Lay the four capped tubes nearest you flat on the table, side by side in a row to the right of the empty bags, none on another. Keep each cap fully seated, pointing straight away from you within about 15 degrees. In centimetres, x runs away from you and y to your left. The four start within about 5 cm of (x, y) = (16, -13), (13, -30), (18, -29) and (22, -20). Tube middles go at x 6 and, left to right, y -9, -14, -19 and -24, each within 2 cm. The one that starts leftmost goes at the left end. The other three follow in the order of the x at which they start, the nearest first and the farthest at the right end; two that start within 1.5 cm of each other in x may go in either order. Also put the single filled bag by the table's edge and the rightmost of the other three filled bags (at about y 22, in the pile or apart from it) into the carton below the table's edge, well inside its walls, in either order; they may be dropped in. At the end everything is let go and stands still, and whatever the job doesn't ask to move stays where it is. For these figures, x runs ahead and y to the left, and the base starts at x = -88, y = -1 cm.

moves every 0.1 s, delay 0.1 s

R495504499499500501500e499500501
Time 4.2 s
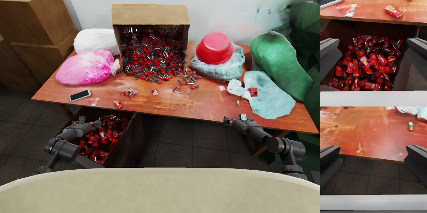C552 R608690379500563577600500500079e610639242 L401694377498566575600504499079e397640241 E500552

R482515496495500504500e495500506 L499504497
R463529489489501509500e490500512 L500505497
R445538482484501512500e485500517 L500504498
R432543473480501512500e481499521 L499503498
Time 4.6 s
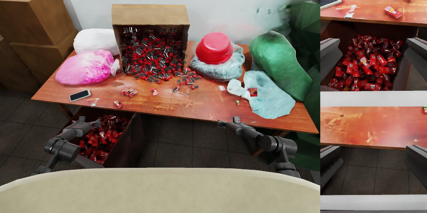C552 R593702374493574567599513497079e606639246 L401694377498566575600504499079e397640241 E500552

R424542465477501512500e479497524 L499503497
R424537457476501509500e477495526 L500502498
R429529451475502505500e476493527
R439521448475502501500e476491528
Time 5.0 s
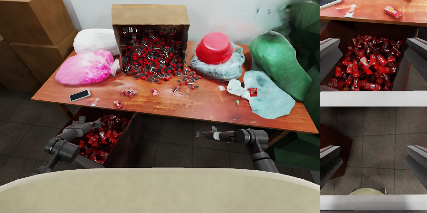C552 R561719354483592536596524486079e597637256 L401694377498566575600504499079e397640241 E500552

R452513449478502497500e477490526
R466506453481503493500e479490523
R479500460485503491500e482489521
R490496470489502491500e485491517
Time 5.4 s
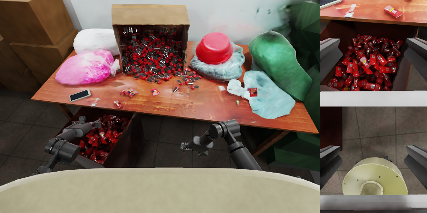C552 R546722333492599508596510475079e588633265 L401694377498567575600504499079e397640241 E500552

R497495480492501492500e489492513
R499496490496501495500e494495509
R500499498e498498503
hold
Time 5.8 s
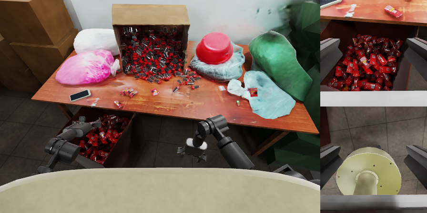C552 R545721327499600500596501472079e584631269 L401694377498567575600504499079e397640241 E500552

hold
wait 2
L505505499498499498500e502500503
L519519496493497494500e507500510
L537535491487494489500e515500519
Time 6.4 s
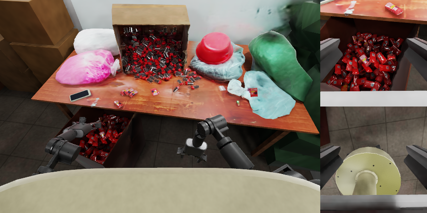C552 R544721327500600500596500473079e584631269 L404698375499570571600500502079e399639244 E500552

L555545484482491486500e521499527
L568546476478490485500e526497533
L574541469475489486500e529493538
L575533463474488490500e531489541
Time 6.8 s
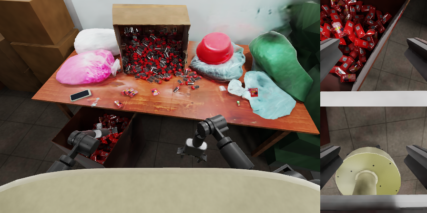C552 R545721327500600500596500473079e584631269 L431718365507589545596481521079e409638257 E500552

L568521460474489495500e532486541
L557509459476491499500e531483538
L543500462479492502500e528482533
L530495467484493504500e523483527
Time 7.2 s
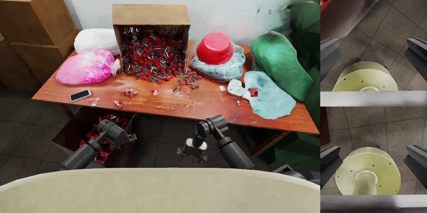C552 R545721327500600500596500473079e584631269 L455725347506599512590490542079e420632271 E500552

L519491477489494505500e517486520
L509494486493497504500e511491513
L503497496e505496505
hold
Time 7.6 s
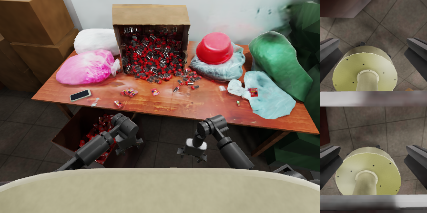C552 R545721327500600500596500473079e584631270 L460723340500600501588499547079e426628278 E500552

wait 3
B505498502
B510497504
B514496505
B517495504
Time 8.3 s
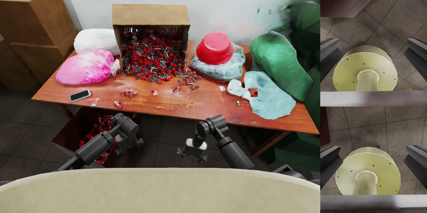C552 R543722327500600500596500472079e582632269 L459723341501600501588499547079e425628279 E500552

B518494505
B518494505
B518494505
B518494505
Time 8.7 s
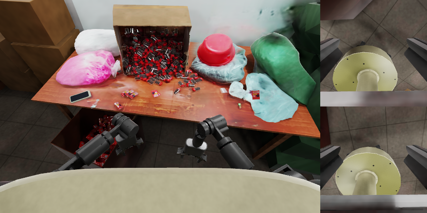C552 R542719323500600500596500473079e581629265 L457720336501600501588499547079e423625274 E500552

B518494505
B518494505
B519494505
B519494505
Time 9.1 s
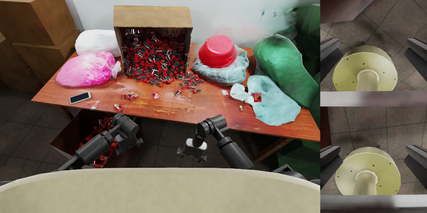C552 R540719323500600500596500473079e580629266 L456721336501600501588499548079e422626274 E500552

B519494506
B518494506
B518494505
B518494505
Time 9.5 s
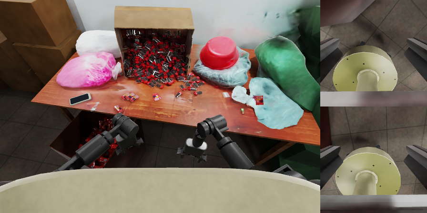C552 R542721324500600500596500473079e581631266 L457722337501600501588499548079e423627275 E500552

B518494505
B518494505
B518494505
B518494505
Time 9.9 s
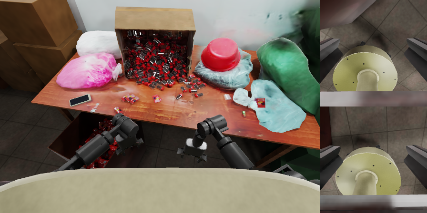C551 R541719326500600500596500472079e580629268 L457720340501600501588499547079e422625278 E500552

B518494505
B518494505
B518494505
B518494505
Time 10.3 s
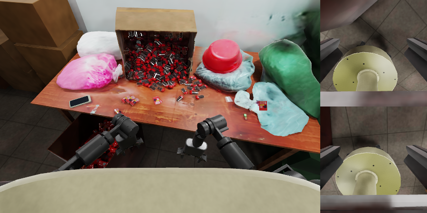C552 R544715328500600500596500473079e584625270 L460717341501600501588499547079e426622279 E500552

B518494505
B518494506
B518494506
B518494505
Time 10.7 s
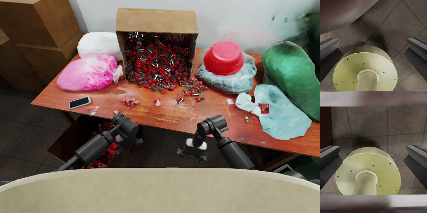C552 R540720325500600500596500472079e580630267 L456722338501600501588499547079e422627277 E500552

B518494505
B519494505
B519494505
B519494505
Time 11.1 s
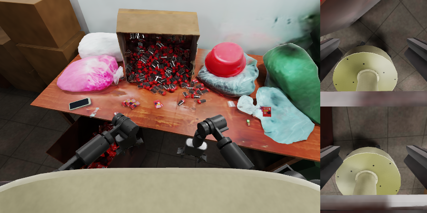C552 R540721324500600500596500472079e579631266 L455723337501600501588499547079e421628276 E500552

B518494505
B518494505
B518494505
B518494505
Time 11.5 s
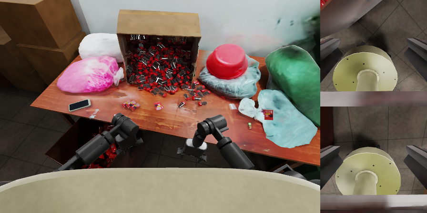C552 R540719326500600500596500473079e580629269 L455721339501600501588499548079e422626277 E500552

B518494506
B518494505
B518494505
B518494505
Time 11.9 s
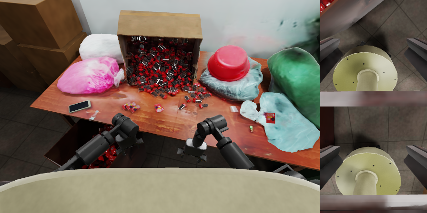C553 R539719322500600500596500473079e578629264 L454720335501600501588499548079e420626273 E500552

B518494505
B518494505
B518494505
B518494506
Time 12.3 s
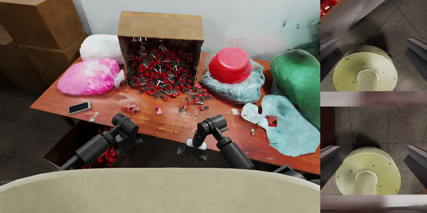C551 R539716328500600500596500473079e579626270 L455717340501600501588499548079e421623278 E500552

B518494506
B518494505
B518494505
B518494505
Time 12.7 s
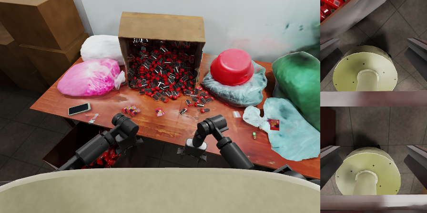C552 R542720327500600500596500473079e582630269 L457721340501600501588499548079e424626278 E500552

B518494505
B518494505
B518494505
B518494505
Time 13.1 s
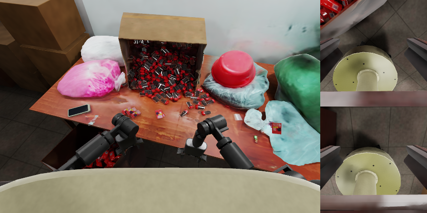C552 R543720328500600500597500474079e583630271 L458722340501600501587499549079e425627278 E500552

B518494505
B518494506
B518494506
B518494505
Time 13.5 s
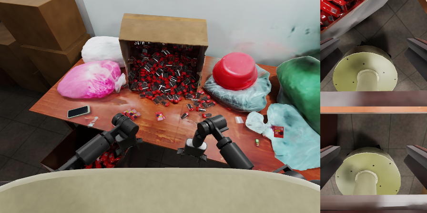C552 R542720325500600500596500473079e582630268 L458721337501600501588499548079e424626275 E500552

B518494505
B519494505
B519494505
B519494505
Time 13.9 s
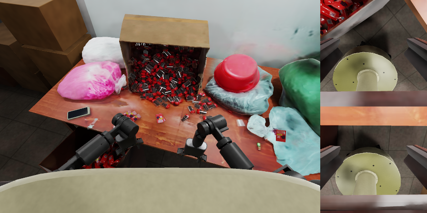C552 R542721324500600500596500473079e582631267 L457723337501600501588499548079e424628275 E500552

B518494505
B518494505
B518494505
B518494505
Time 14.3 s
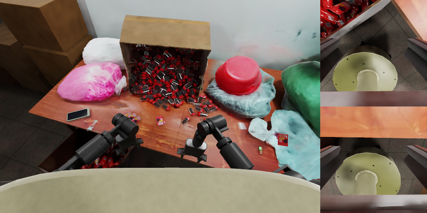C552 R542719321500600500596500473079e581629263 L457720333501600501588499548079e423625272 E500552

B518494505
B518494506
B518494506
B518494505
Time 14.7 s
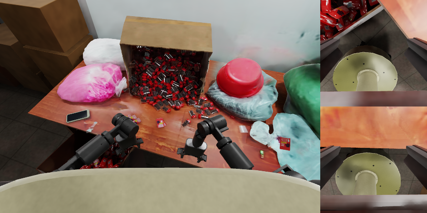C552 R541720325500600500596500473079e581630267 L457721337501600501588499548079e423626275 E500552

B518494505
B518494505
B518494505
B518494505
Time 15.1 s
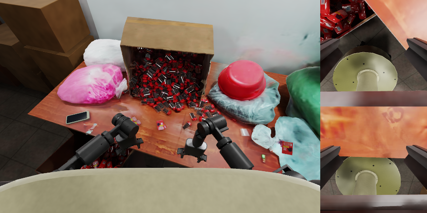C552 R542721325500600500596500474079e582631268 L458722337501600501588499548079e424627275 E500552

B518494505
B518494505
B518494506
B518494505
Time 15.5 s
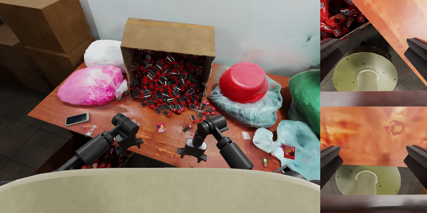C552 R541719326500600500596500473079e580629268 L456720338501600501588499547079e422625277 E500552

B518494505
B518494505
B518494505
B518494505
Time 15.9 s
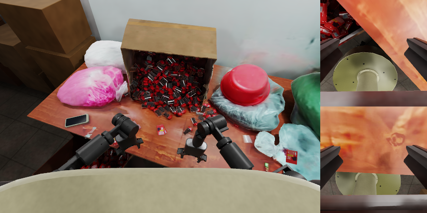C552 R539719324500600500596500473079e579629266 L455720336501600501588499548079e421625275 E500552

B518494505
B518494506
B518494506
B518494505
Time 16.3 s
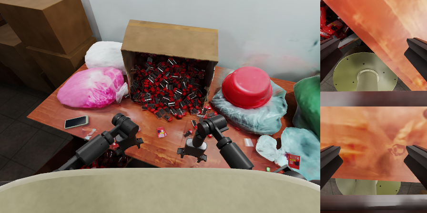C553 R539721326500600500596500474079e579631268 L454723338501600501588499548079e421628276 E500552

B518494505
B518494505
B518494505
B518494505
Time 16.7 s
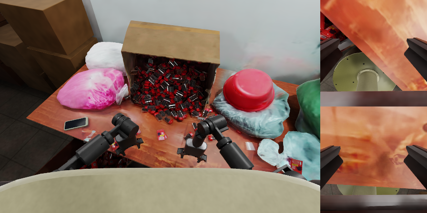C552 R539722324500600500596500473079e578632266 L454724337501600501588499547079e420629275 E500552

B518494505
B518494505
B518494505
B518493505
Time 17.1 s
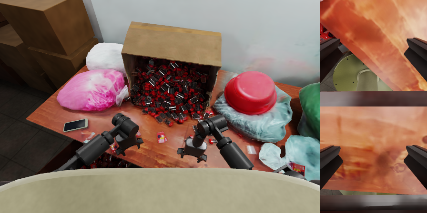C552 R541722324500600500596500473079e581632266 L456723337501600501588499547079e423628275 E500552

B518493506
B518494505
B518494505
B518494505
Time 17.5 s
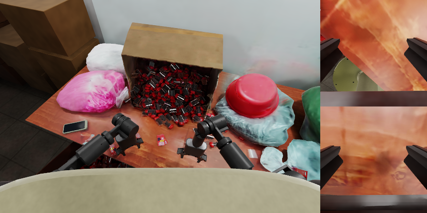C553 R542722325500600500596500473079e581632267 L457723337501600501588499548079e423628275 E500552

B518494505
B518494506
B518494506
B518494505
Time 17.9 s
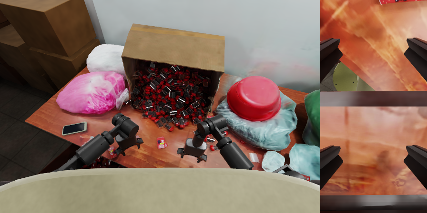C552 R542719323500600500596500473079e581629265 L457721336501600501588499547079e423626274 E500552

B518494505
B518494505
B518494505
B518494505
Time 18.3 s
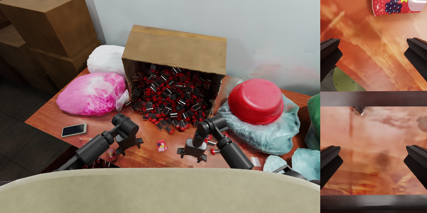C552 R541718326500600500596500473079e580628268 L456720339501600501588499547079e423625277 E500552

B518494505
B518494505
B518494505
B518494505
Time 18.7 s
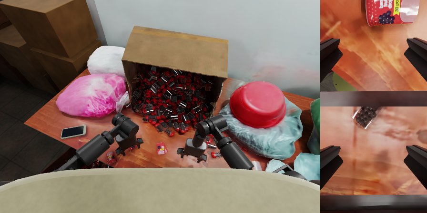C552 R540719325500600500596500472079e579629267 L456720339501600501589499546079e421625278 E500552

B518493505
B518493505
B518493505
B518494505
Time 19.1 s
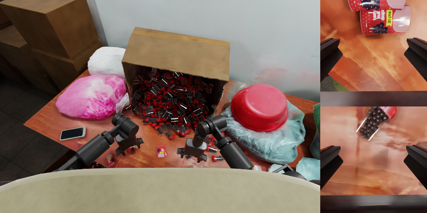C552 R541719325500600500596500473079e581629267 L457720337501600501588499548079e423625275 E500552

B518494505
B518494506
B513496504
B508497503
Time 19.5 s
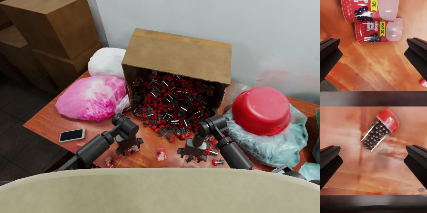C552 R542719325500600500596500473079e582628267 L458720338501600501588499548079e424625276 E500552

hold
hold
hold
hold
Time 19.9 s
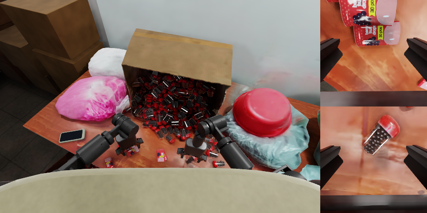C552 R541719326500600500596500473079e580629268 L456721338501600501588499548079e423625277 E500552

L501505504500498500500
L503510507500496500500
L503507507501497500500
L502508503e489497511
L501513501e486497513
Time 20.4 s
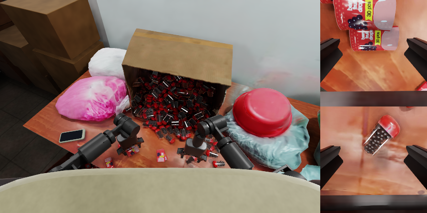C552 R541719326500600500596500473079e580629268 L458724340501600501586498551079e423624279 E500552

L497515500
L499514500
L500510500
L501507501e494496509
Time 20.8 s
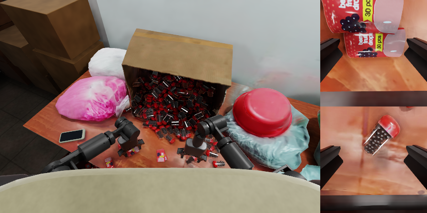C552 R541719326500600500596500473079e580629268 L457730340500600501586499551079e420623282 E500552

L501506501e493495511
L498504501500500500494
L500502500500500500494
L501500500500500500494
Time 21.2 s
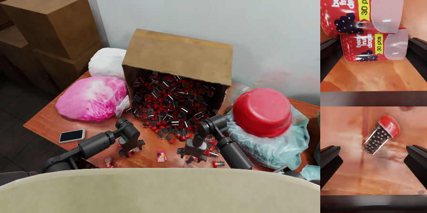C552 R541719326500600500596500473079e580629268 L457732340501600501586499551074e418621285 E500552

L500500500500500500488
L503499495500500500488e492501503
L506498490500500500488e490503500
L503493493500500500494
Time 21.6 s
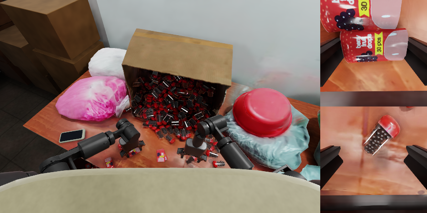C552 R541719326500600500596500473079e580629268 L459731339501600501586499551072e417622285 E500552

L500488498500500500494
L500487499500500500494
L500487499499500500504
L500486500e491498505
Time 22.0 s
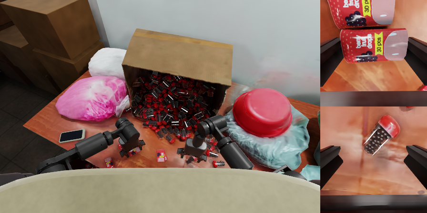C552 R541719326500600500596500473079e580629268 L459725338501600501586499551072e414623285 E500552

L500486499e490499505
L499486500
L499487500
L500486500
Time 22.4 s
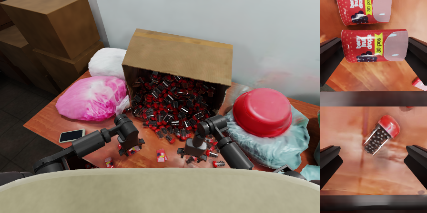C552 R541719326500600500596500473079e580629268 L459720338501600500586499551069e412622286 E500552

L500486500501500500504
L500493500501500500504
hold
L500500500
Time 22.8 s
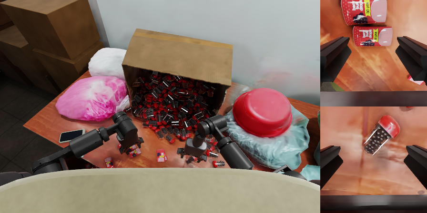C552 R541719326500600500596500473079e580629268 L459716338501600501586498551058e411623286 E500552

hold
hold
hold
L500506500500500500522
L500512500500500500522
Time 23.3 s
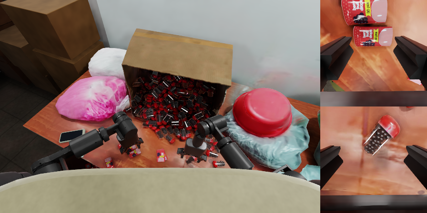C552 R541719326500600500596500473079e580629268 L459717338501600501586499551060e411623286 E500552

L500510500500500500517
L500510500
L500513500
L500511500
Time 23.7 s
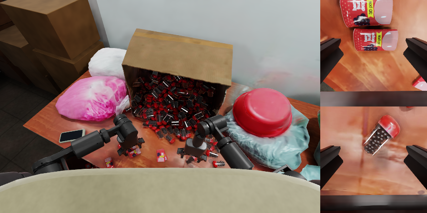C552 R541719326500600500596500473079e580629268 L458722338500600501586499552077e412623285 E500552

L501510500
L501512500
L500514500
L500514500
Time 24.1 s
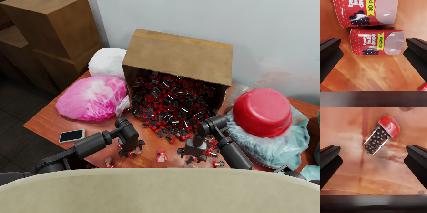C552 R541719326500600500596500473079e580629268 L458727338500600501586499552077e413622285 E500552

L501513500
L501510500
L499508499
L500504500499500500494
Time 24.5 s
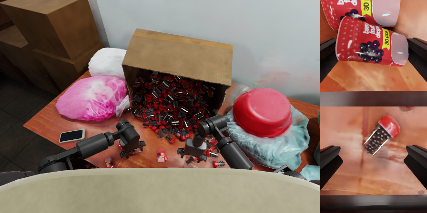C552 R541719326500600500596500473079e580629268 L458732338500600501586499551078e415621286 E500552

L500501500499500500494e500497504
L501499501500500500488
L500500500500500500488
L500500500500500500494
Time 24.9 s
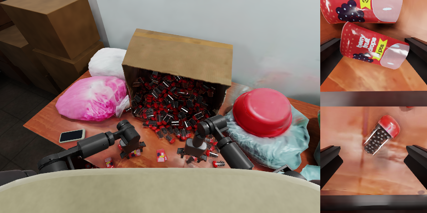C552 R541719326500600500596500473079e580629268 L459732338501600500586499551075e416621287 E500552

L500500500500500500494
L500500500500500500494
L500500500500500500504
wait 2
L500494500
L500488500
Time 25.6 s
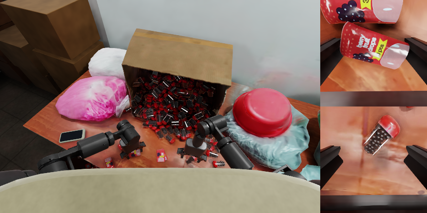C552 R541719326500600500596500473079e580629268 L459731338501600501586499551075e415621287 E500552

L500486500
L500487499
L499487500
L500487500
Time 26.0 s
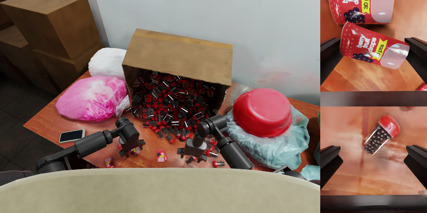C552 R541719326500600500596500473079e580629268 L459725338501600501586499551075e413622287 E500552

L500486500
L500486500
L500487499
L500486499
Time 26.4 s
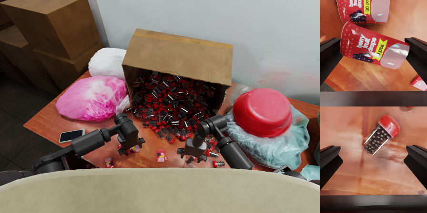C552 R541719326500600500596500473079e580629268 L459719338501600501586499551075e411622287 E500552

L500486500
L500487500
L500493500
hold
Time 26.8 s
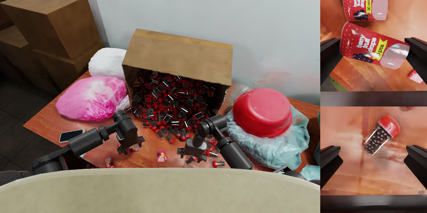C552 R541719326500600500596500473079e580629268 L459714338501600501586499551075e410622286 E500552

hold
hold
L497502496500501499500e496503496
L489508487498502497500e488510487
L476516474496502496500e478518474
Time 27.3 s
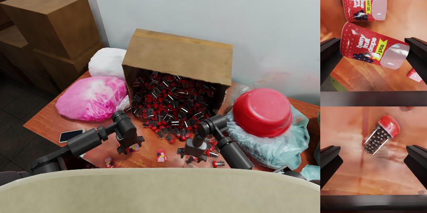C552 R541719326500600500596500473079e580629268 L458715336503600500587497550075e406625282 E500552

L462521463495503495500e468523461
L447522457496504495500e460524449
L433518454498504496500e455521440
L422511453499504498500e452514435
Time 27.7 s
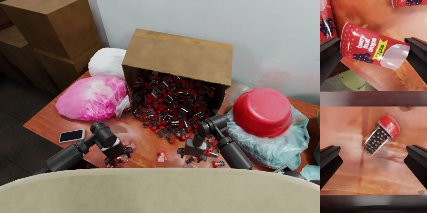C552 R541719326500600500596500473079e580629268 L441722322510599495589493545075e394632267 E500552

L414503454501505501500e453505434
L413495457503507504500e455497436
L418488462504508506500e460491443
L430483470504509506500e467488453
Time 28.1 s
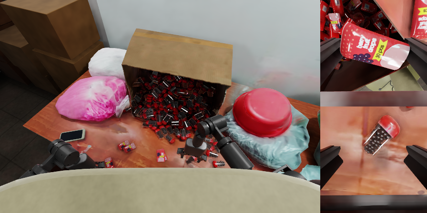C552 R541719326500600500596500473079e580629268 L401721303506600499594495534075e374633240 E500552

L448483478503507505500e476488466
L470489487501504503500e486492481
L488496494e494497493
L498500498
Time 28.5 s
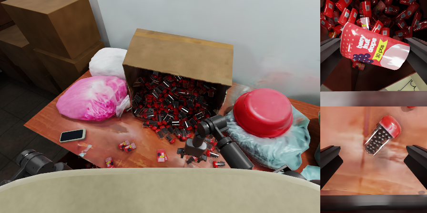C552 R541719326500600500596500473079e580629268 L386716297501600501596499527075e367630229 E500552

hold
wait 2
L500503501e501500500
L499511503500503500500e502501501
L499521505500506500500e504502503
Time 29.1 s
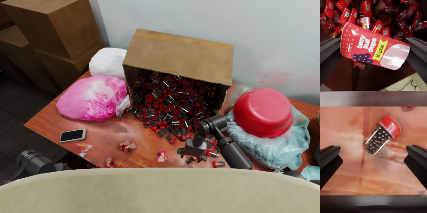C552 R541719326500600500596500473079e580629268 L386718296500600500597499525075e367630229 E500552

L499530506500508500500e507504505
L498537507500510500500e509504506
L498543506501511500500e510505507
L497546504501513500500e510505508
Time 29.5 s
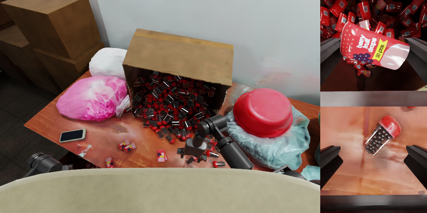C552 R541719326500600500596500473079e580629268 L385734299500600501599500510075e370632232 E500552

L496547500500514500500e511505510
L496546498500514500500e512505510
L496543495500513500500e511504510
L497539493500513500500e510504509
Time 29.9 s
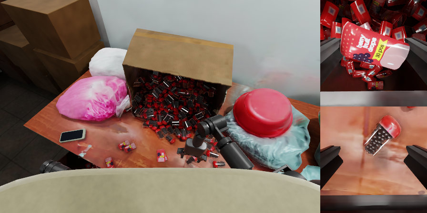C552 R541719326500600500596500473079e580629268 L383754298500600501599500488075e374634235 E500552

L497534492500512500500e510503508
L498527492500510500500e508503507
L499519493500507500500e506502505
L499511496500504500500e503501502
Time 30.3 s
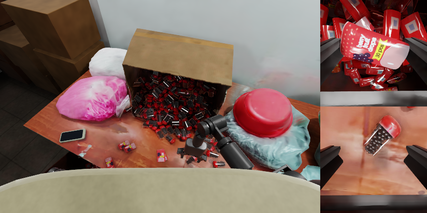C552 R541719326500600500596500473079e580629268 L382765294500600500596500473075e377635238 E500552

L500504499e501500501
hold
hold
hold
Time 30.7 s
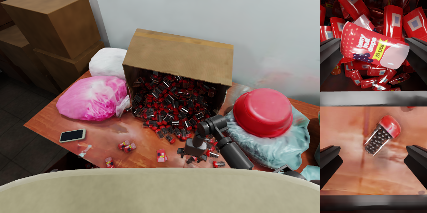C552 R541719326500600500596500473079e580629268 L382766294500600500596500472075e378635239 E500552

hold
L500500500501500500514
hold
hold
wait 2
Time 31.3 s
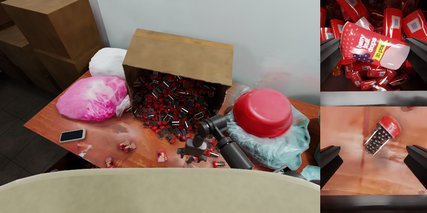C552 R541719326500600500596500473079e580629268 L382766294500600502596500472076e378635238 E500552

hold
L501497502e498500500
L503489506e496499500
L506478511e494498498
L508468515e491497497
L510460515500499499500e489497496
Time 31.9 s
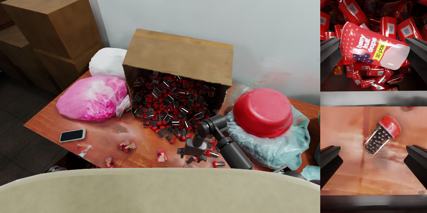C552 R541719326500600500596500473079e580629268 L384759298500600502596500472076e376634238 E500552

L511454512e488496495
L511451507e488496495
L511451503e488496495
L510453499e489496496
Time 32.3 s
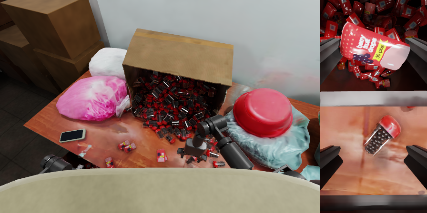C552 R541719326500600500596500473079e580629268 L389739303501600502596499473076e371633236 E500552

L508459496499501501500e491496497
L505469495e493497498
L503482497e496498498
L501493499e498499498
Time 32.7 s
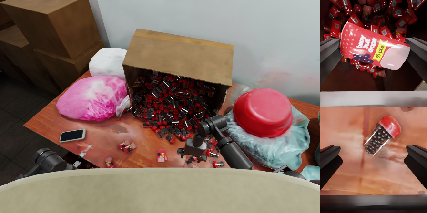C552 R541719326500600500596500473079e580629268 L392724302501600501596500472076e368631235 E500552

L500499499
hold
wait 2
L509501506500498499500e505503506
L532503519499494499500e520509524
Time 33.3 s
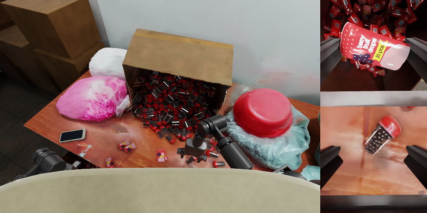C552 R541719326500600500596500473079e580629268 L393723301500600500596500474076e371632239 E500552

L557500537499491499500e538512546
L570491550500491499500e547509557
L565484550502492500500e544502555
L544485536502496501500e530498538
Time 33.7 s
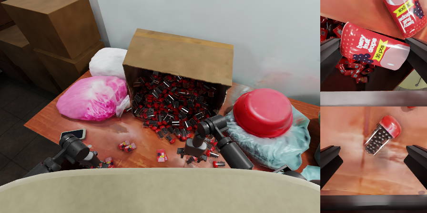C552 R541719326500600500596500473079e580629268 L419721319502600500599498487076e383635253 E500552

L517493516e513498516
L504498504
hold
hold
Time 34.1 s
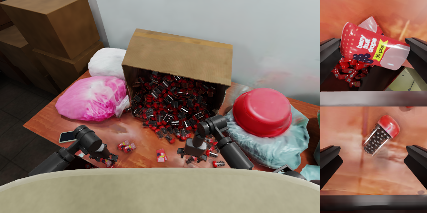C552 R541719326500600500596500473079e580629268 L423719323501600501599499488076e389634260 E500552

hold
L496502498e498501497
L485507494500504500500e492501490
L471512489499509499500e484501483
L459514484499511499500e479500478
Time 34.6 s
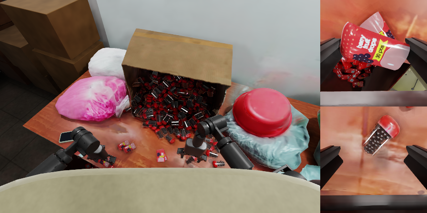C552 R541719326500600500596500473079e580629268 L419721321501600500598499483076e386634258 E500552

L452514482500512500500e476499474
L450513482500512500500e477498474
L453509485500511501500e479496477
L462506488501509501500e483496482
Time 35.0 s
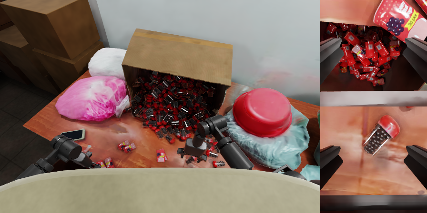C552 R541719326500600500596500473079e580629268 L397726314501600500593499463076e377634247 E500552

L477503493501506500500e489497488
L491501496e496499496
hold
hold
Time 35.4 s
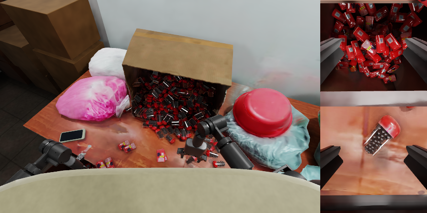C552 R541719326500600500596500473079e580629268 L391727312501600501591500458076e373633243 E500552

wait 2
L500500501500499500500e501500502
L502500502500496500500e502501503
L505498504500491500500e503501505
L507497505500487500500e504501507
L509497507500485500500e505501509
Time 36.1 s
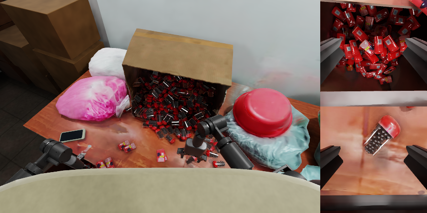C552 R541719326500600500596500473079e580629268 L392727313501600501595500470076e374633245 E500552

L510496508499482500500e506501511
L512495510500480500500e506501512
L513494511500478500500e506501511
L513494510500477500500e507501512
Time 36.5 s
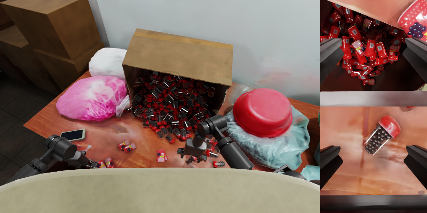C552 R541719326500600500596500473079e580629268 L397725317501600501600499500076e376633249 E500552

L513494511500477500500e507500512
L512493511500478500500e507500512
L512493511500479500500e507500512
L511493510500480500500e507500511
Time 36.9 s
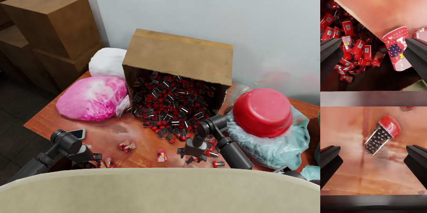C552 R541719326500600500596500473079e580629268 L402722320501600501595499530076e379633253 E500552

L510494509500481500500e506500510
L509494508500484501500e505499509
L507495507500487501500e504499507
L505496505501491500500e503500505
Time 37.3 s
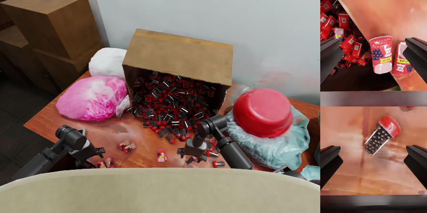C552 R541719326500600500596500473079e580629268 L406720324500600500584499555076e381633257 E500552

L503498503500495500500e501500502
L502499501e501500502
L501500501
hold
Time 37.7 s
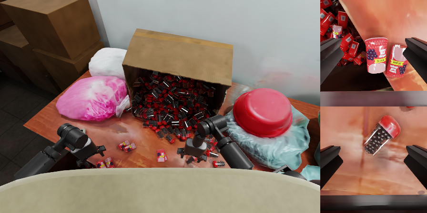C552 R541719326500600500596500473079e580629268 L407719325500600500580500560076e382633258 E500552

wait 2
L500502501501499500494
L501505501501499500494
L502506501500500500494
L502505502500500500488
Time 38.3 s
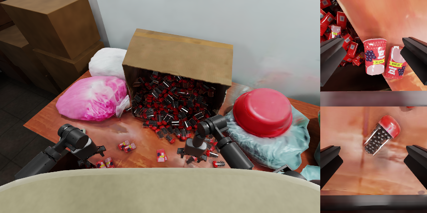C552 R541719326500600500596500473079e580629268 L407721325500600501580499561069e382633258 E500552

L502506501500500500488
L502506502500500500488
L501509501500500500489
L500513500500500500492
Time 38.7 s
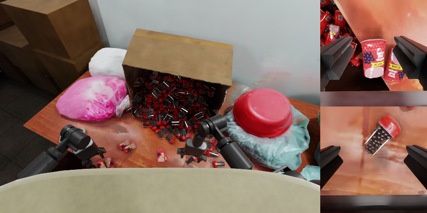C552 R541719326500600500596500473079e580629268 L408723325500600501579499561053e383633259 E500552

L500514500500500500494
L500514500
L500508500
L503503496
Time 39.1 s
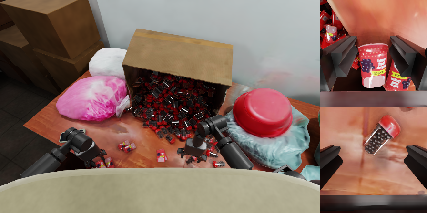C552 R541719326500600500596500473079e580629268 L408729325500600501579499561044e384634258 E500552

L505502493
L506502492
L503501496500500500494
L500501499500500500494
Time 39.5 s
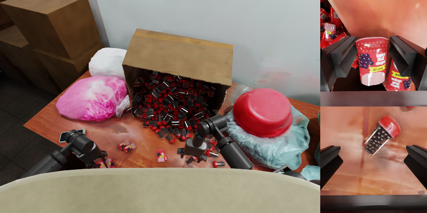C552 R541719326500600500596500473079e580629268 L410729324500600501580499560044e385634257 E500552

L500501500500500500488
L500500500500500500488
L500500500500500500494
L500501500500500500494
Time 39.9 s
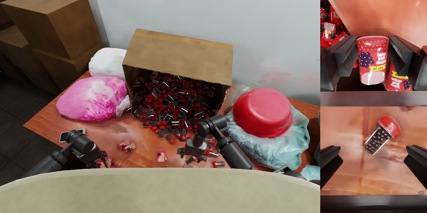C552 R541719326500600500596500473079e580629268 L410729323500600501580499560040e385634257 E500552

L500495500500500500494
L500488500500500500504
L500486500
L500486500
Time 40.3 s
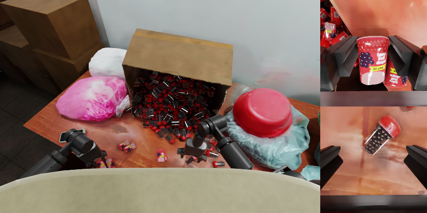C552 R541719326500600500596500473079e580629268 L410725324501600502580499560040e384634257 E500552

L500486500
L500486500
L500492500
hold
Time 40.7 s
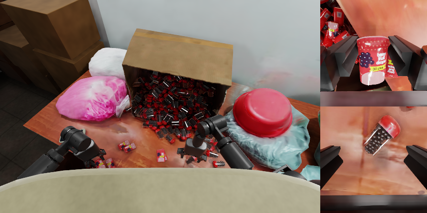C552 R541719326500600500596500473079e580629268 L410720323501600501580499560040e384634257 E500552

hold
hold
L493504492500501499500e496501491
L476512470499504498500e487503467
L455518447499507499500e478502444
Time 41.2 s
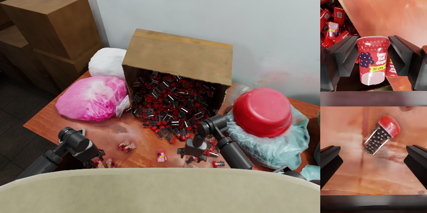C552 R541719326500600500596500473079e580629268 L408721321502600502581497559040e382634252 E500552

L442515437499509500500e473496432
L442507442500509502500e476491438
L460502462500506502500e484491459
L484501483e493496484
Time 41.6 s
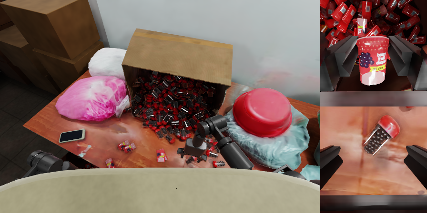C552 R540719326500600500596500473079e580629268 L384726296500600500588499548040e373633229 E500552

L497500498
hold
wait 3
L500503500500501500500e501500500
L500512502500505500500e503501502
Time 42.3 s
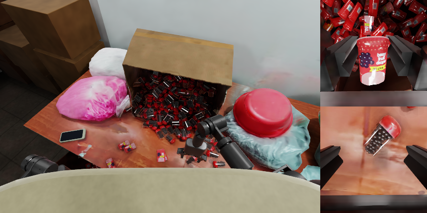C552 R541719326500600500596500473079e580629268 L384726296500600501588499547040e372632227 E500552

L500524503500510500500e505503505
L499533504500513500500e507503507
L498539503500516500500e508504509
L498542502501518500500e509504511
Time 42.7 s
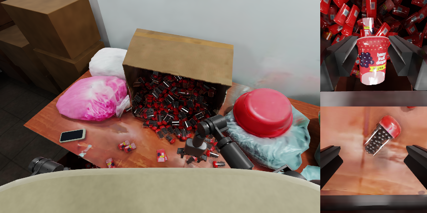C552 R541719326500600500596500473079e580629268 L383737297500600500595500531040e374633229 E500552

L499543500501519500500e510504511
L499542497500519500500e510504513
L499537495500518500500e509503513
L499530495500515500500e508503510
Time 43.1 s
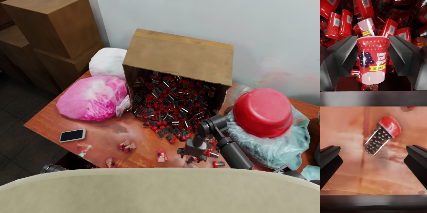C552 R541719326500600500596500473079e580629268 L382757295500600501600500499040e378635234 E500552

L499523495500511500500e506502508
L500513498500507500500e504501505
L500505499e501500502
hold
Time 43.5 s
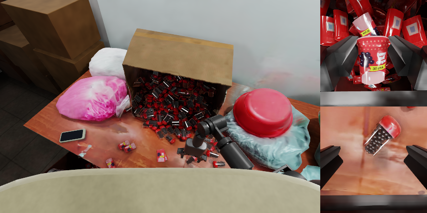C552 R541719326500600500596500473079e580629268 L382764294500600501599500487040e380635236 E500552

hold
hold
hold
L500500500500500500514
L500499500500500500514
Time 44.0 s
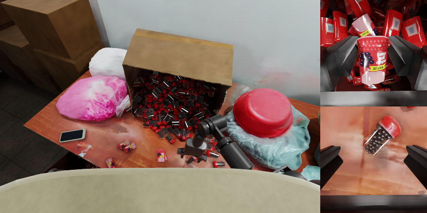C552 R541719326500600500596500473079e580629268 L382764294500600501599500487041e380635236 E500552

L500500500500500500511
hold
hold
hold
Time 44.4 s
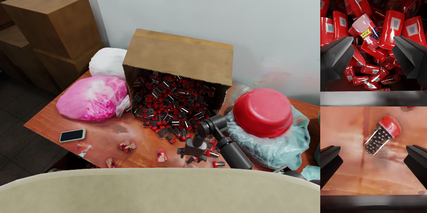C552 R541719326500600500596500473079e580629268 L382764294500600501599500487052e380635236 E500552

L501497501e498500498
L502489505e497499497
L504479509e495499496
L507470511e493498494
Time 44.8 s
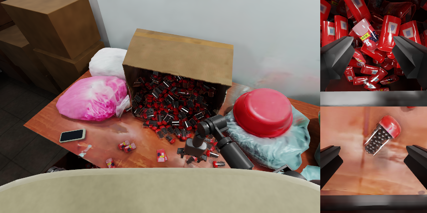C552 R541719326500600500596500473079e580629268 L383760296500600501599500487052e379635236 E500552

L508462511500499500500e491497493
L509457509e490497493
L509454505e490497493
L509454501e490497493
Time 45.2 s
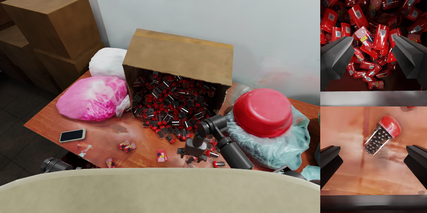C552 R541719326500600500596500473079e580629268 L387743301500600501599500488052e375634234 E500552

L508457499e491497494
L506463497e493497495
L505471496e494498496
L503483497e496498497
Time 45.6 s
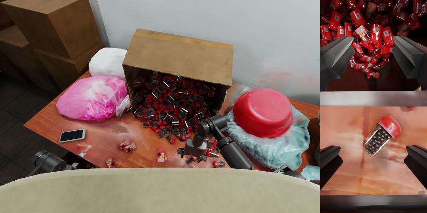C552 R541719326500600500596500473079e580629268 L390725300500600501599500488052e372633231 E500552

L501494498e499499498
hold
hold
hold
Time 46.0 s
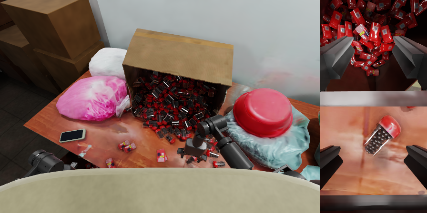C552 R541719326500600500596500473079e580629268 L390723299500600501599500488052e373633233 E500552

hold
L510502505500499499500e505503507
L536504520499496499500e521509527
L564501538498493499500e539512549
L578491551500492499500e548509561
L572483551502494501500e545502557
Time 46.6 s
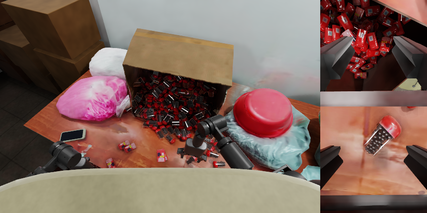C552 R541719326500600500596500473079e581629268 L413723312502600499600498498052e383635246 E500552

L548484536502498501500e531498539
L519491517e513498516
L502499503
hold
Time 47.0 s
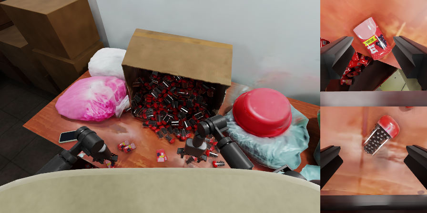C552 R541719326500600500596500473079e580629268 L425719321501600501600499500052e394636258 E500552

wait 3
L500500500500484500500
L500500500500467500500
L501500500500463500500
L501500499500464500500
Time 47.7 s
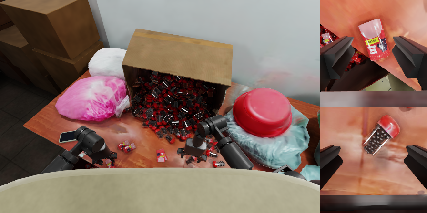C552 R541719326500600500596500473079e580629268 L424719322501600501592499539052e398636255 E500552

L502506498500480500500
L502512498500496500500
L501512498e492500501
L501512499e491500503
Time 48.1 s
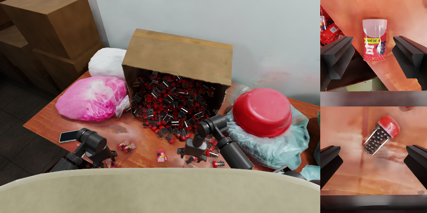C552 R541719326500600500596500473079e580629268 L425722321501600501584499554052e403637253 E500552

L499513500
L500512500
L500508500
L500506500
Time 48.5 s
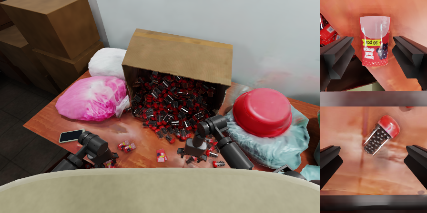C552 R541719326500600500596500473079e580629268 L425727320501600501584499554052e401637254 E500552

L500507500
L500504500500500500494
L500501500500500500494e494499503
L501500500500500500488e494499504
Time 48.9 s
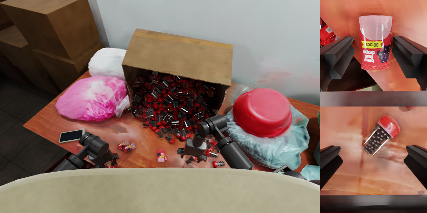C552 R541719326500600500596500473079e580629268 L425729320501600501584499554046e401637254 E500552

L500500501500500500488
L500494501500500500488
L500488500500500500488
L500486500500500500494
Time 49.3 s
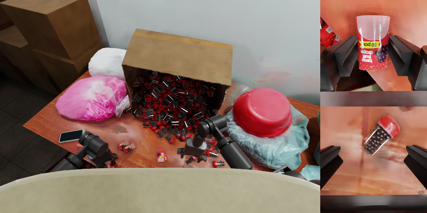C552 R541719326500600500596500473079e580629268 L425726321501600501584499554040e399637254 E500552

L500487500500500500494
L500487500500500500494
L500486500500500500504
L500492500
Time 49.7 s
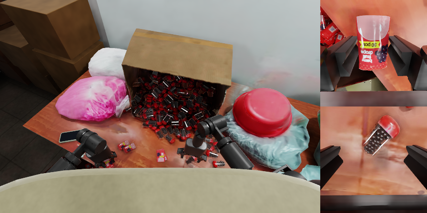C552 R541719326500600500596500473079e580629268 L425721321501600501584499554040e399637254 E500552

hold
hold
hold
L493504493499500499500e496501493
L472511477498500498500e487503475
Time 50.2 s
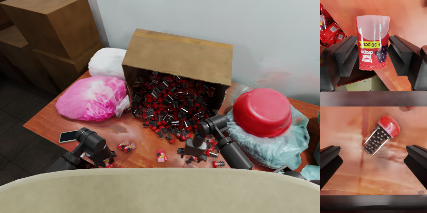C552 R541719326500600500596500473079e580629268 L424720320501600501584498554040e397637250 E500552

L445516460498500497500e477504454
L423515449e471500441
L414507447500500501500e471495439
L422499455501501503500e475491448
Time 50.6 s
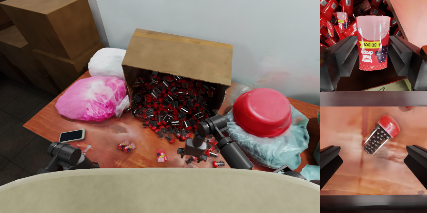C552 R541719326500600500596500473079e580629268 L395725301503600500585498553040e389637234 E500552

L449497471501501503500e484492466
L480498488e494496486
L497499498
hold
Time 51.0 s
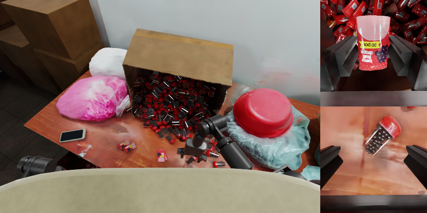C552 R541719326500600500596500473079e580629268 L381725294500600500585500552040e384635223 E500552

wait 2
L500504501500502500500e500500500
L501513503500506500500e501501502
L501524505500511500500e502501506
L501534506500516500500e502502509
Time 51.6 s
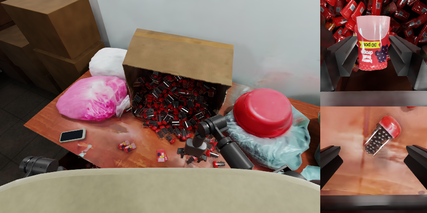C552 R541719326500600500596500473079e580629268 L382730295500600500590500544040e384635225 E500552

L501541506501519500500e503502511
L501544504501521500500e503502513
L500545501500522500500e503502515
L500543499500521500500e503502516
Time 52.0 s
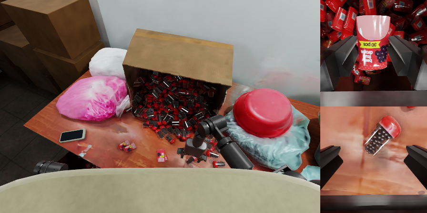C552 R541719326500600500596500473079e580629268 L382749296500600501599500513040e386636230 E500552

L500538497500519500500e503502514
L500531496500517500500e503501512
L499523496500513500500e502501509
L500513498500508500500e501500505
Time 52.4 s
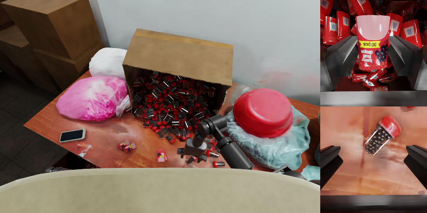C552 R541719326500600500596500473079e580629268 L381762294500600501599500487040e386637234 E500552

L500505499e500500502
hold
hold
hold
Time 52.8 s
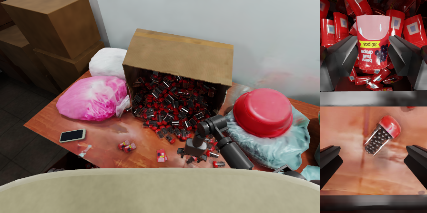C552 R541719326500600500596500473079e580629268 L382764294500600501599500484040e387637235 E500552

hold
L500500500500500500518
L500500500500500500518
L500500500500500500515
hold
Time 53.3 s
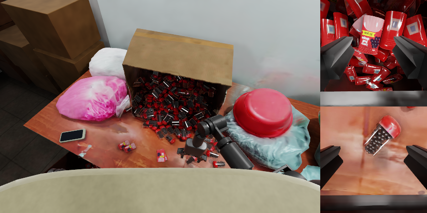C552 R541719326500600500596500473079e580629268 L382764294500600501599500484055e387637235 E500552

hold
hold
hold
L501497502e499500499
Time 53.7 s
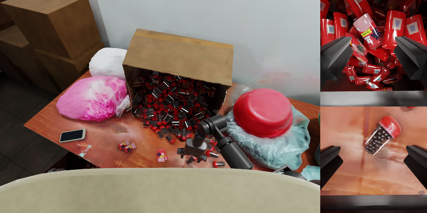C552 R541719326500600500596500473079e580629268 L382764294500600501599500484056e387637235 E500552

L503489505e499500497
L507479510e500500496
L510471512e500500495
L512463512e500500494
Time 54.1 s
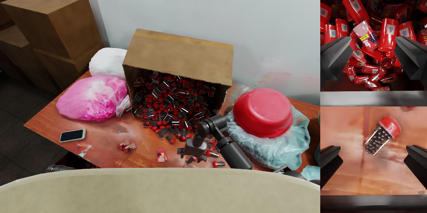C552 R541719326500600500596500473079e580629268 L385755298500600501599500484056e387637234 E500552

L513457510e500500493
L512454507e499500493
L511454503e499500493
L509457500e500500493
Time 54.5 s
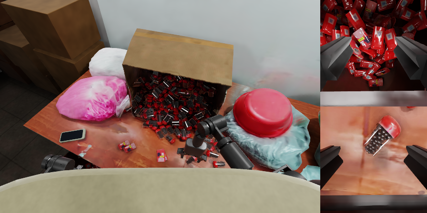C552 R541719326500600500596500473079e580629268 L390738302501600501599500484056e387637232 E500552

L508462498e500500494
L505471497e500500496
L503483497e500500497
L501494498e500500498
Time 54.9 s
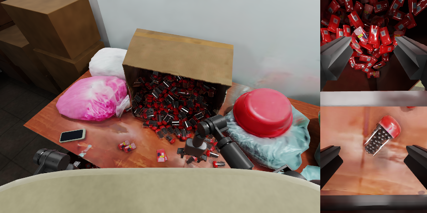C552 R541719326500600500596500473079e580629268 L393723301501600501599500484056e387637230 E500552

hold
hold
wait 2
R500500500500521500494
R500500500500543500494
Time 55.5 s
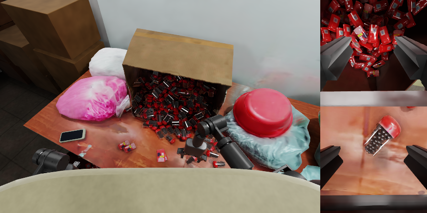C552 R541719326500600500594500466079e579629267 L393723301501600501599500484056e387637230 E500552

R498500499500548500488
R499500499500547500488
R502505501500526500488e497500498
R505510503500505500488e510501506
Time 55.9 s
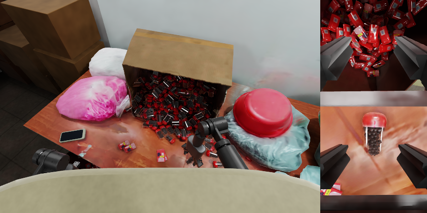C552 R541720326500600500554500416062e572629264 L393723301501600501599500484056e387637230 E500552

R508511505500500500488
R505507503500500500492
R502508501
R500511501
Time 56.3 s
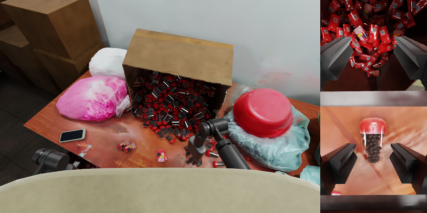C552 R543724327500600500553500415047e575629265 L393723301501600501599500484056e387637230 E500552

R500511500
R500509500e507500505
R500507500e508500506
R501504501500499500494
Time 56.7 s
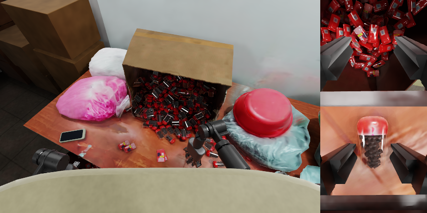C552 R543728327500600500552500415047e576629266 L393723301501600501599500484056e387637230 E500552

R500501501500500500494
R500500500500500500488
R500500500500500500488
R500494500500500500488
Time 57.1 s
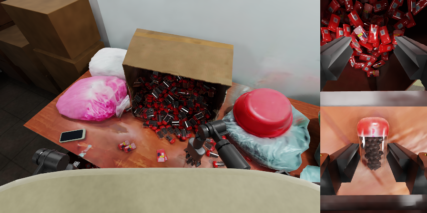C552 R543728327500600500552500415035e577629267 L393723301501600501599500484056e387637230 E500552

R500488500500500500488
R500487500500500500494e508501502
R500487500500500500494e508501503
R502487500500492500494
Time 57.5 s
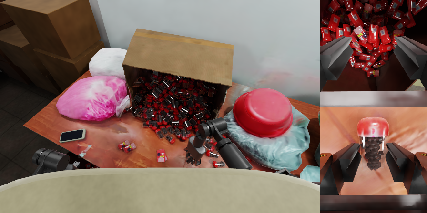C552 R543723327500600500553500415031e579629268 L393723301501600501599500484056e387637230 E500552

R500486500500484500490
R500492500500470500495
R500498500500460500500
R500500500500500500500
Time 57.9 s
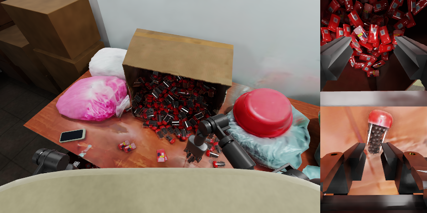C552 R543719327500600500579501439021e582629269 L393723301501600501599500484056e387637230 E500552

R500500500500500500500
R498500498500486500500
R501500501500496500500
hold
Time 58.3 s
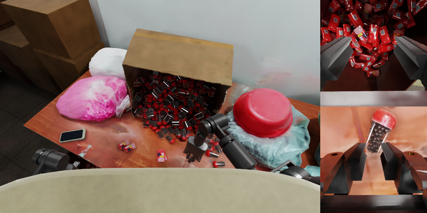C552 R542719327499600500584501446021e584629270 L393723301501600501599500484056e387637230 E500552

hold
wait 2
R500500500500512500530
R500500500500524500530
R499501499500527500522
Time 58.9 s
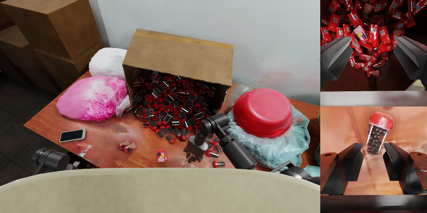C552 R543719328500600500576500435037e583629270 L393723301501600501599500484056e387637230 E500552

R500500499500528500505
R503505501500515500500
R506509504
R507510506
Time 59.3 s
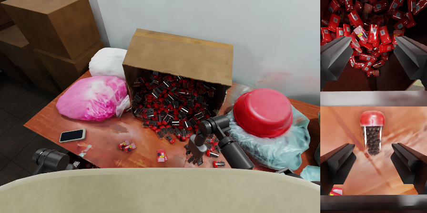C552 R544721328500600500554500416049e580629268 L393723301500600501599500484056e387637230 E500552

R506509505
R503510503
R501512501
R500510500
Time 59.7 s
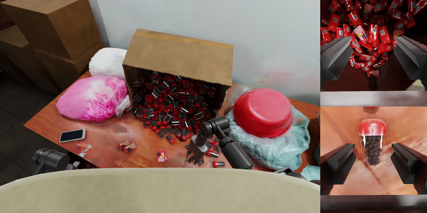C552 R546726329500600500554500416049e580629269 L393723301501600501599500484056e387637230 E500552

R500508500
R500507500
R500504500500500500494
R500501500500500500494e504499504
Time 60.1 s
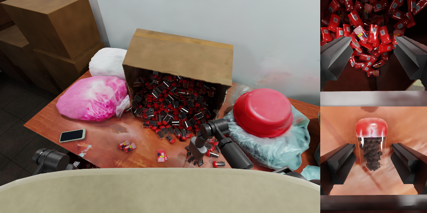C552 R546729329500600500554500416049e580629269 L393723301500600501599500484056e387637230 E500552

R500500500500500500488e505499504
R501500501500500500488
R500500500500500500488
R500501500500500500488
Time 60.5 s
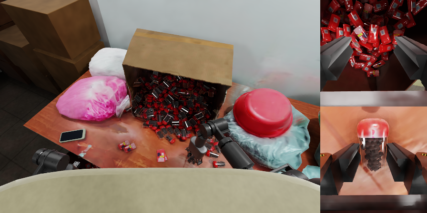C552 R546728329500600500554500416035e581629270 L393723301500600501599500484056e387637230 E500552

R500495500500500500494
R500488500500500500494
R500486499500500500494
R500487500500500500504
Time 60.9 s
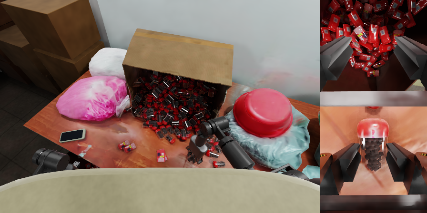C552 R546724330500600501554501416035e582629270 L393723301500600501599500484056e387637230 E500552

R500487500499492500500
R500486500499484500500
R500491501500473500500
R501498500501464500500
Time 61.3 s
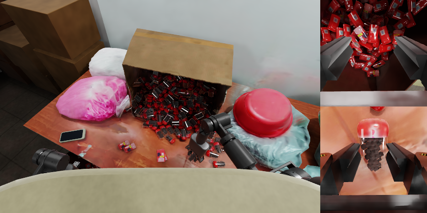C552 R545720330500600500569500427035e584629271 L393723301500600501599500484056e387637230 E500552

R501500500501479500500
R501501500500496500500
hold
hold
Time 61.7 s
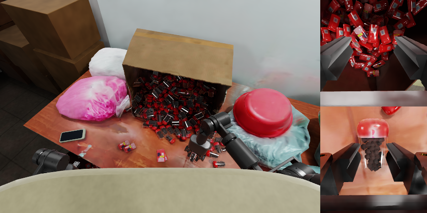C552 R546720329500600500585500447035e584628272 L393723301500600501599500484056e387637230 E500552

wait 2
R484502494499495500500e490498500
R449505479499483500500e468495498
R423503468500475500500e453491494
R435499474501479500500e461491495
R471498489501490500500e483496497
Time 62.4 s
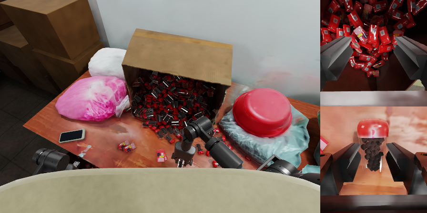C552 R521721319500600499596500473035e575626272 L393723300500600501599500484056e387637230 E500552

R495499499
hold
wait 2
R500506500
R500512501500501501500
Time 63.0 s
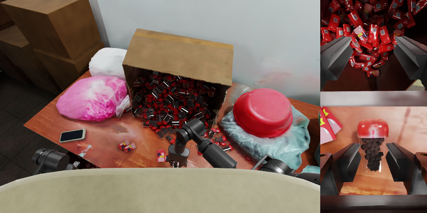C552 R521722318500600500597500475035e571625271 L393723301500600501599500484056e387637230 E500552

R500514502
R500512501
R501508501
R500506501e503497507
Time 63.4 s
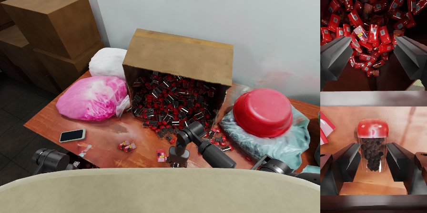C552 R521727319499600500596500474035e571624272 L393723301500600501599500484056e387637230 E500552

R500507500e503497508
R500504501500500500514
R500501500500500500508
R500500500500500500506
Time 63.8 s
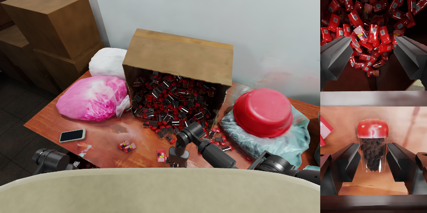C552 R521728319500600500596500474043e572624274 L393723301500600501599500484056e387637230 E500552

R500500500
R500494500
R500488500
R500486500
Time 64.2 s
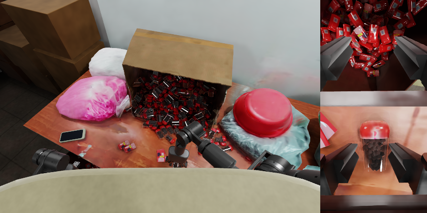C552 R520725320499600500596501474043e572624274 L393723301500600501599500484056e387637230 E500552

R500486500e508500505
R500486500500492500508e510498508
R501486501500483500508
R501493500500466500507
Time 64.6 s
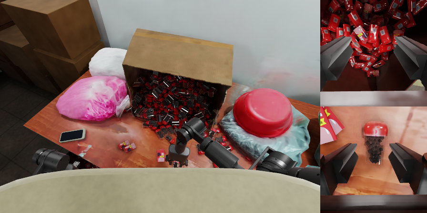C552 R520720319499600500598501482046e575623276 L393723301500600501599500484056e387637230 E500552

R501498501501450500500
R501500501501447500500
R500500501500448500500
R500500501500448500500
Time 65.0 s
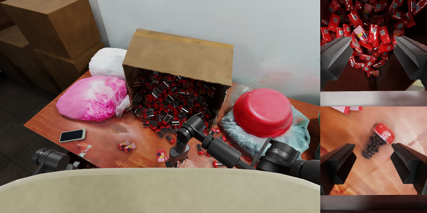C552 R521719319499600500579501562049e579621282 L393723301500600501599500484056e387637230 E500552

R500499501501447500500
R501499501501447500500
R501500501500448500500
R501500501500472500500
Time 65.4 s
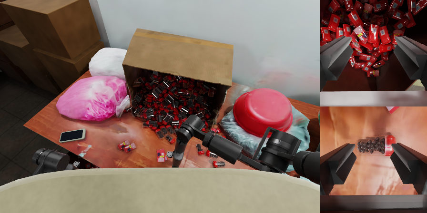C552 R521719319499600500508501600049e582618286 L393723301500600501599500484056e387637230 E500552

R500499501500495500500
hold
hold
R505502502e504501500
R520505505e517503500
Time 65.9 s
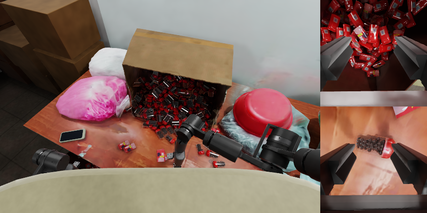C552 R521719319499600499503501600049e584617288 L393723301500600501599500484056e387637230 E500552

R540508508e534505500
R558510509499499500500e549506498
R572510509e560504495
R581506508500499500500e567500491
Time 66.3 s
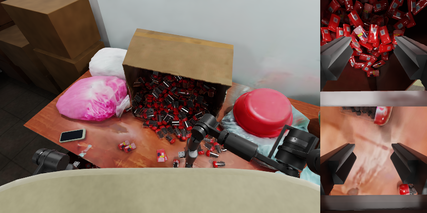C552 R540722323499600499502501600049e598618287 L393723301500600501599500484056e387637230 E500552

R584500504500497500500e570494488
R583496500500497499500e567489485
R576492498501497499500e560485484
R565490496501497499500e551484484
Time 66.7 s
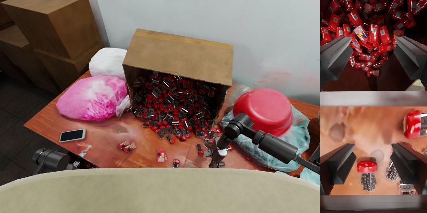C552 R577721324499600499496501600049e627615282 L393723301500600501599500484056e387637230 E500552

R549490496e537486487
R529493497500499499500e521491492
R511497498e508497497
R502500499
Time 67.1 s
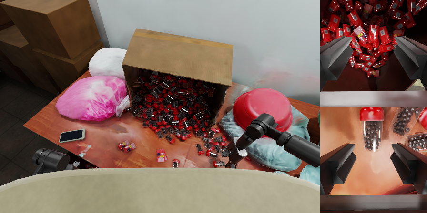C552 R590718323500600500494500600049e639611278 L393723301500600501599500484056e387637230 E500552

hold
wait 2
R499506500
R498512499
R496514499500499500500
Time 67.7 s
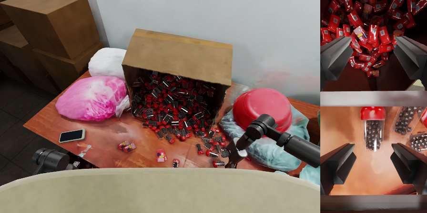C552 R590721323500600500494500600049e639612277 L393723301500600501599500484056e387637230 E500552

R497511499
R498511500
R499512500
R499511500
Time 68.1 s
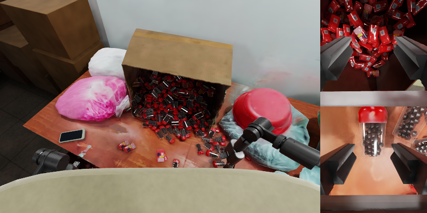C552 R589726323500600500493500600049e637614277 L393723301500600501599500484056e387637230 E500552

R500509500
R500507500
R500504500500500500494
R499501500500500501494
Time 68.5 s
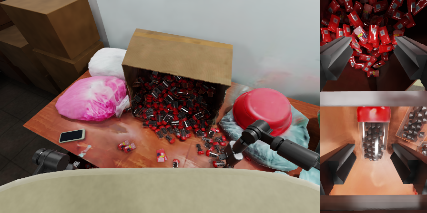C552 R589728322500600500493500600049e635615277 L393723301500600501599500484056e387637230 E500552

R499500500500500501494
R500500500500500500488
R500501500500500500488
R500501500500500500488
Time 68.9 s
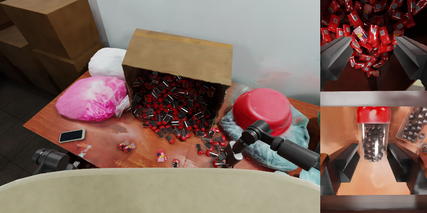C552 R589729322500600500493500600037e635615276 L393723301500600501599500484056e387637230 E500552

R500494500500500500488
R500488500500500500494
R501486500500500500494
R501486500500500500494
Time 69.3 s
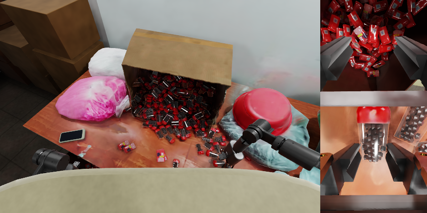C552 R589725323499600500493500600034e637614277 L393723301500600501599500484056e387637230 E500552

R500487500500508500504
R500487500500516500500
R501492500500533500500
R501498500499549500500
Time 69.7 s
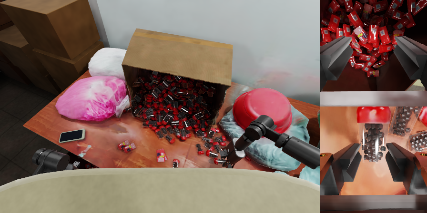C552 R589720323499600500523500597034e638614276 L393723301500600501599500484056e387637230 E500552

R500501499499552500500
R499501499500552500500
R500501499500552499500
R500501499499552500500
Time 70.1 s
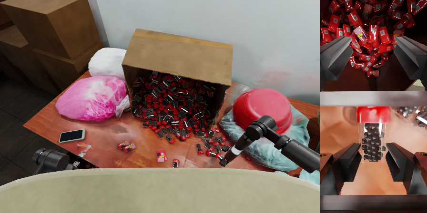C552 R589720323500600500582500558035e636618272 L393723301500600501599500484056e387637230 E500552

R499501499500552500500
R500501498500552500500
R499500499500528500500
R500501499499505500500
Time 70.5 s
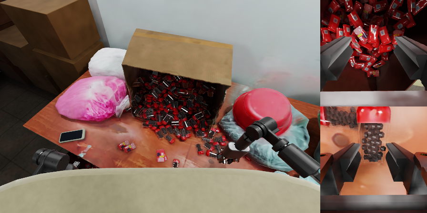C552 R589720322500600500599500485035e632623267 L393723301500600501599500484056e387637230 E500552

hold
hold
hold
hold
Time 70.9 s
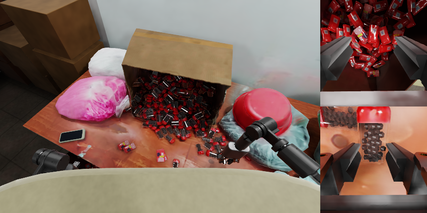C552 R589720323500600500599500486035e629624267 L393723301500600501599500484056e387637230 E500552

R492502498e496502501
R470505493499502501500e482506504
R444507488498504501500e464511508
R423505484498505501500e450512512
R413500484499504500500e442509513
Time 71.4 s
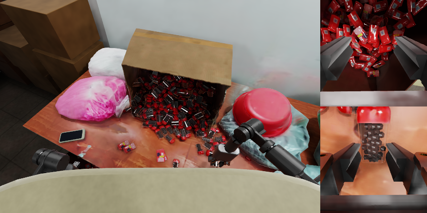C552 R568722318499600498598501479035e617626270 L393723301500600501599500484056e387637230 E500552

R413493485500503500500e439505513
R420488488502503500500e444501510
R437487491503502499500e454498507
R461490495e471497504
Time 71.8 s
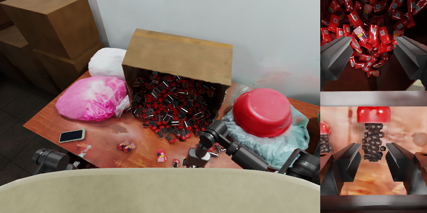C552 R536718312499600500597500474035e598628274 L393723301500600501599500484056e387637230 E500552

R485495499e490499502
R498499500
hold
hold
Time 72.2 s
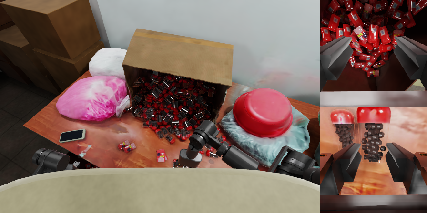C552 R532717312500600500597500475035e592627275 L393723301500600501599500484056e387637230 E500552

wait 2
R500506500
R500512500
R500514501
R500514500
R500514500500501501500
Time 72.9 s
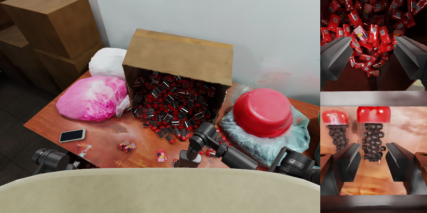C552 R533722312500600500597500474035e591627274 L393723301500600501599500484056e387637230 E500552

R501513500
R501512500
R500508500
R500505500
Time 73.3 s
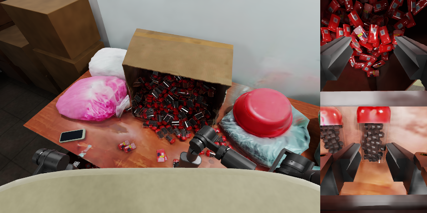C552 R534727312500600500596500473035e591628273 L393723301500600501599500484056e387637230 E500552

R500505500
R500503500500500500514
R499501500500500500509
R499500500500500500507
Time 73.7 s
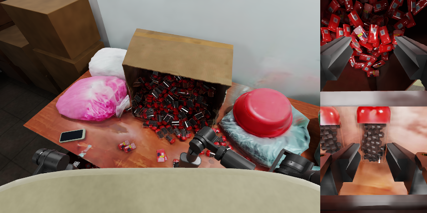C552 R534728312500600500596500473039e591628273 L393723301500600501599500484056e387637230 E500552

hold
R500494500
R500488500
R500486500
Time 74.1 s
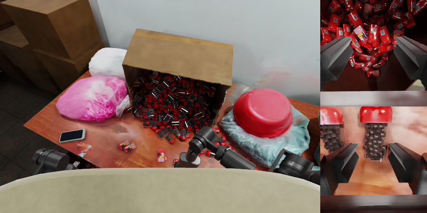C552 R533726312499600500596501473043e591628273 L393723301500600501599500484056e387637230 E500552

R501486500
R500486500500508500535
R500487500500516500535
R500493500500526500526
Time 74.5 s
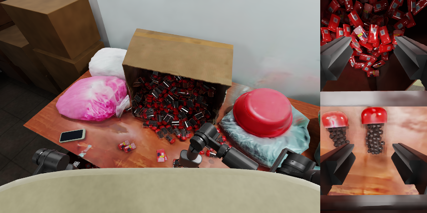C552 R533720312499600500592501462069e591628272 L393723301500600501599500484056e387637230 E500552

R500498500500534500508
R500500499500520500500
R500500499500504500500
hold
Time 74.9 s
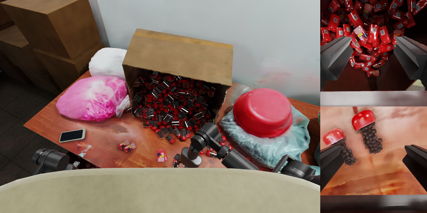C552 R533720312499600500577501436077e590629270 L393723301500600501599500484056e387637230 E500552

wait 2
R508502511500505499500e501498505
R528506538500519498500e504493518
R548507565500534499500e509486530
R559504575501541500500e512482536
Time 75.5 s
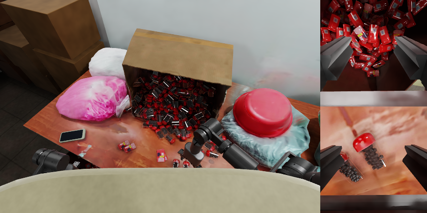C552 R544722326501600499556499417077e591626276 L393723301500600501599500484056e387637230 E500552

R554499566501539501500e511481533
R535496543501526501500e506486522
R513497517500510501500e502494509
R501499504
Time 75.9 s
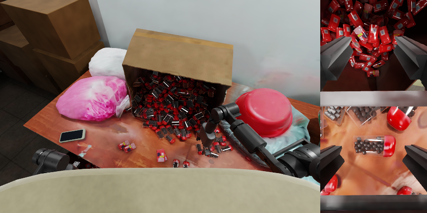C552 R560721345500600500520500402077e595621285 L393723301500600501599500484056e387637230 E500552

hold
hold
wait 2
R500506499500501499500
R500512498500502499500
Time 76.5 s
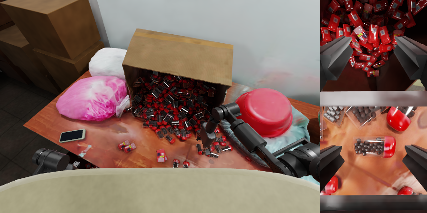C552 R560722345500600500520500402077e594621286 L393723301500600501599500484056e387637230 E500552

R500514498500503500500
R500512499
R500512499
R500512499
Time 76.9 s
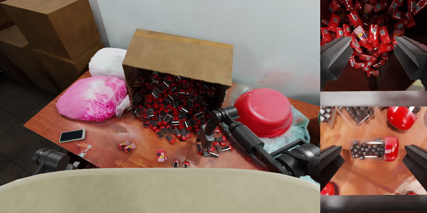C552 R560728344500600500517500401077e592621286 L393723301500600501599500484056e387637230 E500552

R500508500
R500506500
R500506501
R500504500500500500494
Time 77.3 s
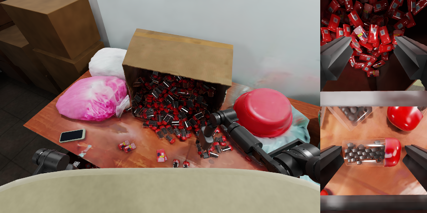C552 R560731344500600499517499401077e591621286 L393723301500600501599500484056e387637230 E500552

R500501500500500500494
R500501500500500500494
R500501500500500500488
R500500500500500500488
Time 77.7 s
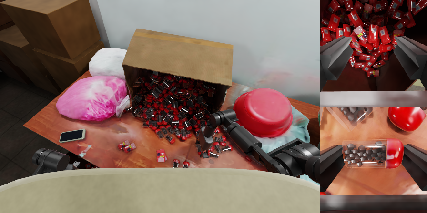C552 R560731344500600500517500401070e591620286 L393723301500600501599500484056e387637230 E500552

R500500500500500500488
R500494500500500500494
R500488500500500500494
R501486500500500500494
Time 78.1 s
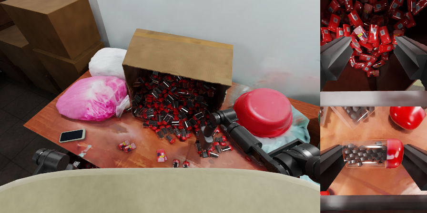C552 R559729345500600500517500401070e592621286 L393723301500600501599500484056e387637230 E500552

R501487500500500500504
R500487499500492500500
R500487499500484500500
R501492500500466499500
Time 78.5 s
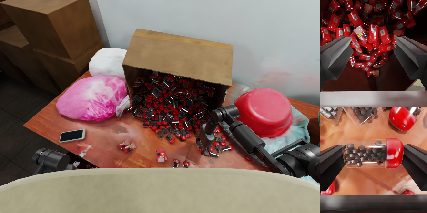C552 R559724344500600500526500403070e594621286 L393723301500600501599500484056e387637230 E500552

R501498500500451499500
R500500500500448500500
R501500501500448500500
R501500501500448500500
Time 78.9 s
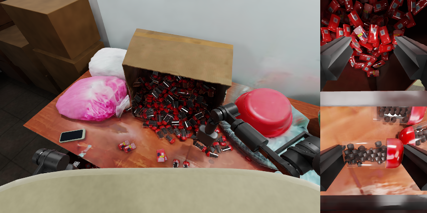C552 R559722344500600500584500445070e598619288 L393723301500600501599500484056e387637230 E500552

R500500501500447500500
R500499501500447500500
R501499501500448500500
R501500500500472500500
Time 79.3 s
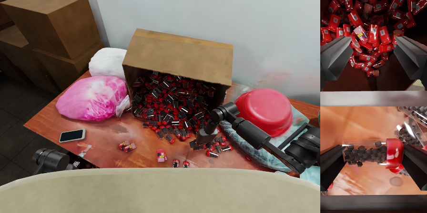C552 R559722344500600500594500535070e601616291 L393723301500600501599500484056e387637230 E500552

R500500500500495500500
hold
hold
R501501497500497499500e501501499
R503502490501488499500e508504494
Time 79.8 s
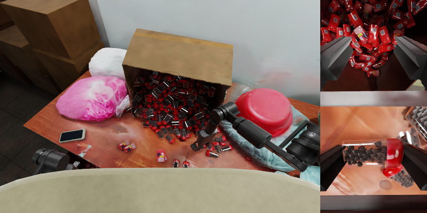C552 R560723344500600500591500541070e604616291 L393723301500600501599500484056e387637230 E500552

R504503478501476499500e518509487
R505505464501468498500e525511482
R503504452500463499500e529511478
R502503443499461499500e530509477
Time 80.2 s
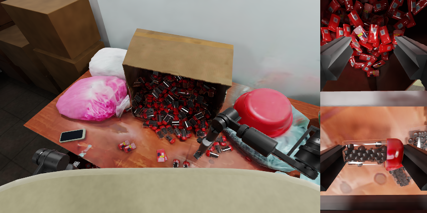C552 R560723331501600503563497577070e612619285 L393723301500600501599500484056e387637230 E500552

R502502441498465500500e528507478
R502501448497472501500e522505482
R502500466498483500500e514502489
R501500486499494500500e505501496
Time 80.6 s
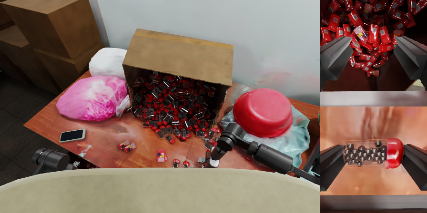C552 R561724310500600500527500596070e620621278 L393723301500600501599500484056e387637230 E500552

R500500497
hold
hold
hold
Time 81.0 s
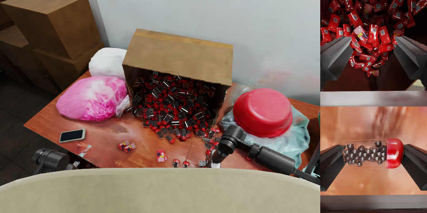C552 R561724309500600500526500597070e621621277 L393723301500600501599500484056e387637230 E500552

R499506500
R499512500
R499514500
R499513499
R499508499
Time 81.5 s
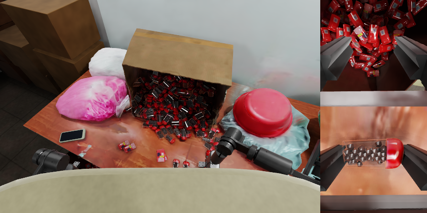C552 R561728309500600500526500597070e620622277 L393723301500600501599500484056e387637230 E500552

R499506500
R499507500
R499504500500500500514
R500501500500500500508
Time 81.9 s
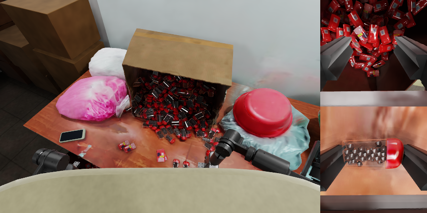C552 R561731309500600499526501597070e619623276 L393723301500600501599500484056e387637230 E500552

R500500500500500500507
hold
R500494500
R500488500
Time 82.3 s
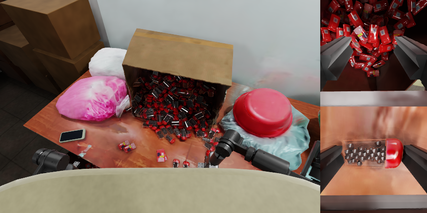C552 R560730309500600500525500597075e619623276 L393723301500600501599500484056e387637230 E500552

R500486500
R500486501
R500486500500492500500
R501486500500483500500
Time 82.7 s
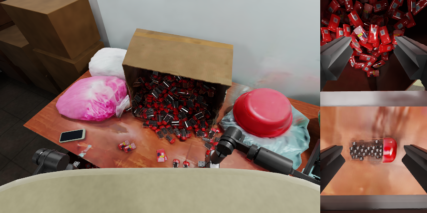C552 R560725309500600500523500597075e621621277 L393723301500600501599500484056e387637230 E500552

R501492500500468500500
R501498501500455500500
R500500501500452500500
R500500501501452500500
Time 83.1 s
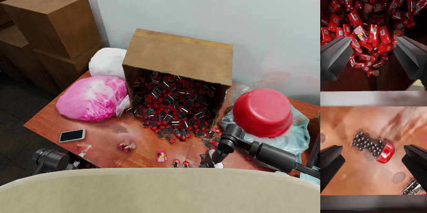C552 R561722309500600499460501592075e623616283 L393723301500600501599500484056e387637230 E500552

R500500501501452500500
R500500501500452500500
R500499501500452500500
R499499500500452500500
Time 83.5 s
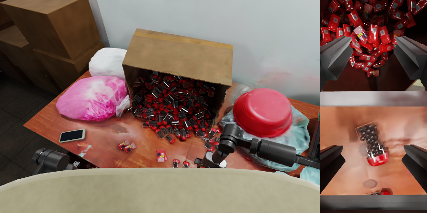C552 R561722309500600500412500548075e624612288 L393723301500600501599500484056e387637230 E500552

R499500501500474500500
R500500501500496500500
hold
hold
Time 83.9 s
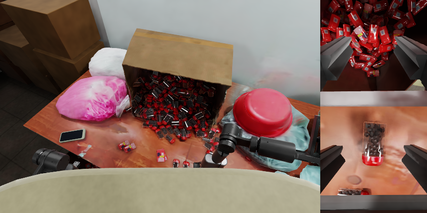C552 R561722309500600500401500517075e623609291 L393723301500600501599500484056e387637230 E500552

R504500509500501500500e500499501
R516501530500505499500e501496503
R529500551500509499500e503493505
R536498559500511500500e505491506
R535496552500511501500e505492506
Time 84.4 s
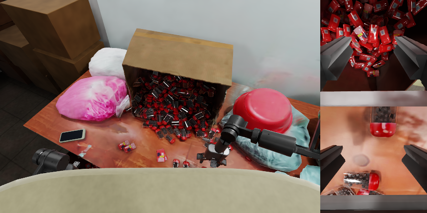C552 R571722327501600499404501527075e624607293 L393723301500600501599500484056e387637230 E500552

R524496534500508501500e503495504
R509498513500504500500e501498501
R501500502
hold
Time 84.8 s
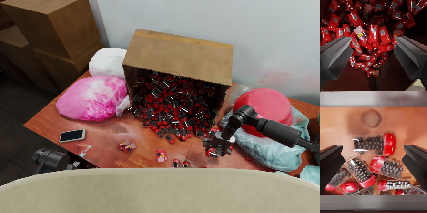C552 R577721336501600500406501534075e625605294 L393723301500600501599500484056e387637230 E500552

hold
hold
R499506499
R499512499500501501500
R499514498
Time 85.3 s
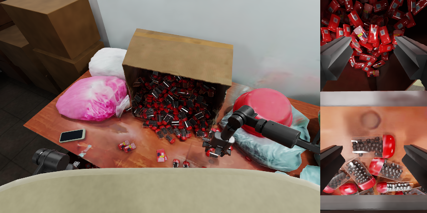C552 R577723336500600500406501534075e624606294 L393723301500600501599500484056e387637230 E500552

R499511499
R499510499
R499511500
R500510500
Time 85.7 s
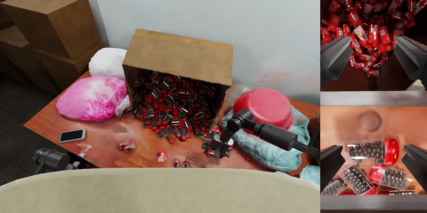C552 R577728335500600499406500535075e622608293 L393723301500600501599500484056e387637230 E500552

R499508500
R500507500
R500504500500500500494
R500501500500500500494
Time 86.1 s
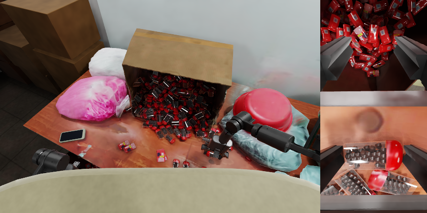C552 R577731335500600499406500535075e620609292 L393723301500600501599500484056e387637230 E500552

R499500500500500500494
R500500500500500500488
R500500500500500500494
R500500500500500500488
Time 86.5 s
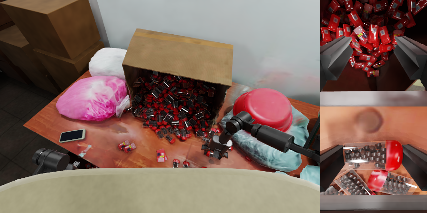C552 R577731335500600499406500535070e620610292 L393723301500600501599500484056e387637230 E500552

R499501500500500500494
R500501500500500500494
R500500500500500500494
R500500501501500500504
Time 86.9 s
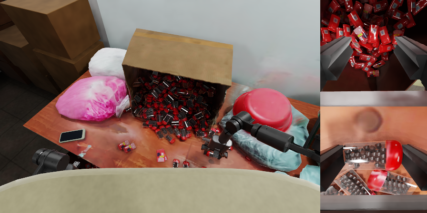C552 R576731336500600499406500535070e620610292 L393723301500600501599500484056e387637230 E500552

hold
hold
R500494500
R500488500
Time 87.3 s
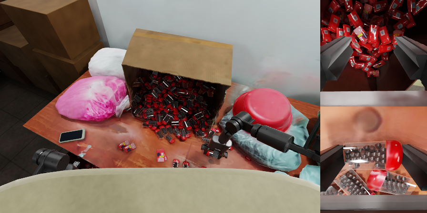C552 R576730336499600500406499535070e621609292 L393723301500600501599500484056e387637230 E500552

R501486499
R501486500
R501486500500508500500
R501486500500517500500
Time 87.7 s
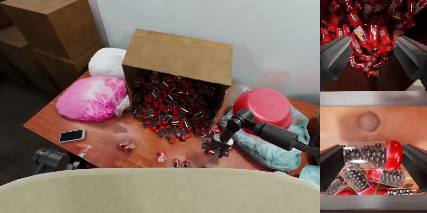C552 R576725335500600500407499537070e623608293 L393723301500600501599500484056e387637230 E500552

R502493500499534500500
R501498501500548500500
R500500499500551500500
R500500499500552500500
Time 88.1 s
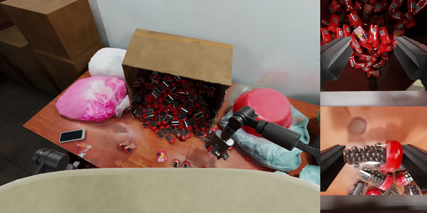C552 R576722336499600500443499582070e625608291 L393723301500600501599500484056e387637230 E500552

R501501500500552500500
R501501499499552500500
R500500499499552500500
R501500500500552500500
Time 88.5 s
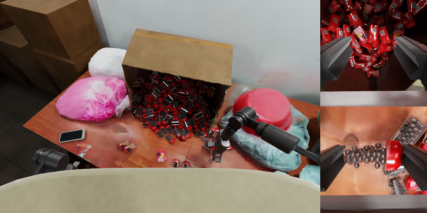C552 R577722336499600500532500595070e624612288 L393723301500600501599500484056e387637230 E500552

R500500500500528500500
R500501499500505500500
hold
hold
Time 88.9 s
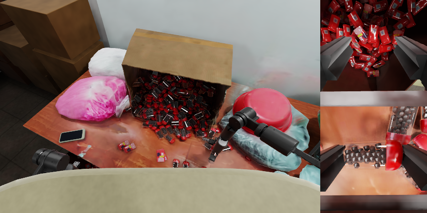C552 R576722335499600500554501584070e621615286 L393723301500600501599500484056e387637230 E500552

hold
R469504477499491499500e486507499
R412507434499474499500e459518494
R398502425500470500500e453520492
R447498461501485501500e475510495
R491500493501497500500
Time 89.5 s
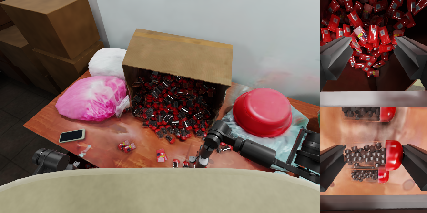C552 R546723313499600500525501597070e609620284 L392723300500600501599500484056e387637230 E500552

hold
hold
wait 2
R500506500
R500512501
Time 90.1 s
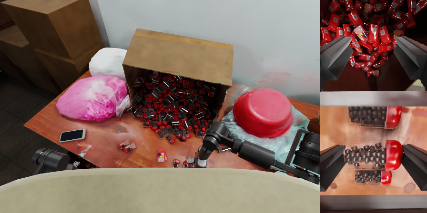C552 R547724313500600500526500597070e608620284 L393723301500600501599500484056e387637230 E500552

R500513500
R500512500
R500508500
R499506500
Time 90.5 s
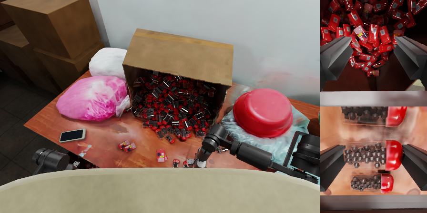C552 R548729313500600500526500597070e607621283 L393723301500600501599500484056e387637230 E500552

R499507500
R500504499500500501514
R500501499500500501508
R500500500500500500507
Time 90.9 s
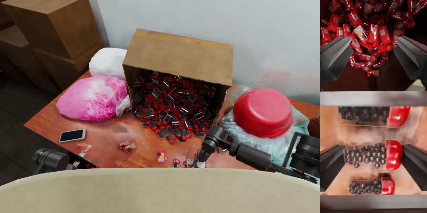C552 R547731313500600500526500597074e607621283 L393723301500600501599500484056e387637230 E500552

hold
R500494500
R500488500
R500486500
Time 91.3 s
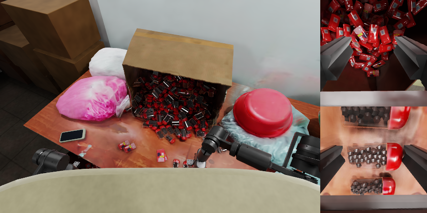C552 R547728313499600500526500597075e607621283 L393723301500600501599500484056e387637230 E500552

R501486500
R501486500
R501487500
R500493500
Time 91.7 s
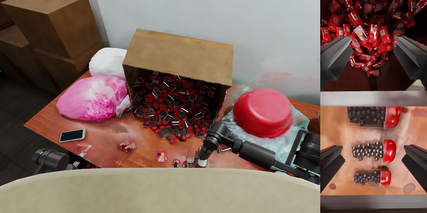C552 R547723313499600500526500597075e609620284 L393723301500600501599500484056e387637230 E500552

hold
hold
hold
R508498500e508499499
R528493497e529495497
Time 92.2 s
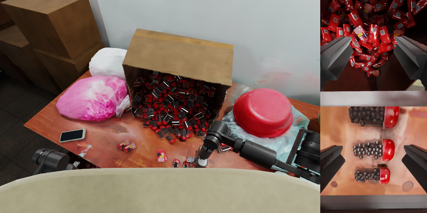C552 R548722313499600500526500597075e614618284 L393723301500600501599500484056e387637230 E500552

R551487491501501500500e553488493
R565481483e567480488
R566477475e566475484
R556477473499499499500e555474483
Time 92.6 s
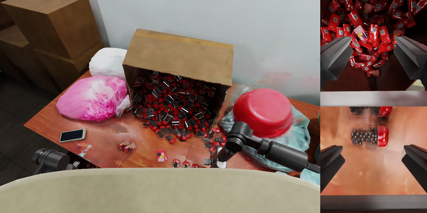C552 R571714307499600501526499596075e633613280 L393723301500600501599500484056e387636230 E500552

R536484480e534482488
R515494491e513492495
R503499498
hold
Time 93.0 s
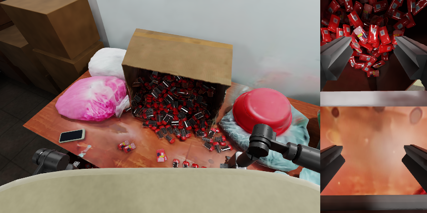C552 R581710301500600500526500597075e645607277 L393723301500600501599500484056e387636230 E500552

hold
hold
hold
hold
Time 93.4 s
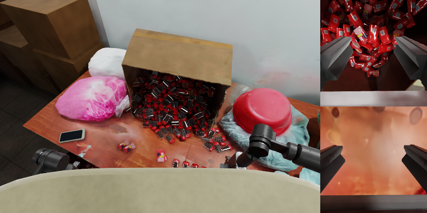C552 R581710301500600500526500597075e645607277 L393723301500600501599500484056e387636230 E500552

hold
hold
hold
hold
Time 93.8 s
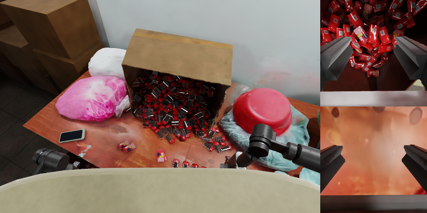C552 R581710301500600500526500597075e645607277 L393723301500600501599500484056e387636230 E500552

hold
hold
hold
hold
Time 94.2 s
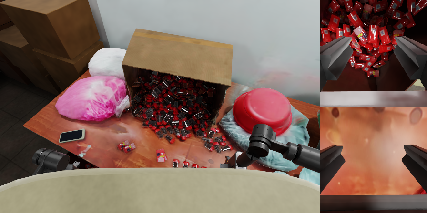C552 R581710301500600500526500597075e645607277 L393723301500600501599500484056e387636230 E500552

done
